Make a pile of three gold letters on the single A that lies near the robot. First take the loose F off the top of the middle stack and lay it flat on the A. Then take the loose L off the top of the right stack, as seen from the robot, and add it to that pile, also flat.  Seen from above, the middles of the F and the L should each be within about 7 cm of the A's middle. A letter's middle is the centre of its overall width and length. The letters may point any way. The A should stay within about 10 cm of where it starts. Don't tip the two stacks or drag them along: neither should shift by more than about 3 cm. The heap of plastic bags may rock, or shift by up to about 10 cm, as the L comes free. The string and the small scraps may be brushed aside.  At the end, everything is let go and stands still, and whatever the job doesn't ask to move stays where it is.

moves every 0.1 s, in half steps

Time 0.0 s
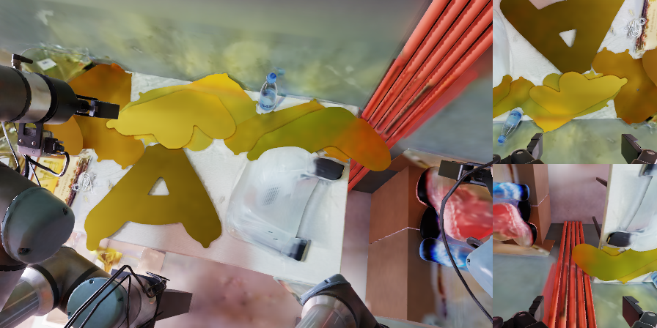C568 R603644309508587549401500517087 L424642343511588547402501522088

L496508505499502502460
L492518509499506502460
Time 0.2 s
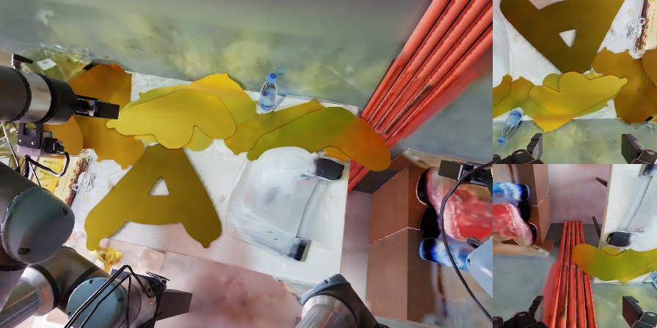C568 R603644309508587549401500517087 L424642343511588547403501522088

L483544524496514505460
L474568538492520506490
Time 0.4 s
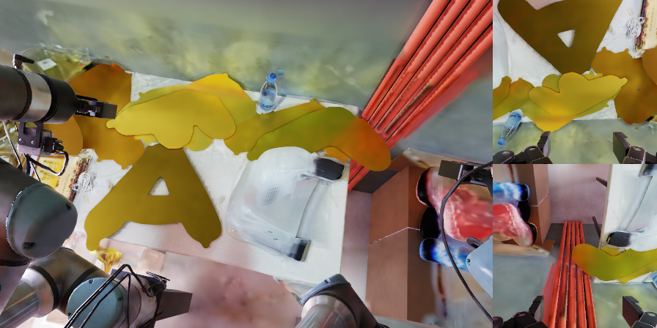C568 R603644309508587549401500517087 L423644344512588546403500524065

L460602558488532511473
L449628572483540514489
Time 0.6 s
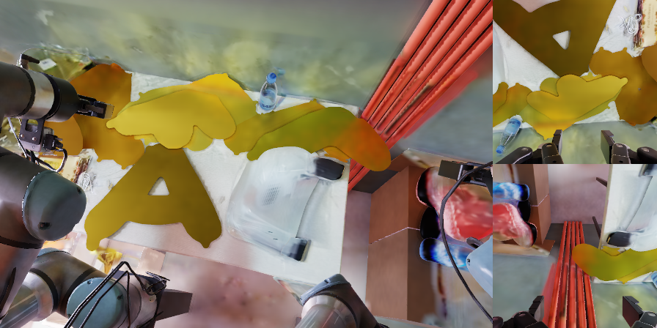C568 R603644309508587549401500517087 L421650347512589543405499530048

L439650584482546516500
L432664592480550518500
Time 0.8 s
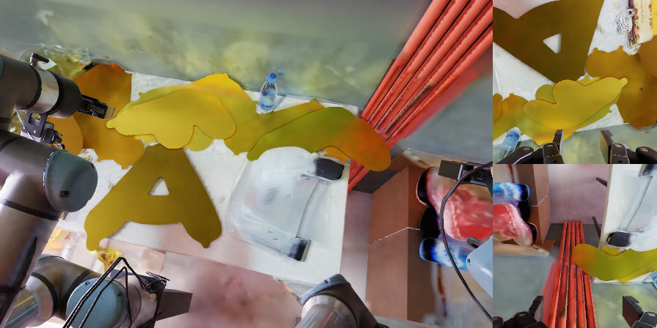C568 R603644309508587549401500517087 L418658352513591538408497539046

L428674594479554519500
L426678597479554519500
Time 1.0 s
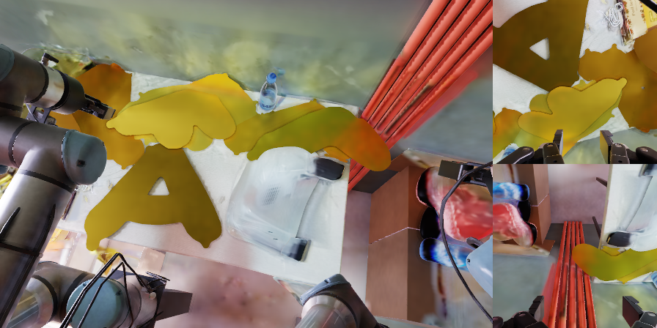C568 R603644309508587549401500517087 L414668358513593533413495549046

L426682597479556519500
L424682598479556519500
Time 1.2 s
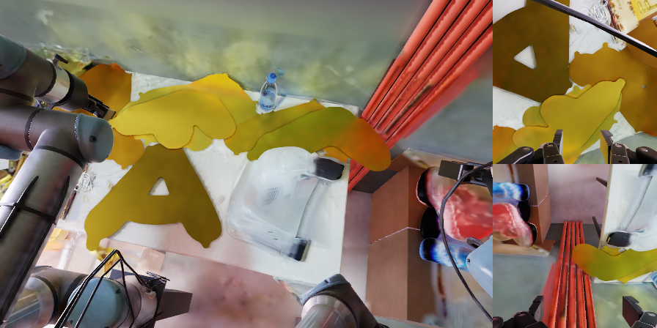C568 R603644309508587549401500517087 L410679364513595527419494559046

L424682598479556519500
L426680600479556519500
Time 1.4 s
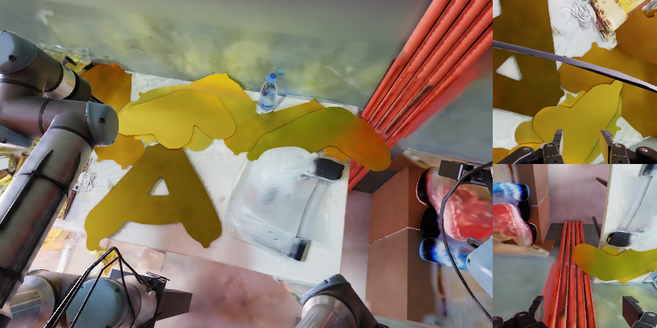C568 R603644309508587549401500517087 L405690370512597522427493568046

L426680600479556519500
L426680600478556521500
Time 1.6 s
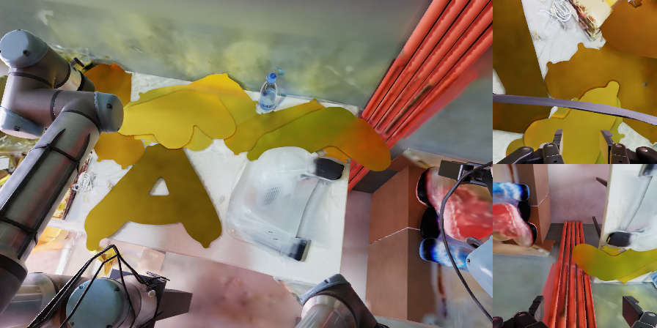C568 R603644309508587549401500517087 L401701376510598516436494577046

L424678598479556519500
L426678597479554519500
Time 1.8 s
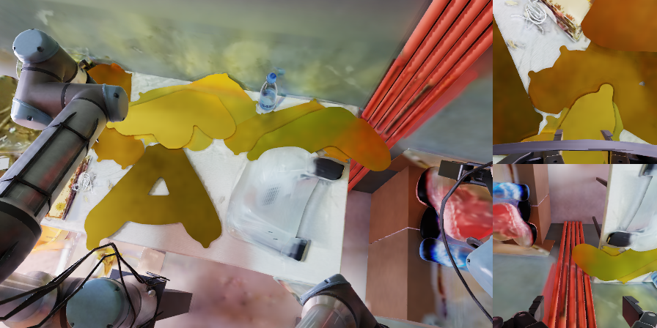C568 R603644309508587549401500517087 L397711382507599511446495584046

L433660588480550518500
L440644580482544516500
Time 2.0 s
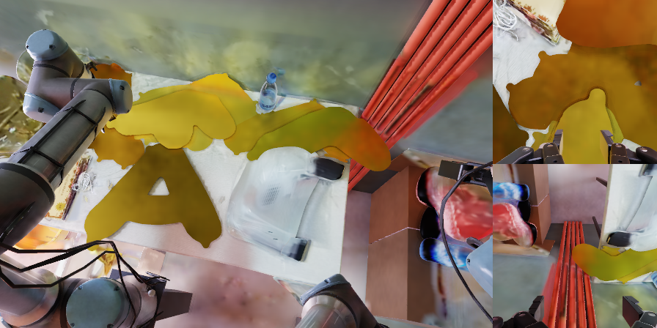C568 R603644309508587549401500517087 L393721387504600506455497589046

L452612562485534511500
L465584546490526510500
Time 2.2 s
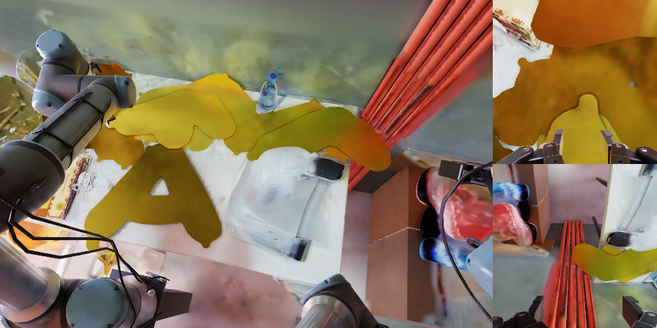C568 R603644309508587549401500517087 L389729391502600502462499593046

L476554529493516505500
L486532517497510503500
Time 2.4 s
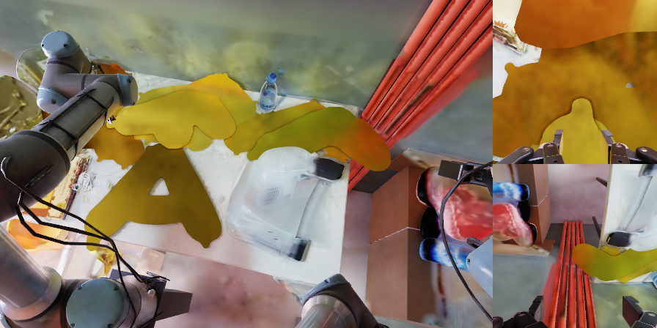C568 R603644309508587549401500517087 L388733393501600501466500594046

L492518509
L495508506
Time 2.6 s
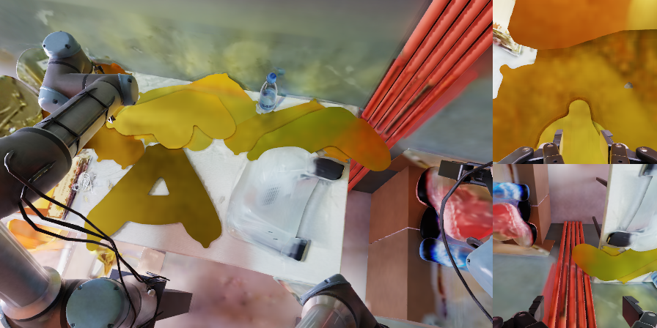C568 R603644309508587549401500517087 L387734394500600500468500595046

L497504503
L497502503
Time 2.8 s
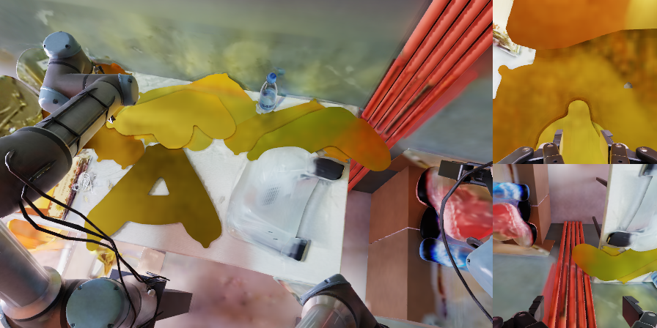C568 R603644309508587549401500517087 L387734394500600500468500595046

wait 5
L497508497
L493518496
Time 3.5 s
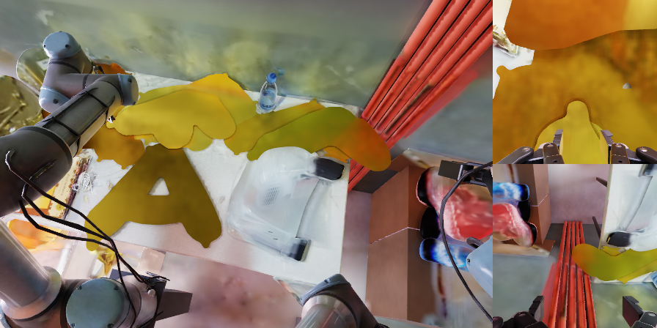C568 R603644309508587549401500517087 L387734395500600501468499595046

L481540492
L472558487499502502500
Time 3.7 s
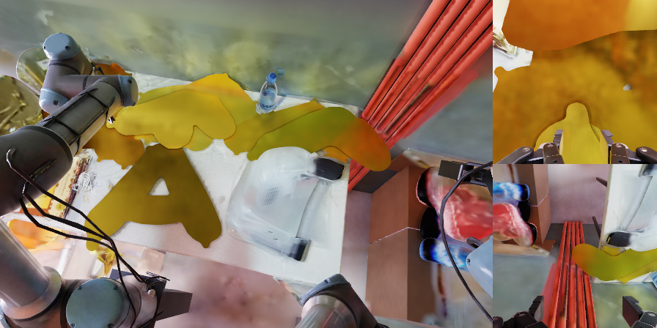C568 R603644309508587549401500517087 L386736394500600501468499595046

L470568486
L470570486
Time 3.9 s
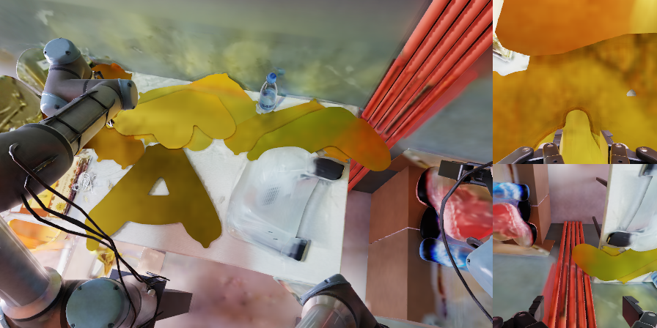C568 R603644309508587549401500517087 L384740394500600500468499595046

L478564489
L486558491
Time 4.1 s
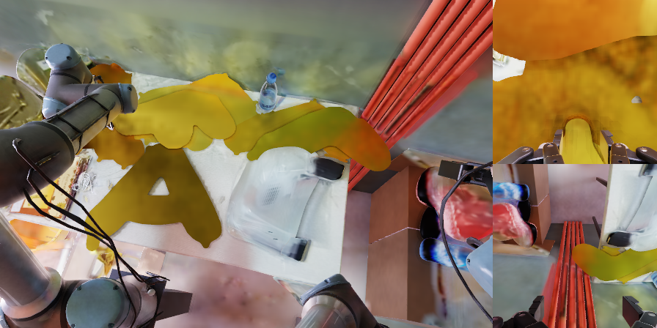C568 R603644309508587549401500517087 L383744393499600500469499595046

L492544494
L495534496
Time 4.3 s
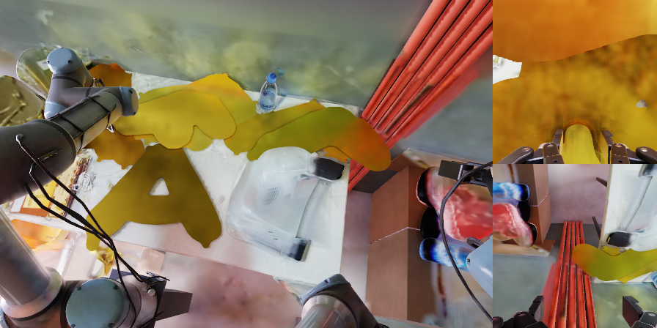C568 R603644309508587549401500517087 L382747393499600500469499595046

L498522496
L500514497
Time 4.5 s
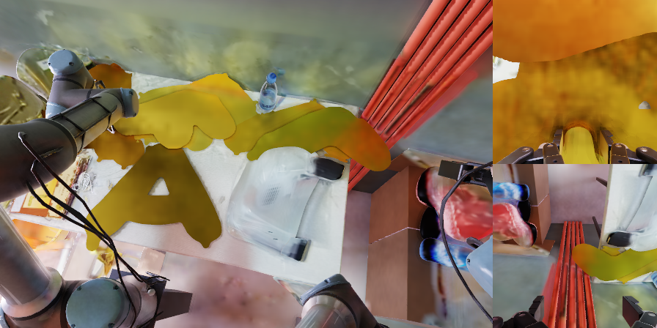C568 R603644309508587549401500517087 L382748393499600500469499595046

L500508497
L500508497
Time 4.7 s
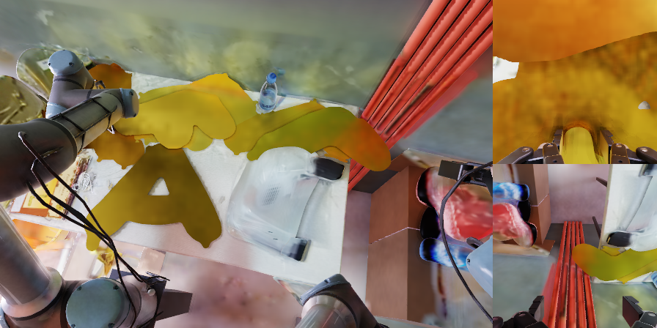C568 R603644309508587549401500517087 L382748393499600501469499595046

L501506496
L501506496
L501506496
L501506496
L501506496
L501506496
L501506496
L501506496
L501506496
L501504496498500499479
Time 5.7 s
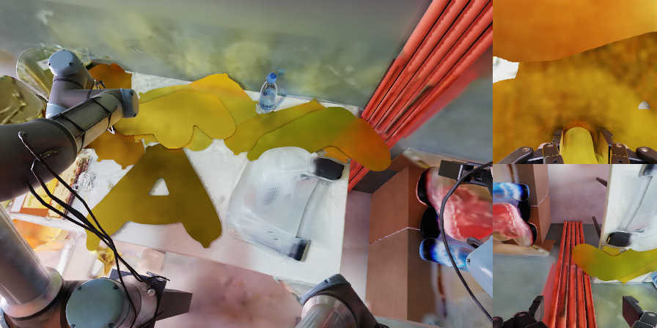C568 R603644309508587549401500517087 L382748393499600501469499595046

L501504496498500499479
L501504496498500499479
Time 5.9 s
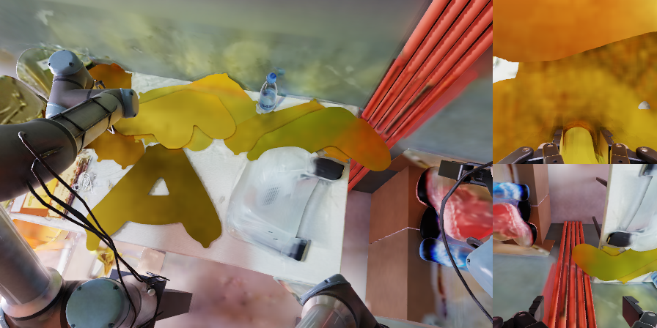C568 R603644309508587549401500517087 L382748393500600501469499595042

L501504496
L502494488498500499486
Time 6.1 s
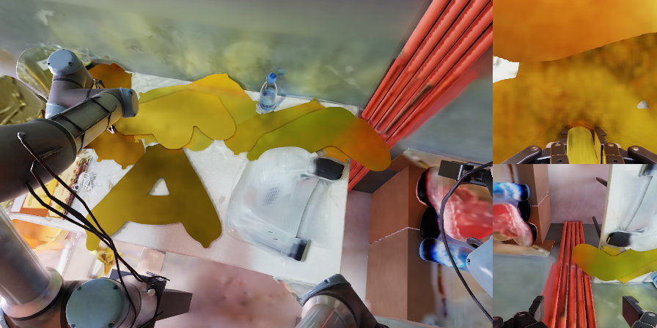C568 R603644309508587549401500517087 L382748393500600501469499595033

L503482484497500500492
L503468477498500499492
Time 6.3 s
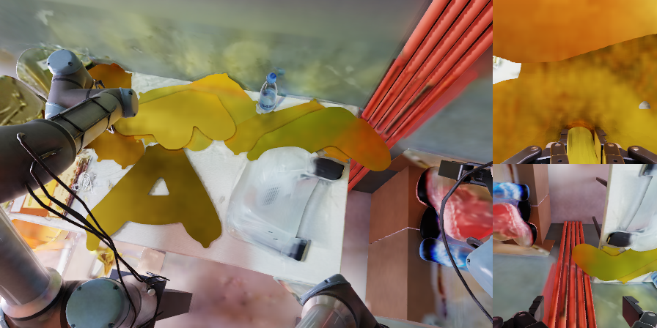C568 R603644309508587549401500517087 L382747392500600500469499595033

L504456473498500499492
L504456473
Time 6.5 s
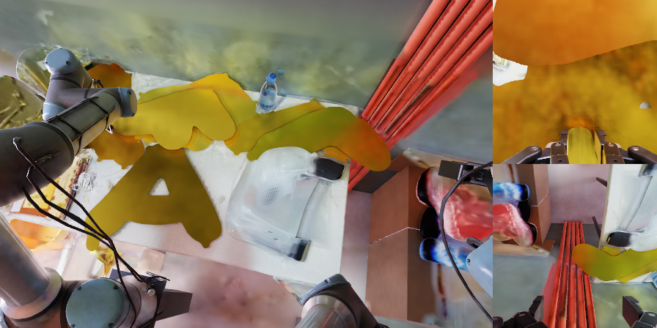C568 R603644309508587549401500517087 L382745391500600500469500595033

L504462473
L503474477
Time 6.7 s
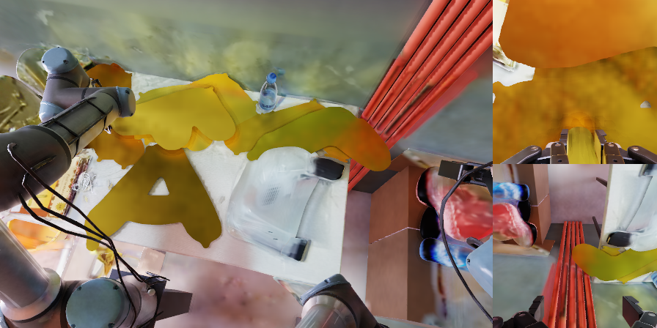C568 R603644309508587549401500517087 L382742389500600500469500595033

L503484484
L502490488
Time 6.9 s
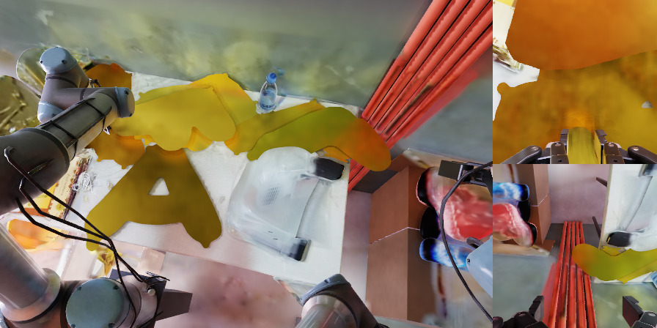C568 R603644309508587549401500517087 L382741388500600500469500595033

L502494494
L501496496
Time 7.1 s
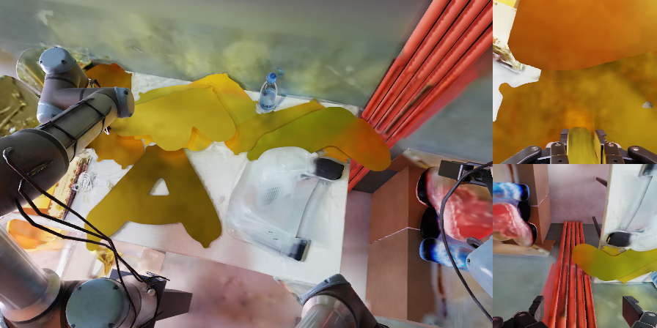C568 R603644309508587549401500517087 L382741388500600500469500595033

L503498497
hold
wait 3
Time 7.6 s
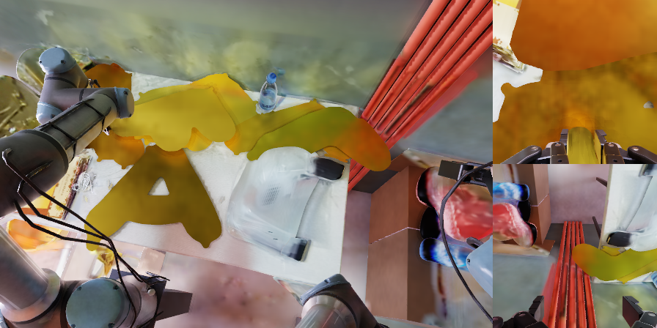C568 R603644309508587549401500517087 L383741388500600500469500595033

L501500493500506500490
L503500484500510500490
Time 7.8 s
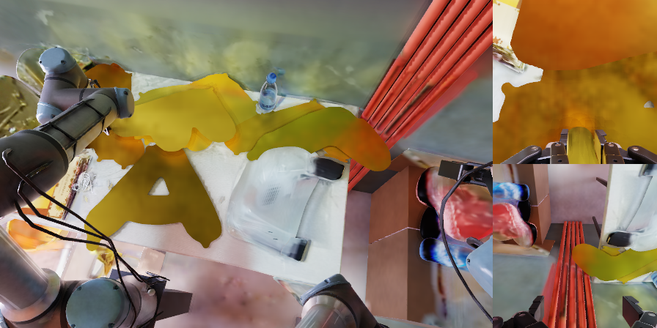C568 R603644309508587549401500517087 L383741387500600500469500595033

L503500461500526500490
L505500440502538501490
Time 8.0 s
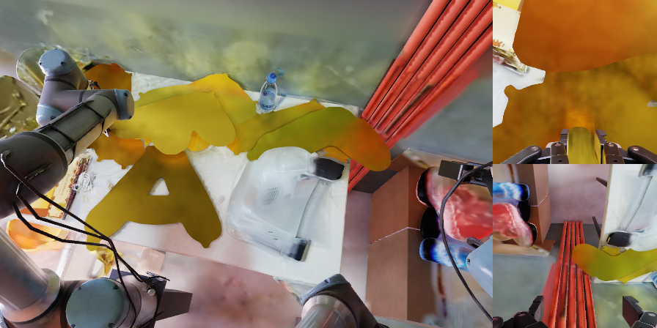C568 R603644309508587549401500517087 L383741385500600500473500596033

L508500411502556501490
L510500390502568501490
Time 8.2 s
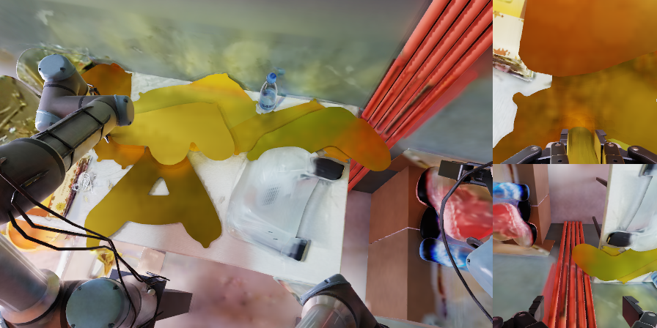C568 R603644309508587549401500517087 L383741381500600500483500599033

L511500385500570500490
L510500387500568500490
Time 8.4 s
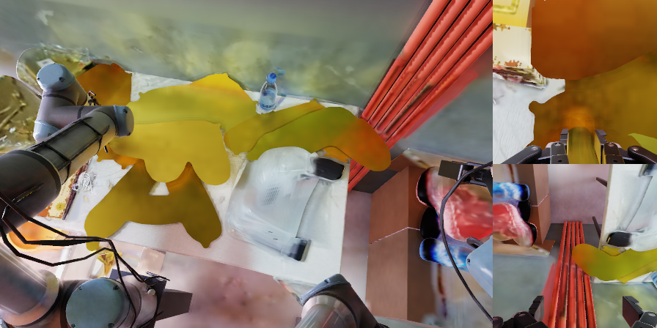C568 R603644309508587549401500517087 L384741374500600500498500600033

L508506398500562500490
L509512407500556500490
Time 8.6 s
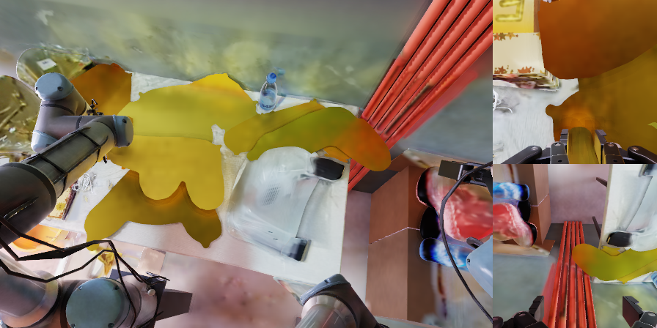C568 R603644309508587549401500517087 L385741367500600500511500599033

L507520428500544500490
L506526445500534500490
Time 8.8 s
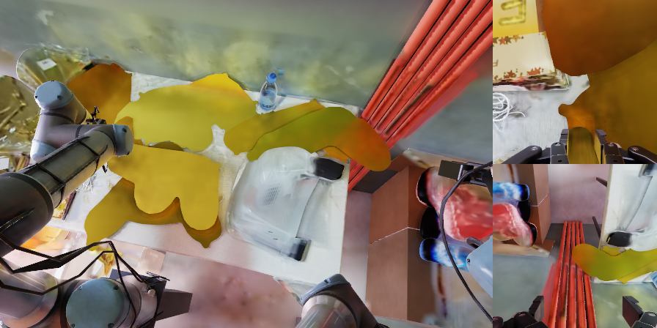C568 R603644309508587549401500517087 L385742362500600500521500598033

L502528466500522500490
L501528480500514500490
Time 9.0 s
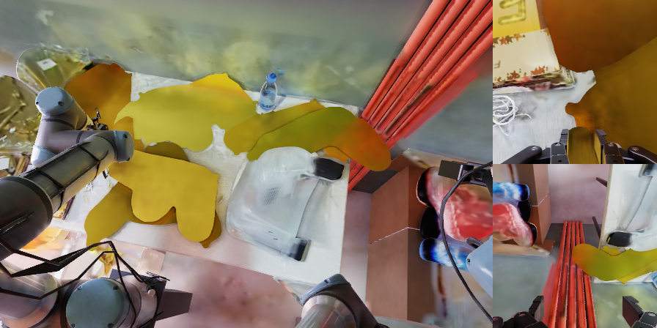C568 R603644309508587549401500517087 L385743360500600500526500596033

L500522490502508501490
L501516496
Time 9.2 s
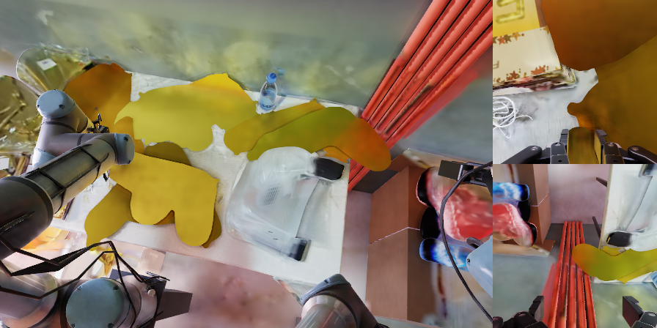C568 R603644309508587549401500517087 L386745359500600500528500596033

L500510497
L500506500
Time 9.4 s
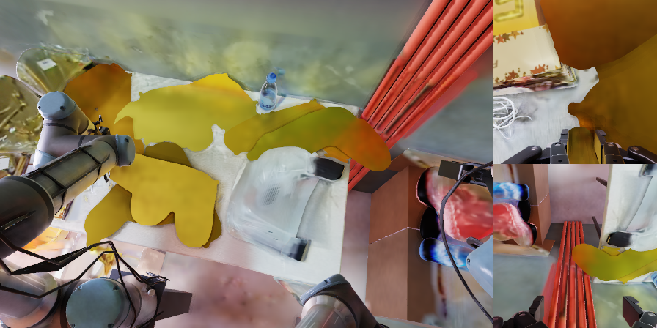C568 R603644309508587549401500517087 L386745359500600500529500596033

hold
hold
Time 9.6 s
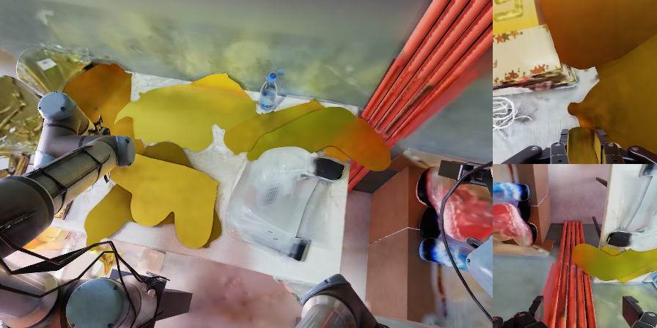C568 R603644309508587549401500517087 L386746359500600500529500596033

R502510504499500504460 L499502502500500500528
R505518509500498510460 L500500500500500500528
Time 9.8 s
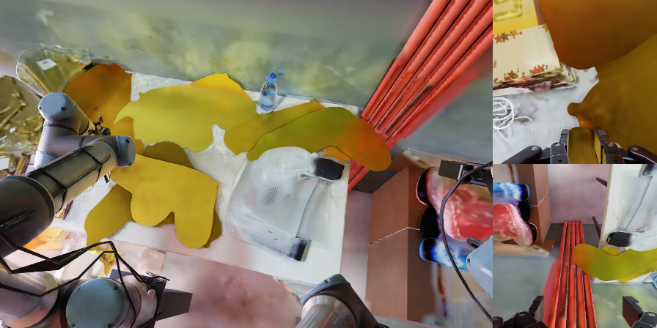C568 R603644309508587549401499517087 L386746359500600500529500596033

R513548521499496523460 L500488500500500500528
R520574532499492536490 L500478500500500500528
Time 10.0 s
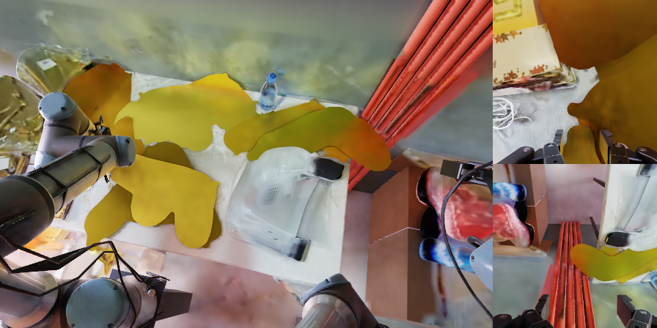C568 R604646310504587548401496516070 L386746359500600500529500596052

R532612549500490554460 L498448499500500500516
R540642561498486568476 L497420500
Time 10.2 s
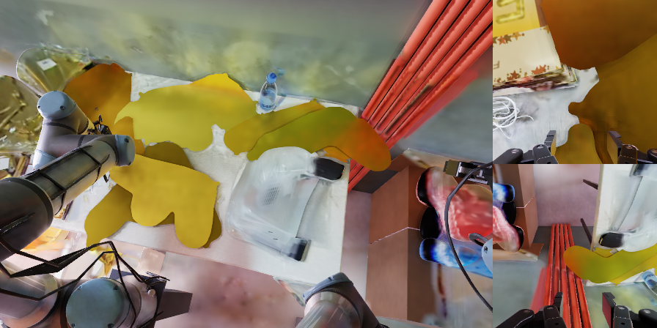C568 R606652313495587548402486514047 L386744358500600500529500596061

R548666573498484581490 L491392498
R553680580499484590491 L485372496
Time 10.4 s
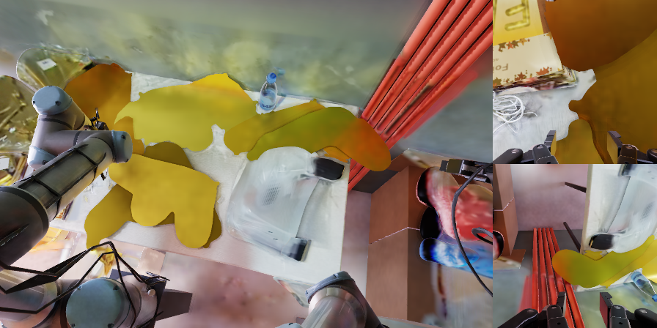C568 R608662317479586547405471511040 L385738358500600500529500596061

R555690584498484594500 L472354490
R555694587498484597500 L460342485
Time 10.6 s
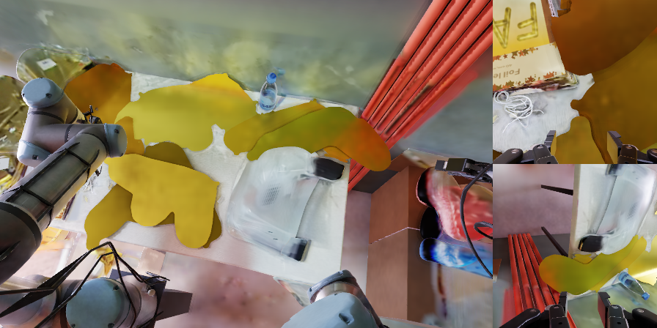C568 R612673322461580545412453508038 L384730358500600500529500596061

R557692588498482597500 L447334480
R560694588498482597500 L437330476
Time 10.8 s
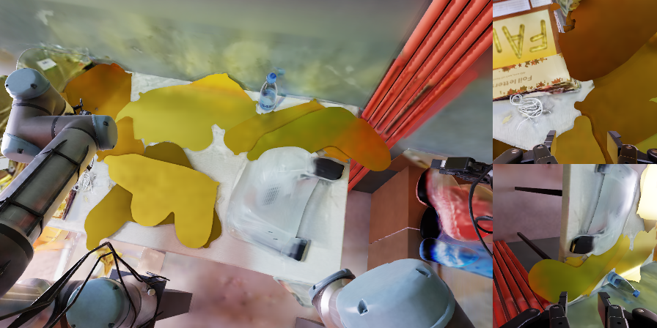C568 R615685328444571543423436505038 L381720357499600500529500596061

R560694588498482597500 L431330474
R560694588498484597500 L428330472
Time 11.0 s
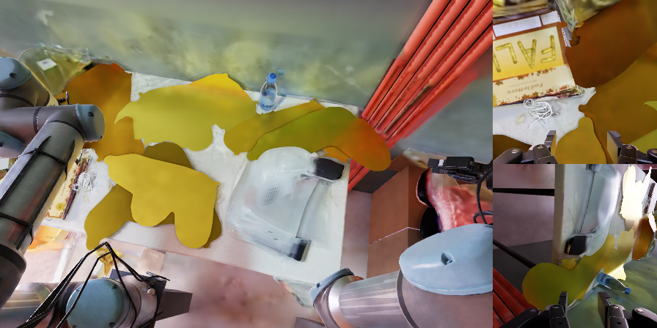C568 R619696333429558540438422503038 L377710356499600500529500596061

R555682581499484590500 L430342471
R552670576500486582500 L436354474
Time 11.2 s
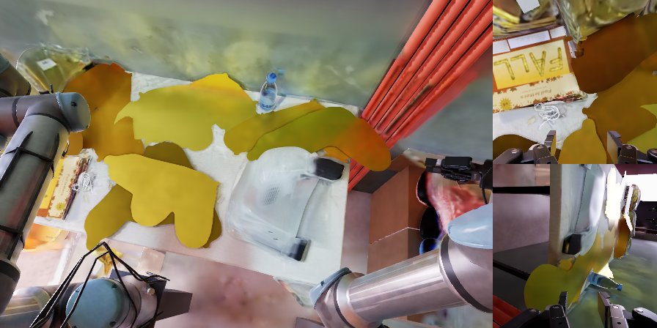C568 R623707338418543537454411501038 L373701354499600500529500596061

R542646565499488571500 L449382477
R537626556499490561500 L461408481
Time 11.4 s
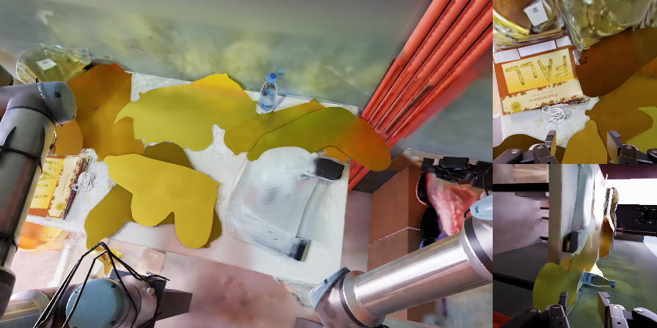C568 R625716342411530535468405500038 L370693353500600500529500596061

R528624554500490557500 L475440487
R521628556498490556500 L484462492
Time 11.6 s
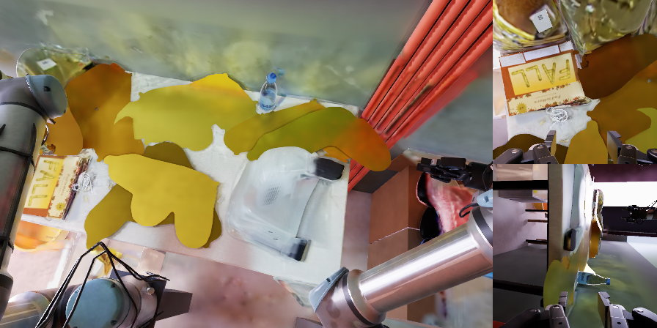C568 R627723345407519533480402500038 L368689352500600500529500596061

R505622551499492548500 L491478495
R490616546500494538500 L495488496
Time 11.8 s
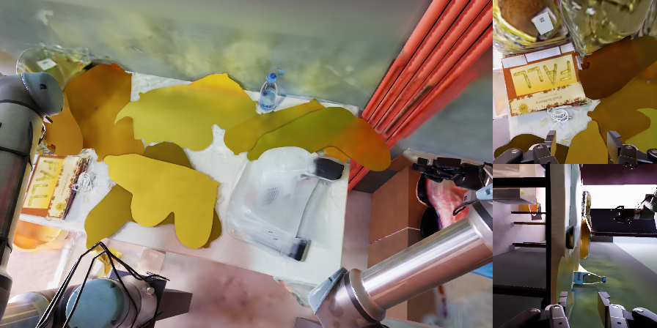C568 R628731348405509531491400500038 L367688352500600500529500596061

R481592536498496527500 L498492499
R477568525499498517500 L498494499
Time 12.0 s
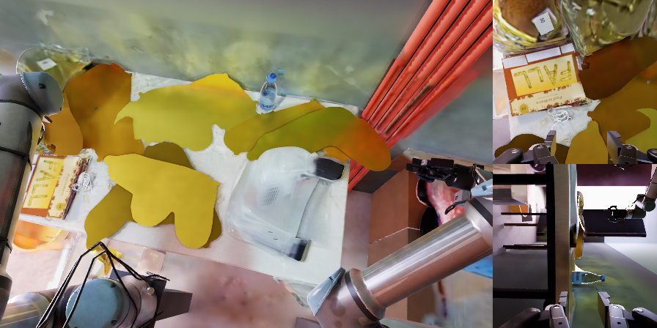C568 R627737351405503530497400500038 L367687352500600500529500596061

R482544516500498510500 L498496499
R488526508
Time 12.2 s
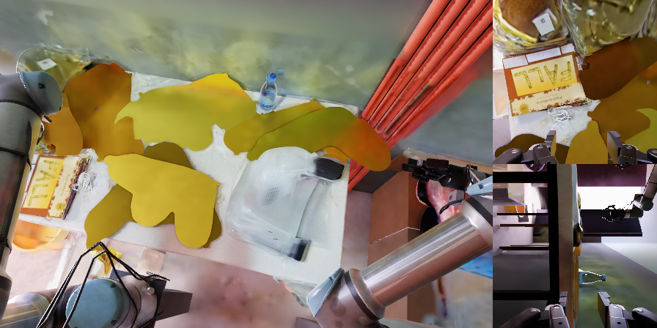C568 R626740352405501530499400500038 L367687352499600500529500596061

R493514505
R496506502
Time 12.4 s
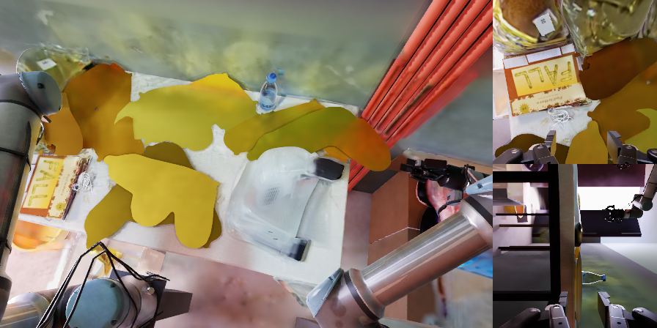C568 R626741352404500530500400500038 L367687352500600500529500596061

R499504502
hold
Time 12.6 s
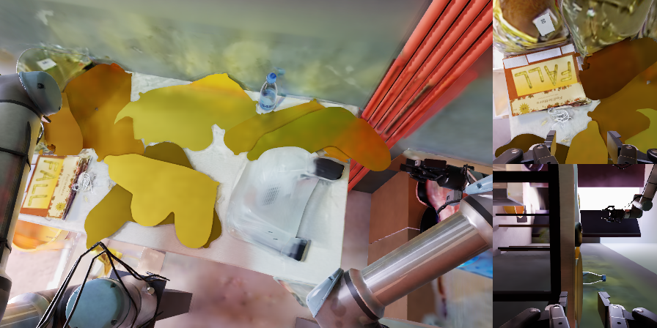C568 R625741352404500529500400500038 L367687352500600500529500596061

hold
hold
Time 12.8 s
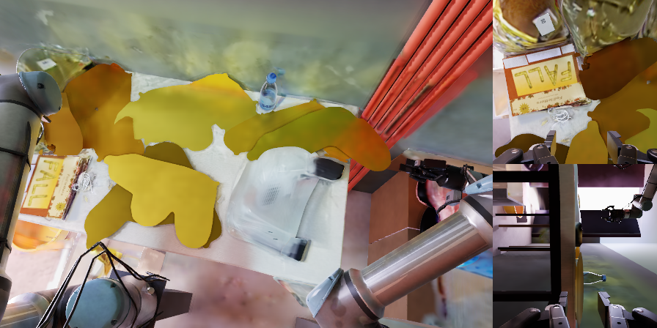C568 R625741352404500529500400500038 L367687352500600500529500596061

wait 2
R489498504
R479498506
R456498513
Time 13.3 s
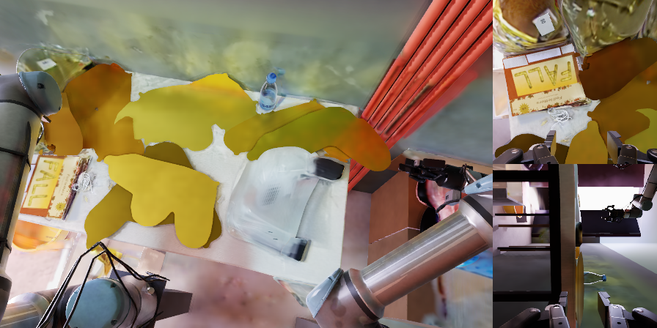C568 R624742353404499529501400500038 L367687352500600500529500596061

R435498519
R420498525
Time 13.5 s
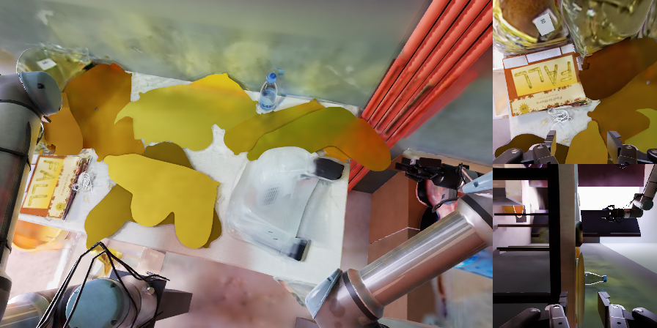C568 R621742354404499529501400500038 L367687352500600500529500596061

R409498529
R417498525
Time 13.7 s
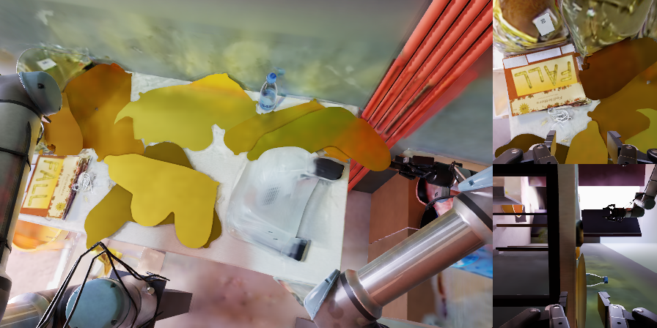C568 R616742355404499529501400500038 L367687352500600500529500596061

R428498521
R452496515
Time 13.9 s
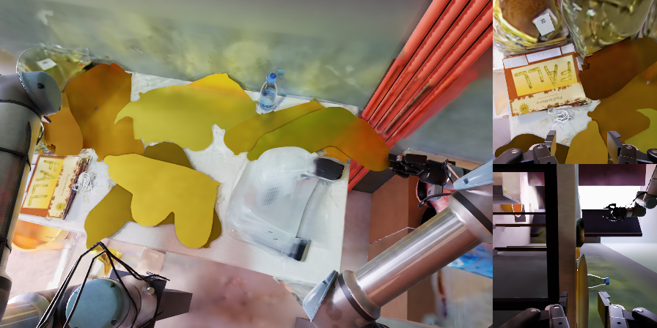C568 R611742357404500529501400500038 L367687352500600500529500596061

R470496509
R483496504
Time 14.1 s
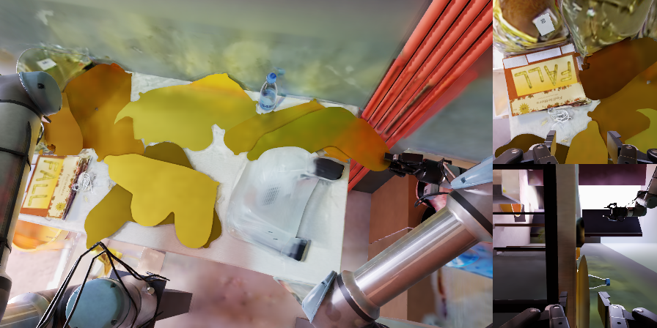C568 R609742357404500529501400500038 L367687352500600500529500596061

R490496502
R496498502
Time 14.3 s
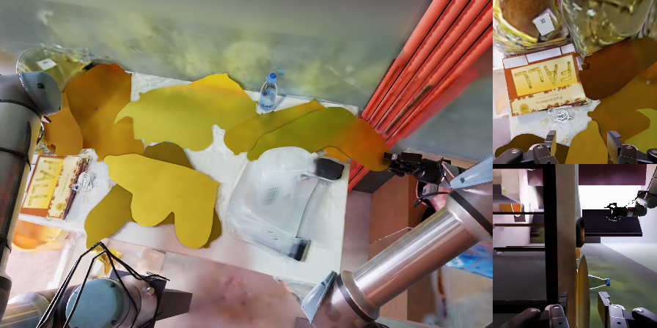C568 R608742358404500529501400500038 L367687352500600500529500596061

hold
hold
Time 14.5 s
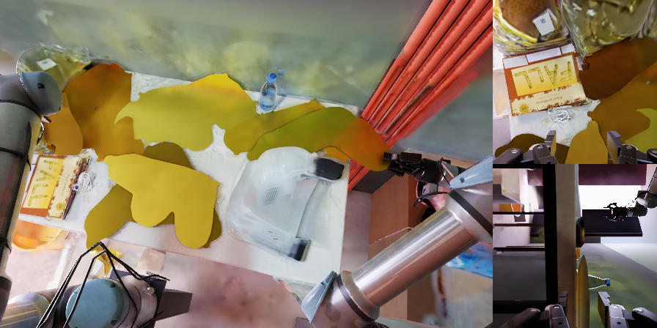C568 R608741358404500529500400500038 L367687352500600500529500596061

hold
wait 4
R500500500500500500462
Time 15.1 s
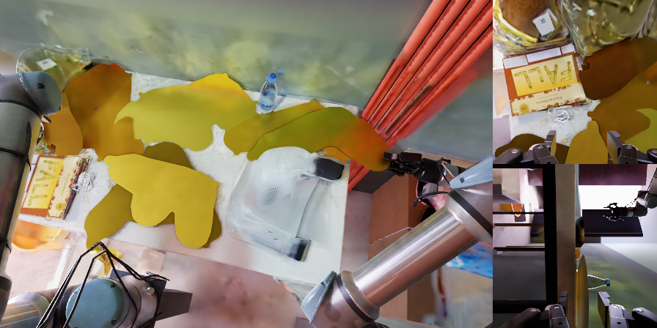C568 R608741358404500529500400500038 L367687352500600500529500596061

R500500500500500500462
R500500500500500500462
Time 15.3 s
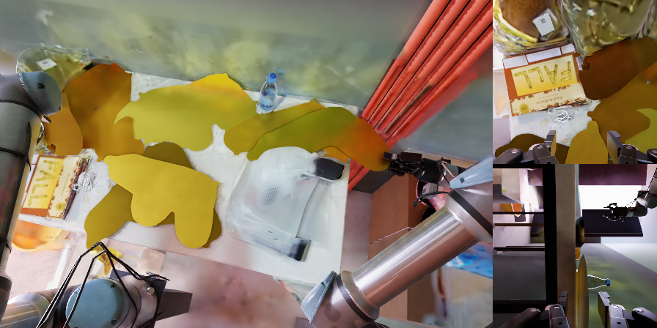C568 R608741358404500529500400500033 L367687352500600500529500596061

hold
R498498499503500500471
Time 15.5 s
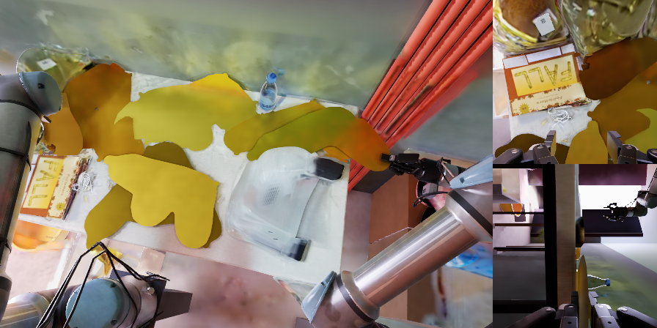C568 R608741358404500529500400500008 L367687352500600500529500596061

R498498499508500499486
R497496497520502501500
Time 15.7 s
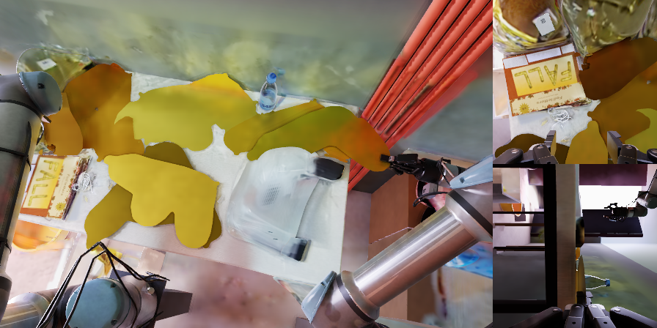C568 R608741358404500529500400499001 L367687352500600500529500596061

R494494498530502501500
R491492498537504502500
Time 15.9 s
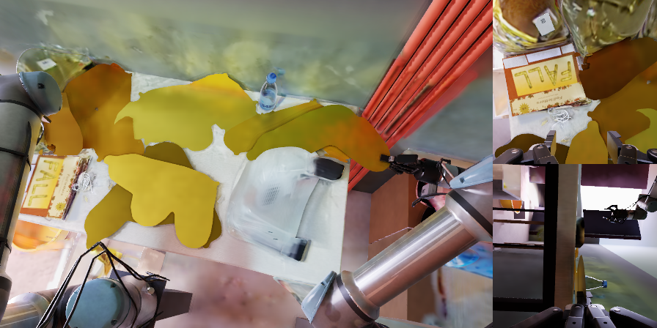C568 R608741358405498530500400493001 L367687352500600500529500596061

R488494498543506501499
R474494497538512500499
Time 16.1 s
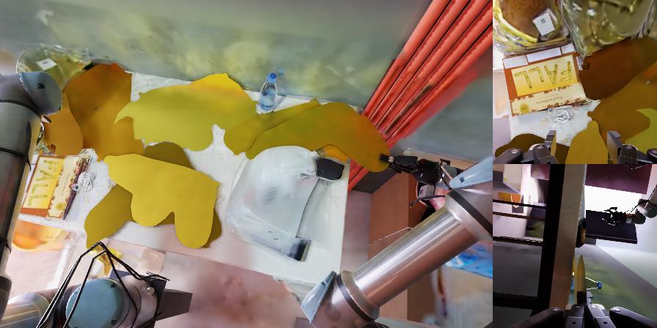C568 R607740357405495530500401484001 L367687352500600500529500596061

R460492495533518501498
R438494493523528501498
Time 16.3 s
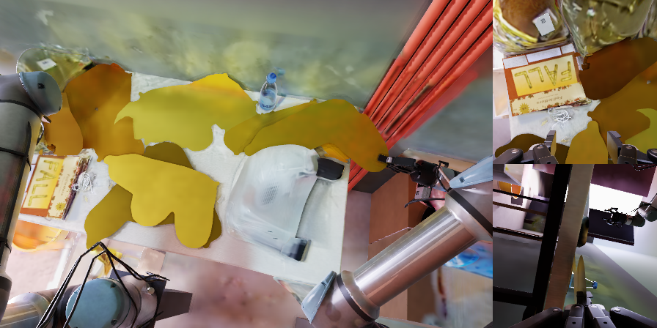C568 R605740357406492533500403477001 L367687352500600500529500596061

R421490492513536500498
R421484492503536500498
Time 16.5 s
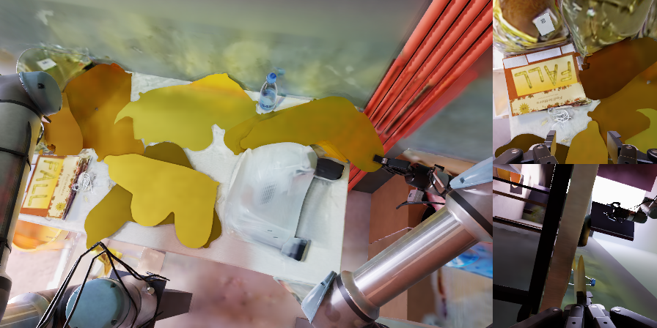C568 R601739357408491539498404474001 L367687352500600500529500596061

R427478492496534499498
R448470491482524503498
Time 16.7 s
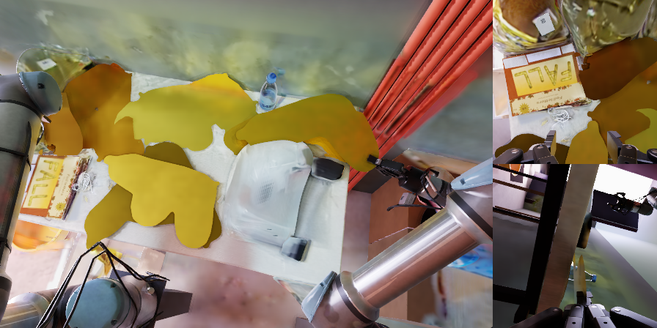C568 R596738356412491546496403475001 L367687352500600500529500596061

R465464489471514504498
R480464489461508507498
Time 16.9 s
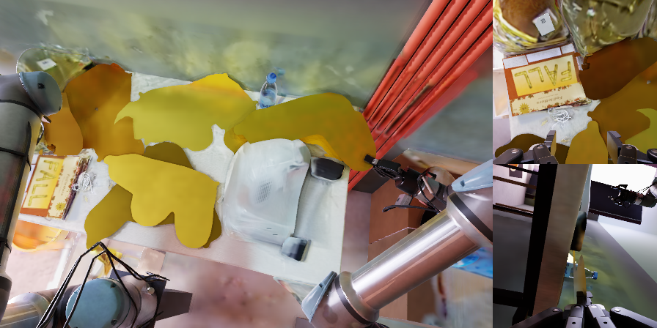C568 R593736356413493549496402480001 L367687352500600500529500596061

R490466487457504509498
R495474488462502508498
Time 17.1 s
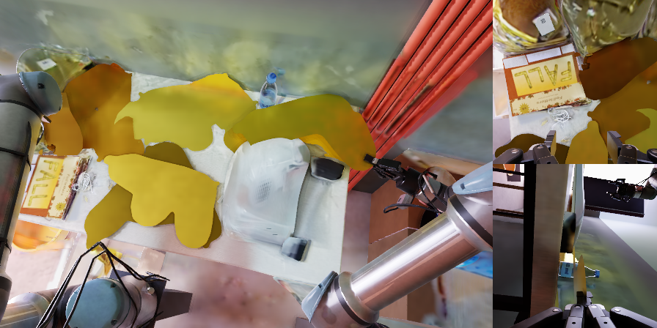C568 R593734355414496551498401488001 L367687352500600500529500596061

R496480489468502507498
R499486492479500503498
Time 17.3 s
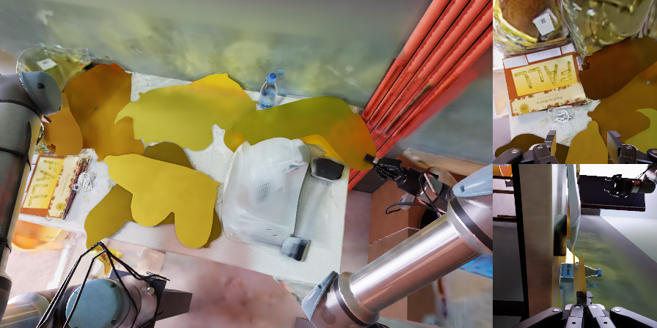C568 R592733354414498551499400495002 L367687352500600500529500596061

R499492494487500503498
R500496497493500502498
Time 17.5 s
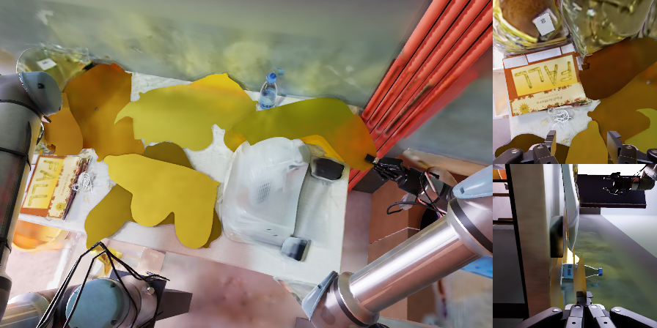C568 R592732354414500551500400499001 L367687352500600500529500596061

hold
hold
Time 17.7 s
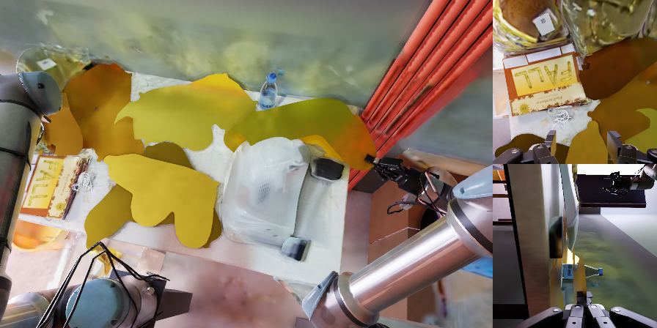C568 R592732354414500551500400499001 L367687352500600500529500596061

hold
R500500500503500500498
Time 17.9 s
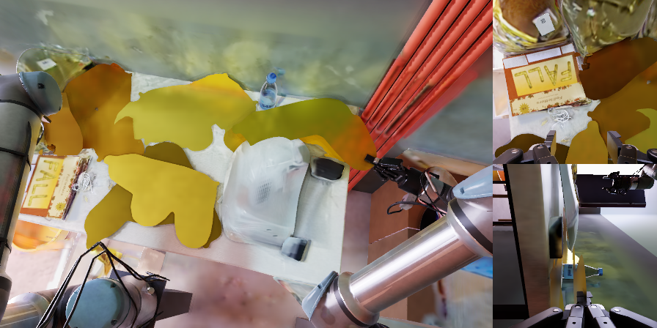C568 R592732354414500551500400500001 L367687352500600500529500596061

R500502500507500498498
R500504500517500496499
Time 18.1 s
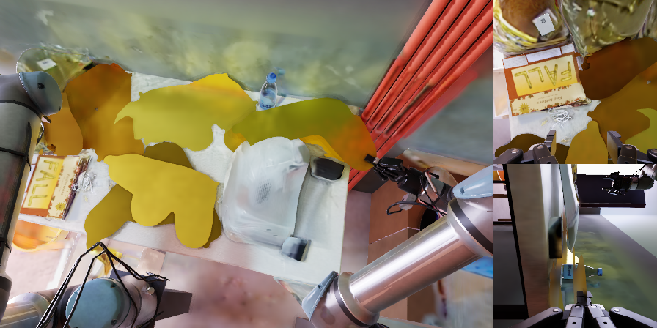C568 R592732354414499551500400499001 L367687352500600500529500596061

R502508501526500493499
R502512504538500492499
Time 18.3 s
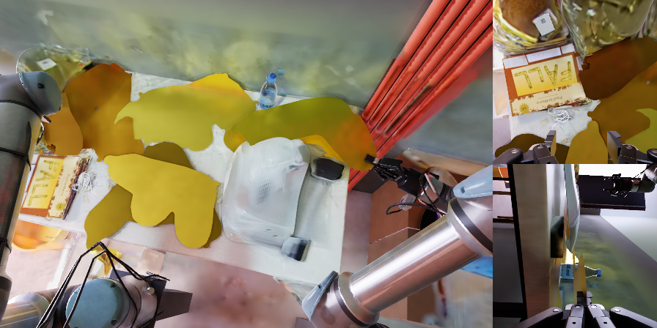C568 R592732354414498551499400494001 L367687352500600500529500596061

R502516504546500491499
R502518504552500491499
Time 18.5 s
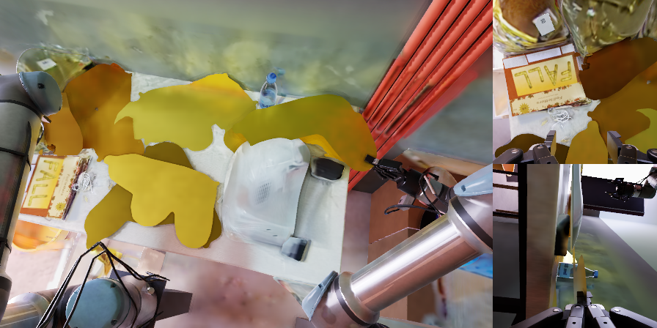C568 R593733354414495551497401485001 L367687352500600500529500596061

R501518506553500489499
R501518506554500490499
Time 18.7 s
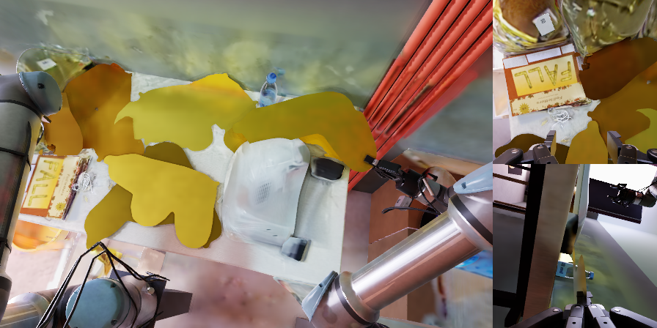C568 R593734354414491550495404474001 L367687352500600500529500596061

R501518506554500490498
R501518506554500490498
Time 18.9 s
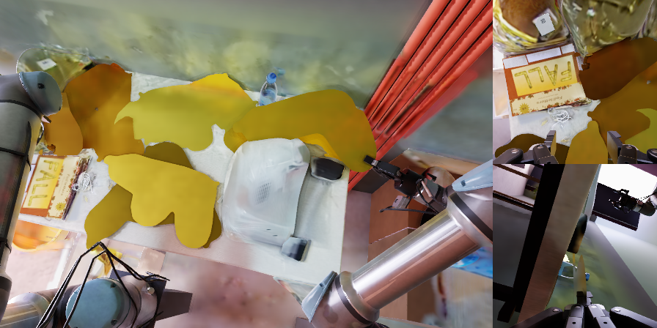C568 R593735355414487549493407463001 L367687352500600500529500596061

R501518508554500490498
R501516514550500489498
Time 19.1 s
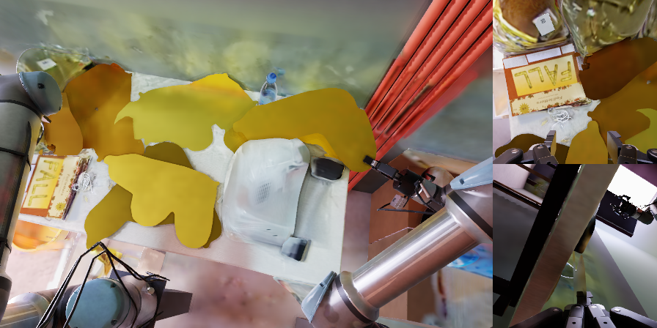C568 R593735355413484547491412453001 L367687352500600500529500596061

R503516521546500491498
R504514529542500493498
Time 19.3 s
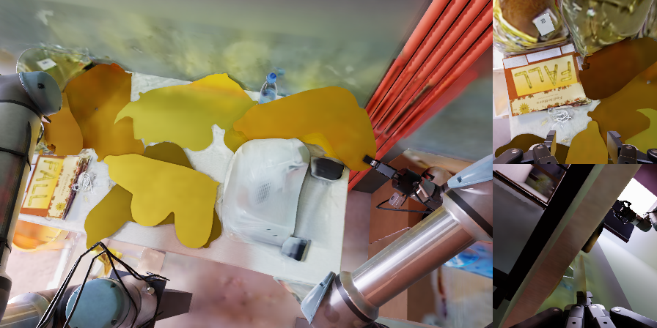C568 R593736356413481545489418444001 L367687352500600500529500596061

R504514537539500493498
R505512535533500494498
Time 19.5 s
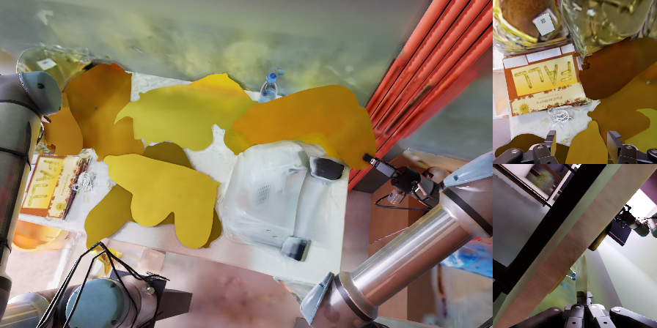C568 R593737358413478543488422438001 L367687352500600500529500596061

R503512531528500494498
R501510524519502495498
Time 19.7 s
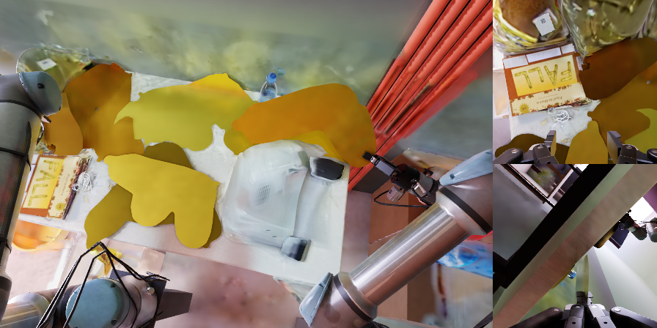C568 R594737360412476542488427433002 L367687352500600500529500596061

R500510516511502496498
R500510510507502498498
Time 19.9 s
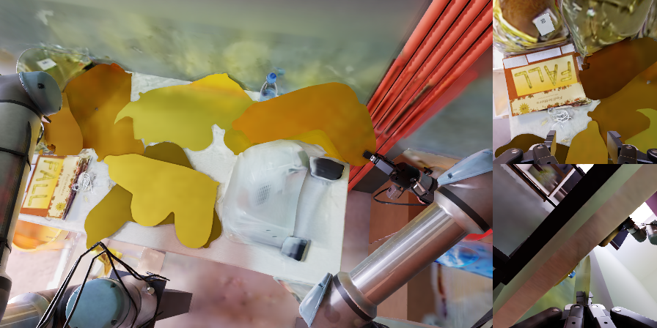C568 R594737361412476542487429431002 L367687352500600500529500596061

R498508506
R499508504
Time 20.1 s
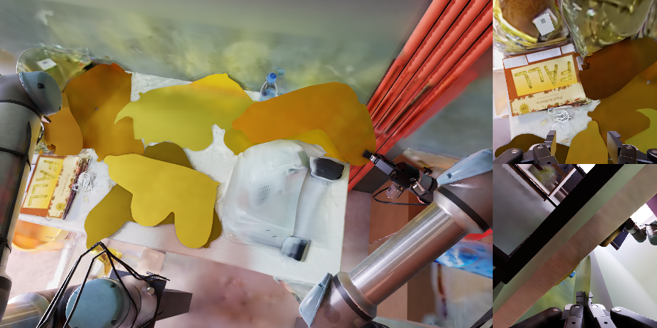C568 R594737361412475542487429431002 L367687352500600500529500596061

R499508504
R499508504
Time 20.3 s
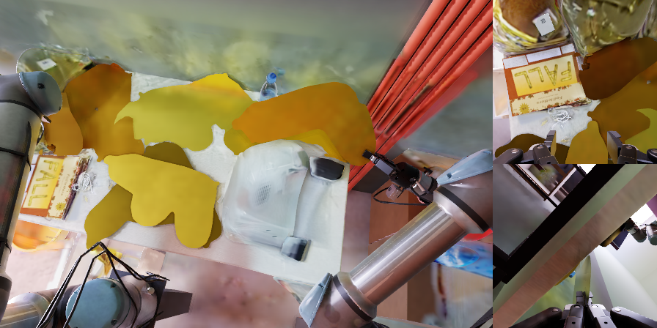C568 R594737361412475542487429430002 L367687352500600500529500596061

R497508503
R497508503
R497508503
R497508503
R497508503
R497508503
R497508503
R497508503
R497500503496500499497
R499492502492500501497
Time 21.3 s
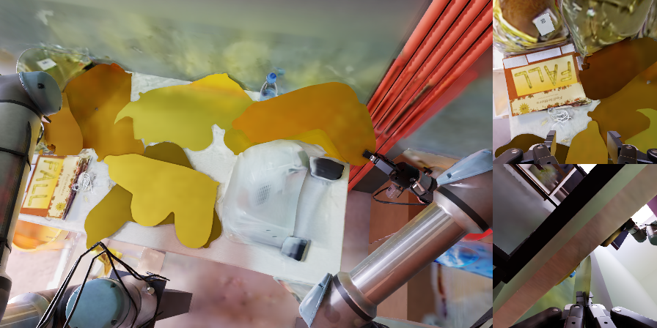C568 R594737361412475542487429431003 L367687352500600500529500596061

R498470499480500502497
R498448496471500504497
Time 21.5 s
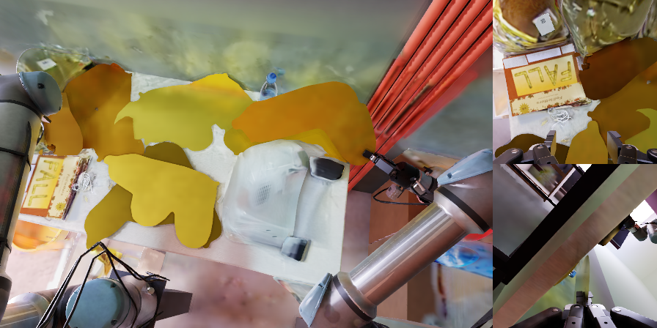C568 R594736361413477542487427433002 L367687352500600500529500596061

R493432486455500507497
R491422477443500510500
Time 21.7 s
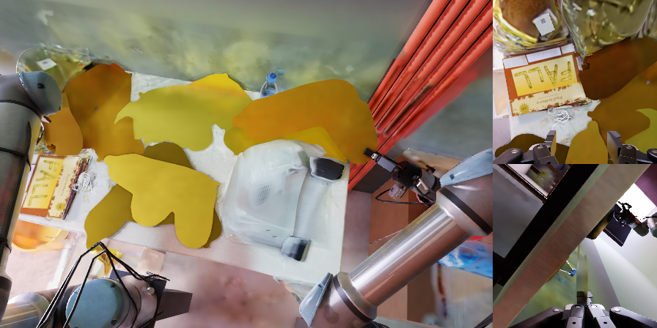C568 R593732360413479544488421439001 L367687352500600500529500596061

R484428463433500512500
R477438453426500514500
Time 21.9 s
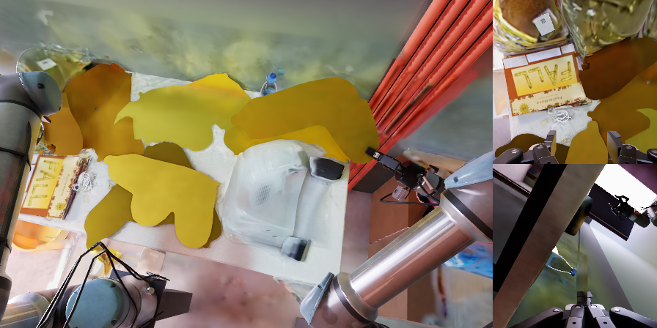C568 R593727358413483546491414451001 L367687352500600500529500596061

R472446446423500515499
R469454441422500516499
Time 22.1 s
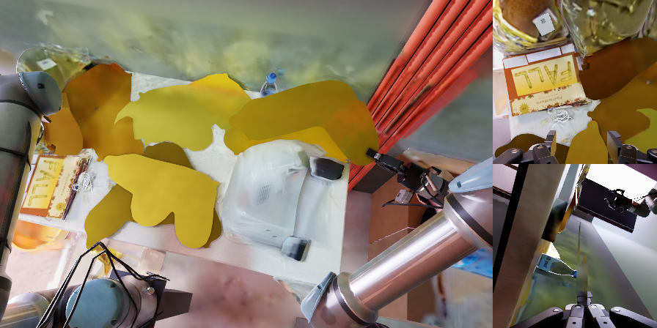C568 R591724355413488549494407465001 L367687352500600500529500596061

R470462445429502514499
R474468450436502512499
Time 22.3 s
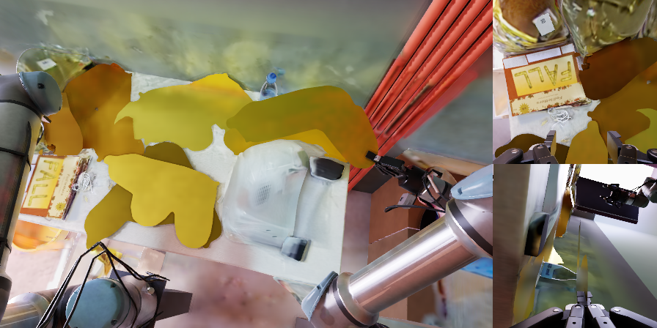C568 R589721352414493550497402480001 L367687352500600500529500596061

R479476459450502508499
R484482472462502505499
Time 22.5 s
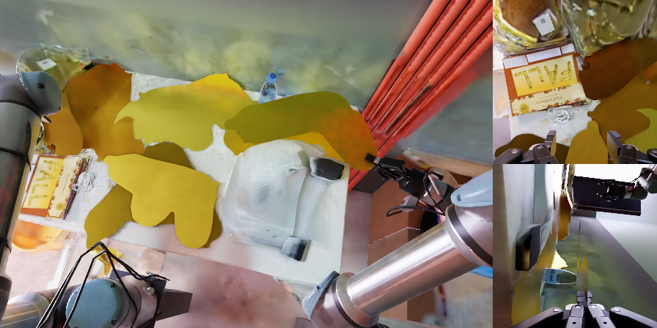C568 R588720349414497551499400492001 L367687352500600500529500596061

R490488481476500504499
R493494489486500501499
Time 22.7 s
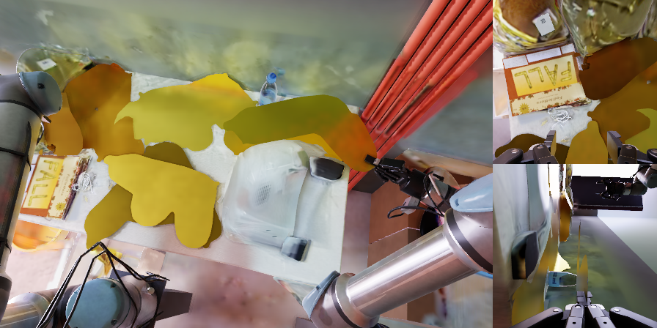C568 R587719348414499551500400498001 L367687352500600500529500596061

R497496495493500502499
hold
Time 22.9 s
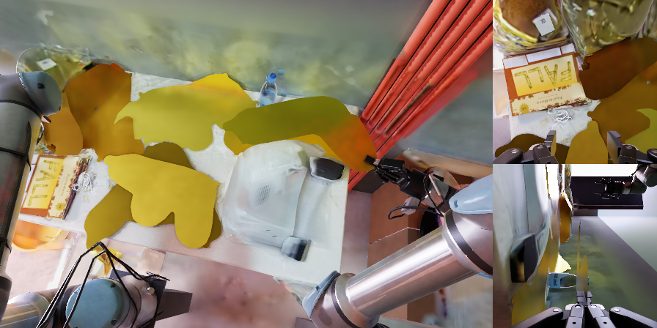C568 R587718347414500551500400500001 L367687352500600500529500596061

hold
hold
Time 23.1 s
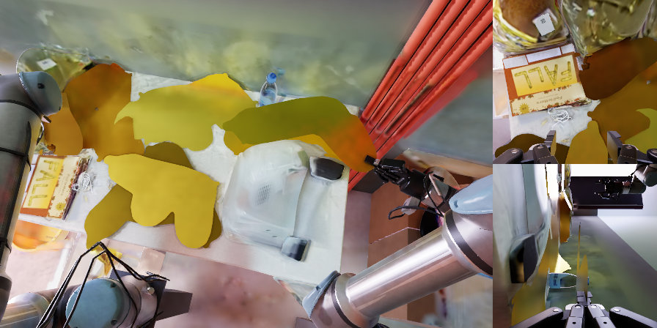C568 R587718347414500551500400500001 L367687352500600500529500596061

hold
R490500497
R478502495
R446502490500502500499
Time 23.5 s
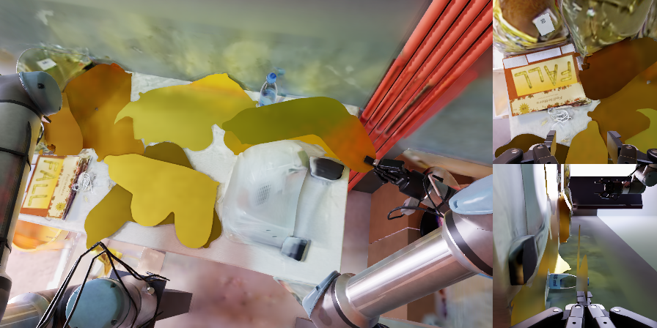C568 R586718347414500551501400500001 L367687352500600500529500596061

R417502484501504498499
R371500474501508498499
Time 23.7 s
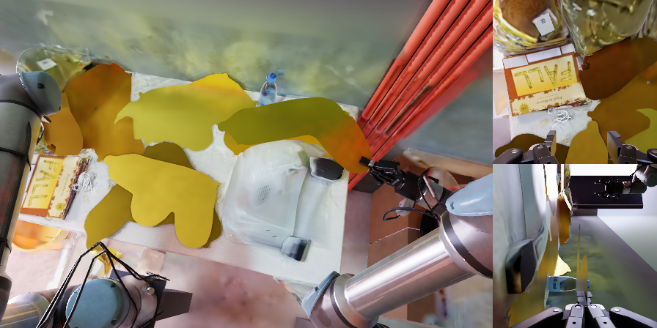C568 R581718346415500552500400500001 L367687352500600500529500596061

R335500465501510498499
R311500459500510500499
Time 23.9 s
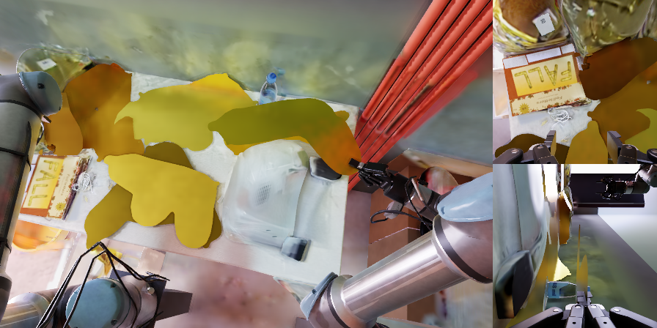C568 R572718344416500554500400500001 L367687352500600500529500596061

R297500455500512500499
R312500457500510500499
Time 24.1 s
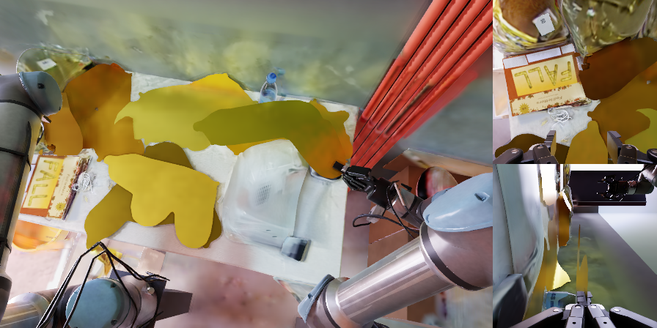C568 R560718342417500556500400500001 L367687352500600500529500596061

R333500461500510500499
R341502463500508500499
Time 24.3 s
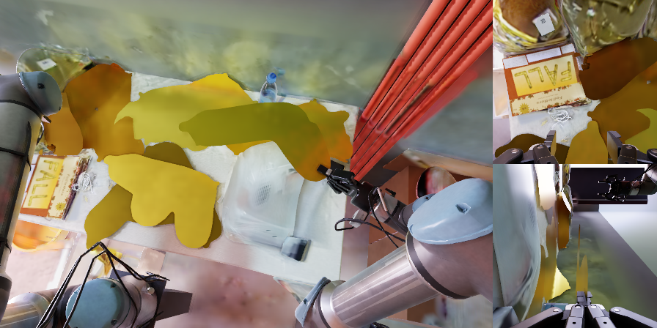C568 R549718339418500557500400500001 L367687352500600500529500596061

R344502463500508500499
R323502454500510500499
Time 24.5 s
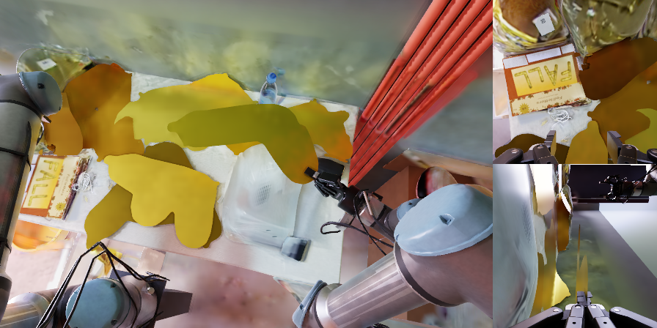C568 R540718337419500559501400500001 L367687352500600500529500596061

R303500444501514498499
R286500430501518498499
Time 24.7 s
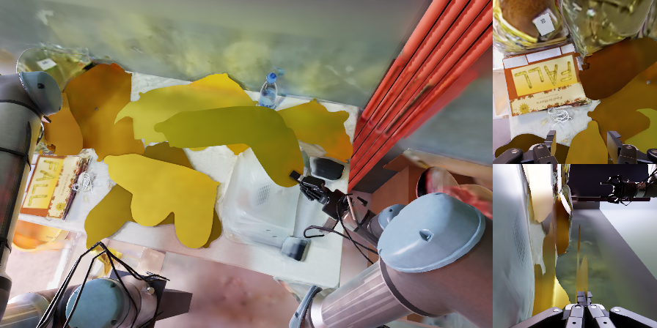C568 R528718334421500561500400500001 L367687352500600500529500596061

R275500419501520498499
R277500405501522498499
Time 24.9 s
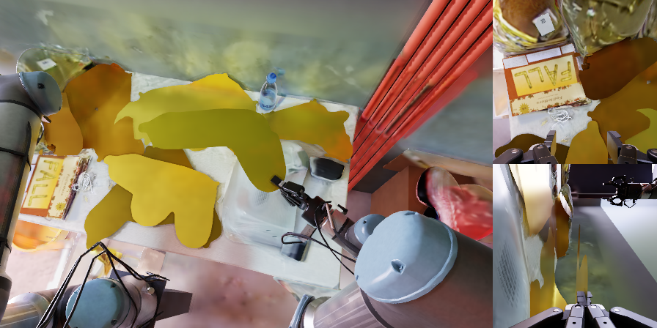C568 R515718330423500564500400500001 L367687352500600500529500596061

R284500395500524500499
R300500385500526500499
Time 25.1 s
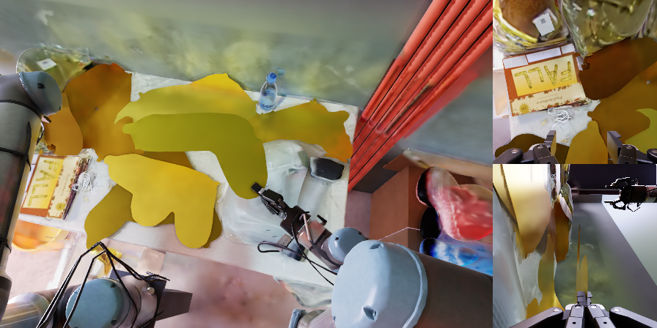C568 R501718325426500568500400500001 L367687352500600500529500596061

R313500378500528500499
R339500378500528500499
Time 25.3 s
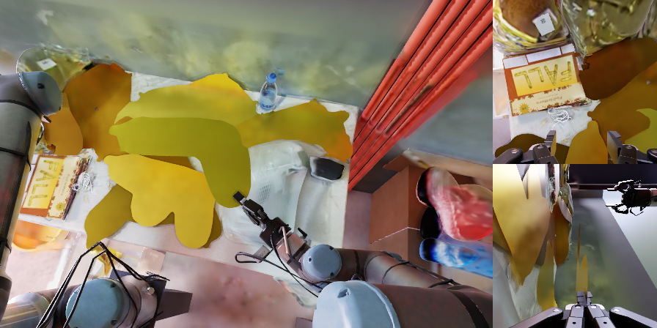C568 R489719318430500572500400500001 L367687352500600500529500596061

R361500383500528500499
R390500397500524500499
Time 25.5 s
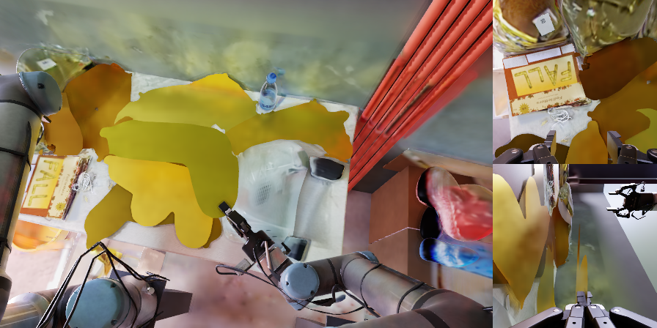C568 R480718311435500576500400500001 L367687352500600500529500596061

R413500411500522500499
R419502410500522500499
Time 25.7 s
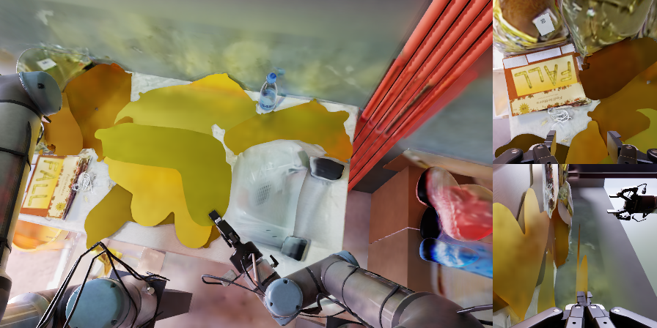C568 R474718305438500579500400500001 L367687352500600500529500596061

R417502406500522500499
R404508390500526500499
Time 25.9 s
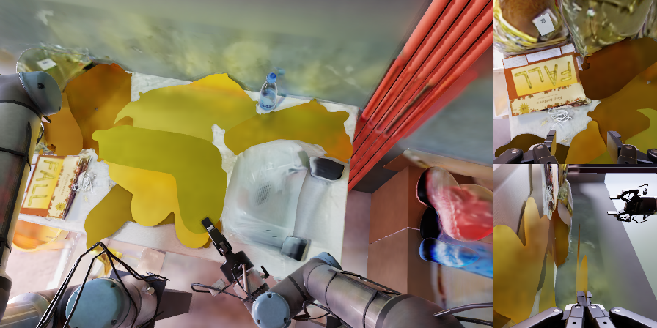C568 R470718300442500582500400500001 L367687352500600500529500596061

R392514376500530500499
R400530382500528500499
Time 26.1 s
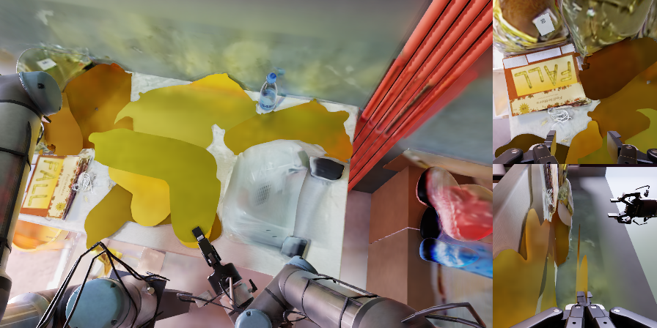C568 R463719293447500585500400500001 L367687352500600500529500596061

R410542390500526500499
R429556410500520500499
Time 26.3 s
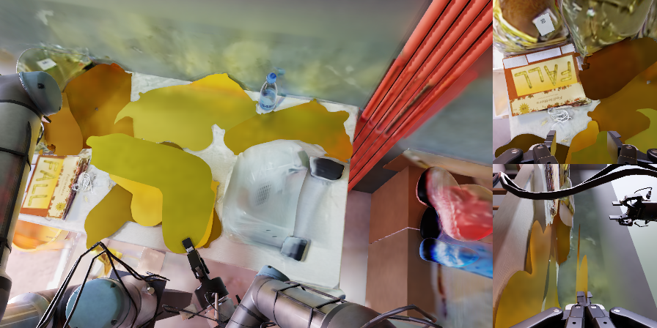C568 R458721287452500588500400500001 L367687352500600500529500596061

R445564429501516498499
R459572449500512500499
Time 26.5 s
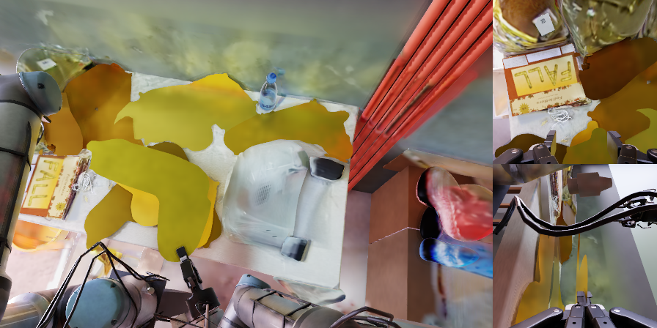C568 R454725282455500589500400500001 L367687352500600500529500596061

R469580462500508500499
R478590474500506500499
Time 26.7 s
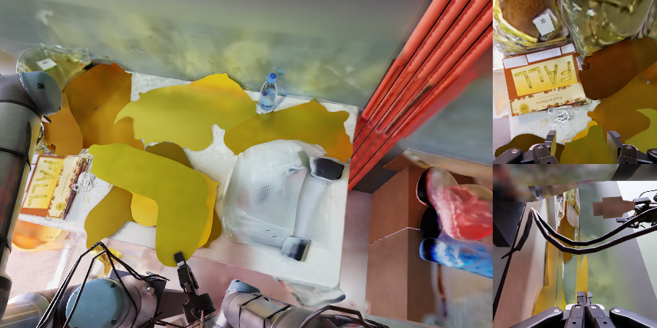C568 R452729280457500590500400500001 L367687352500600500529500596061

R484596482
R489588488
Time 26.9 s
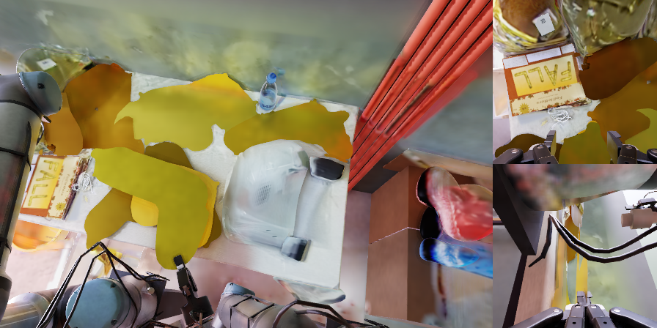C568 R451735279458500591500400500001 L367687352500600500529500596061

R494576492
R497554495
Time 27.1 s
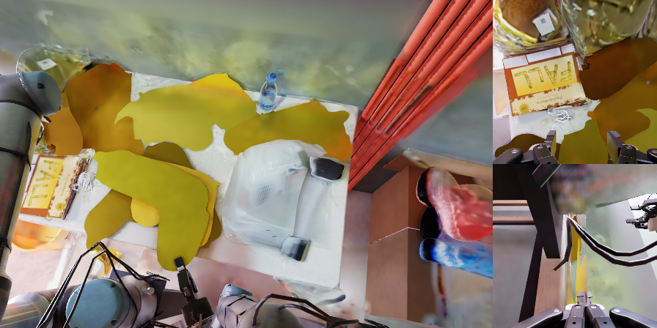C568 R451740278458500591500400500001 L367687352500600500529500596061

R498534499
R498520499
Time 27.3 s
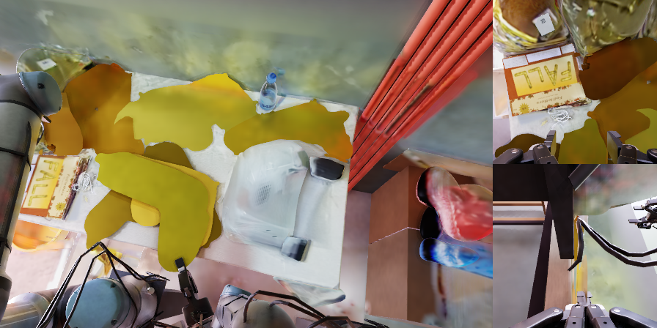C568 R451742278458500591500400500001 L367687352500600500529500596061

R498510499
R498506499
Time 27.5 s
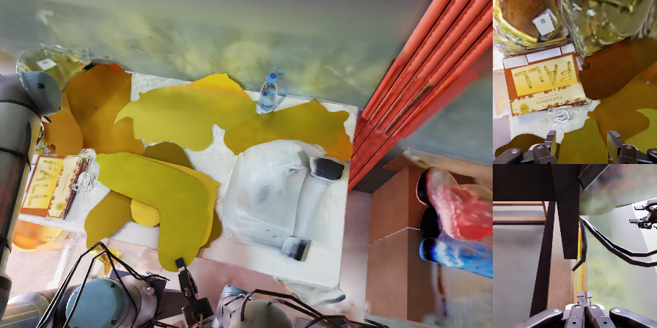C568 R451743278458500591500400500001 L367687352500600500529500596061

hold
hold
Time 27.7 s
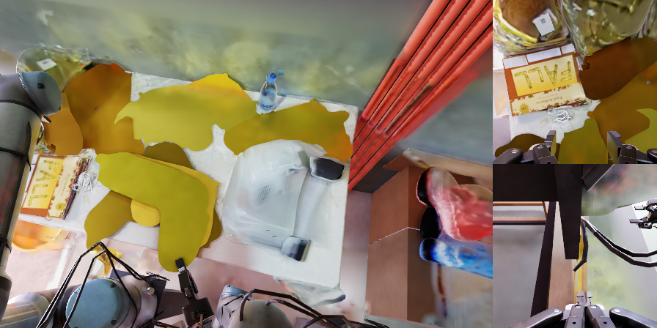C568 R451743278458500591500400500001 L367687352500600500529500596061

hold
hold
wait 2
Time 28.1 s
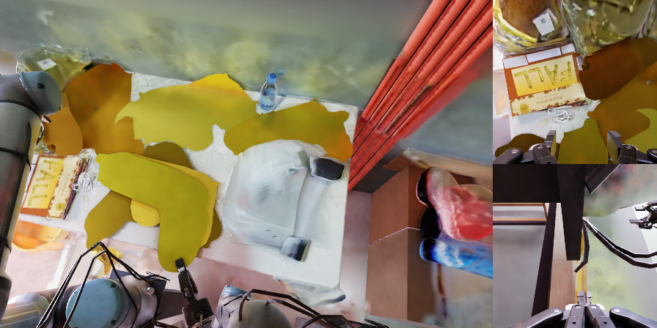C568 R451743278458500591500400500001 L367687352500600500529500596061

R500498500500500500533
R502498501500500500533
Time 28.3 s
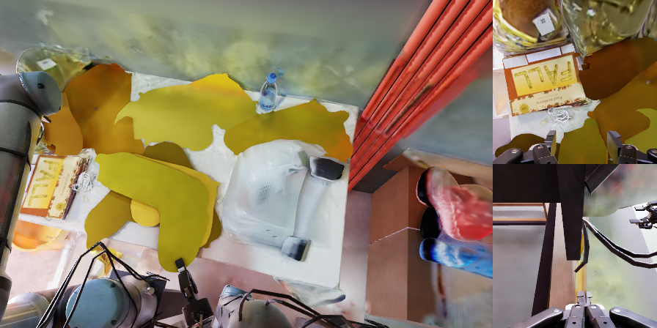C568 R451743278458500591500400500001 L367687352500600500529500596061

R504500495500500500533
R506500489500500500533
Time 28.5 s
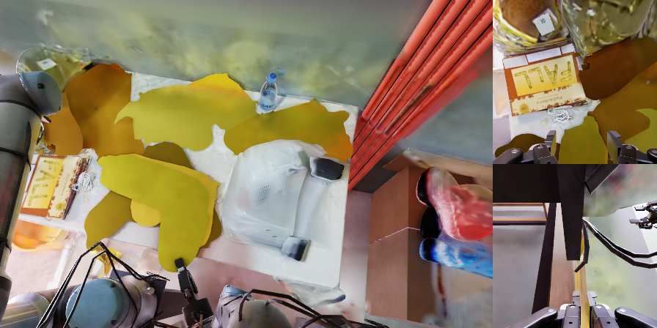C568 R451743278458500591500400500018 L367687352500600500529500596061

R514500470500500500524
R522498454500500500508
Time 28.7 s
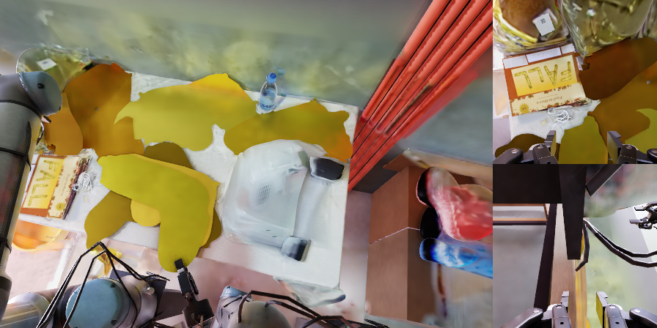C568 R451743276458500591500400500033 L367687352500600500529500596061

R533498429
R541498412
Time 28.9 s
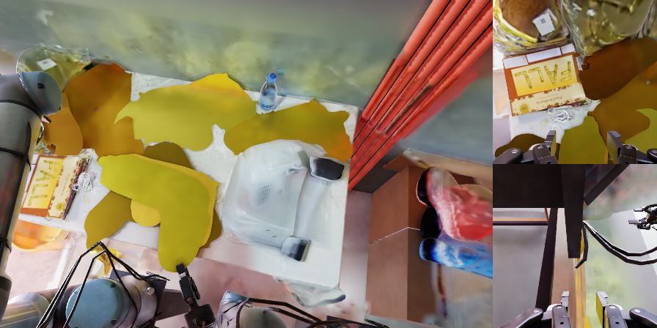C568 R453743273458500591500400500034 L367687352500600500529500596061

R544498409
R542498411
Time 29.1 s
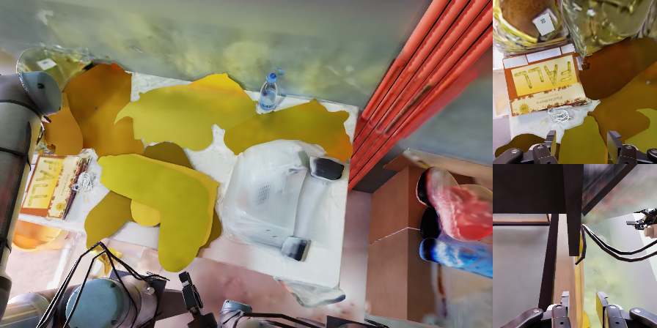C568 R455743267458500591500400500034 L367687352500600500529500596061

R536498428
R528498443
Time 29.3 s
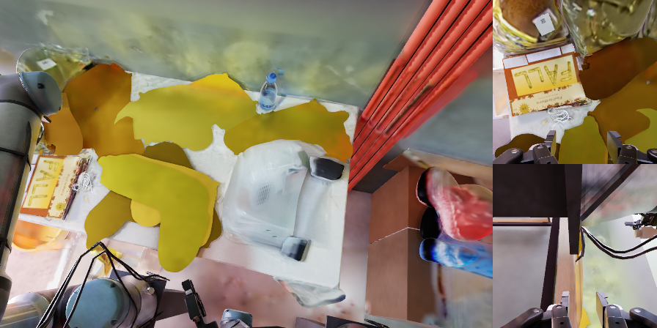C568 R458743262458500591500400500034 L367687352500600500529500596061

R518498463
R511498478
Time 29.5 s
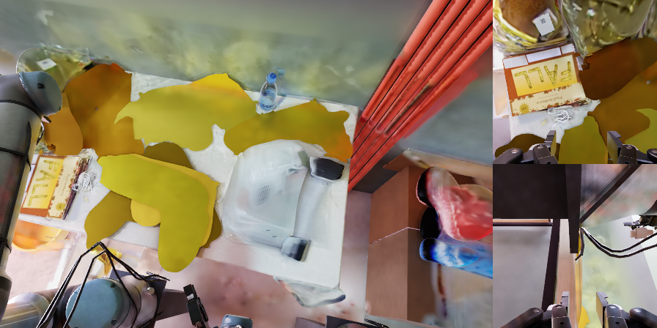C568 R459743260458500591500400500034 L367687352500600500529500596061

R506498489
R504498495
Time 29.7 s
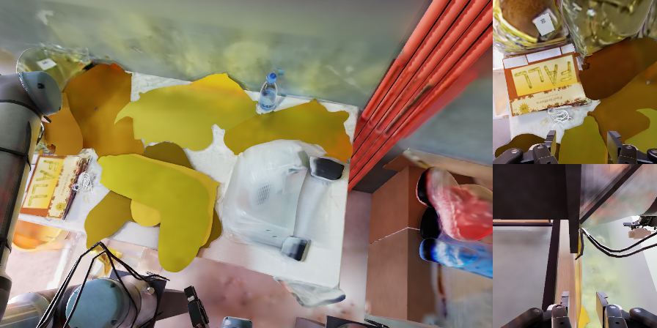C568 R459743259458500591500400500034 L367687352500600500529500596061

hold
hold
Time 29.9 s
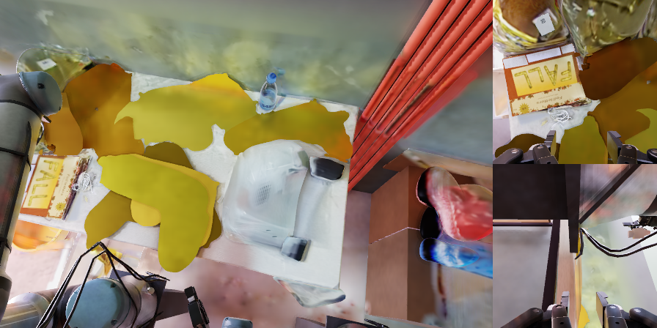C568 R459743259458500591500400500034 L367687352500600500529500596061

hold
hold
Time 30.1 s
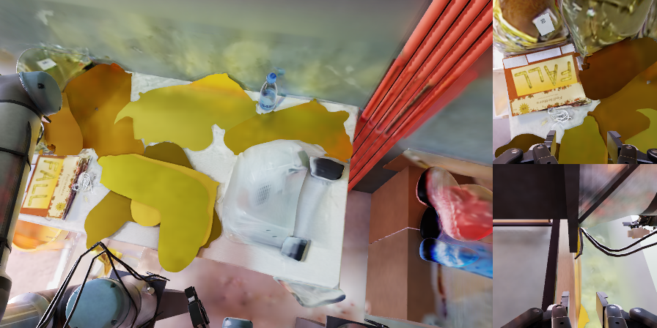C568 R460743259458500591500400500034 L367687352500600500529500596061

hold
hold
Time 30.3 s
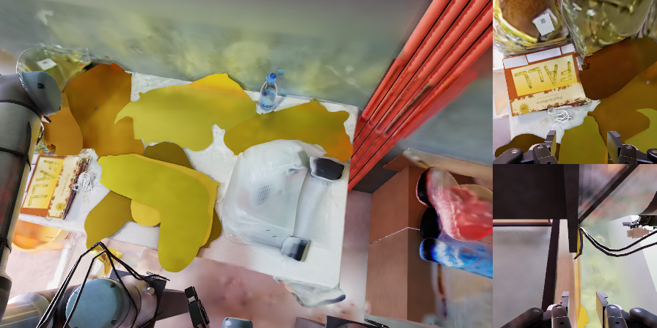C568 R460743259458500591500400500034 L367687352500600500529500596061

hold
hold
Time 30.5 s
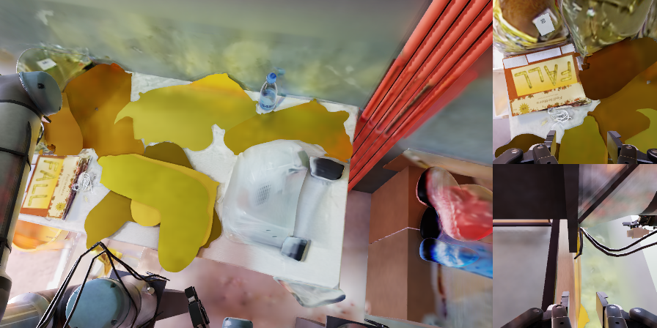C568 R460743259458500591500400500034 L367687352500600500529500596061

hold
hold
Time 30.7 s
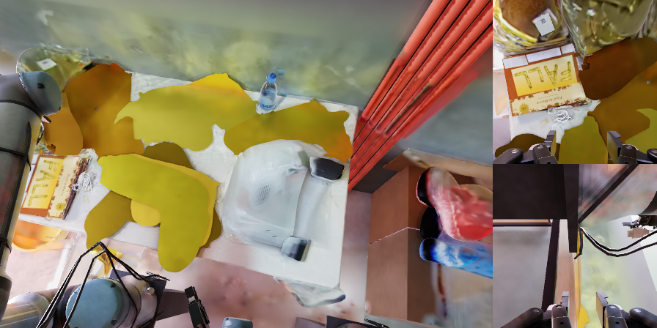C568 R460743259458500591500400500034 L367687352500600500529500596061

hold
hold
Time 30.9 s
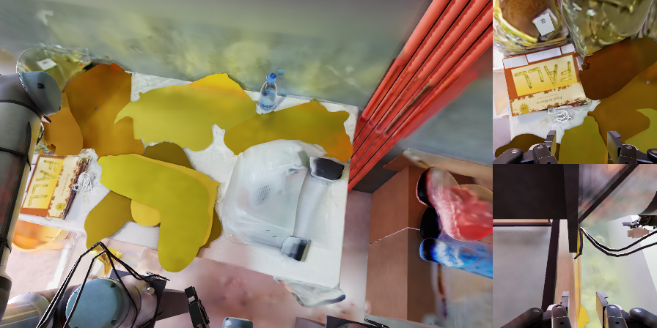C568 R460743259458500591500400500034 L367687352500600500529500596061

done
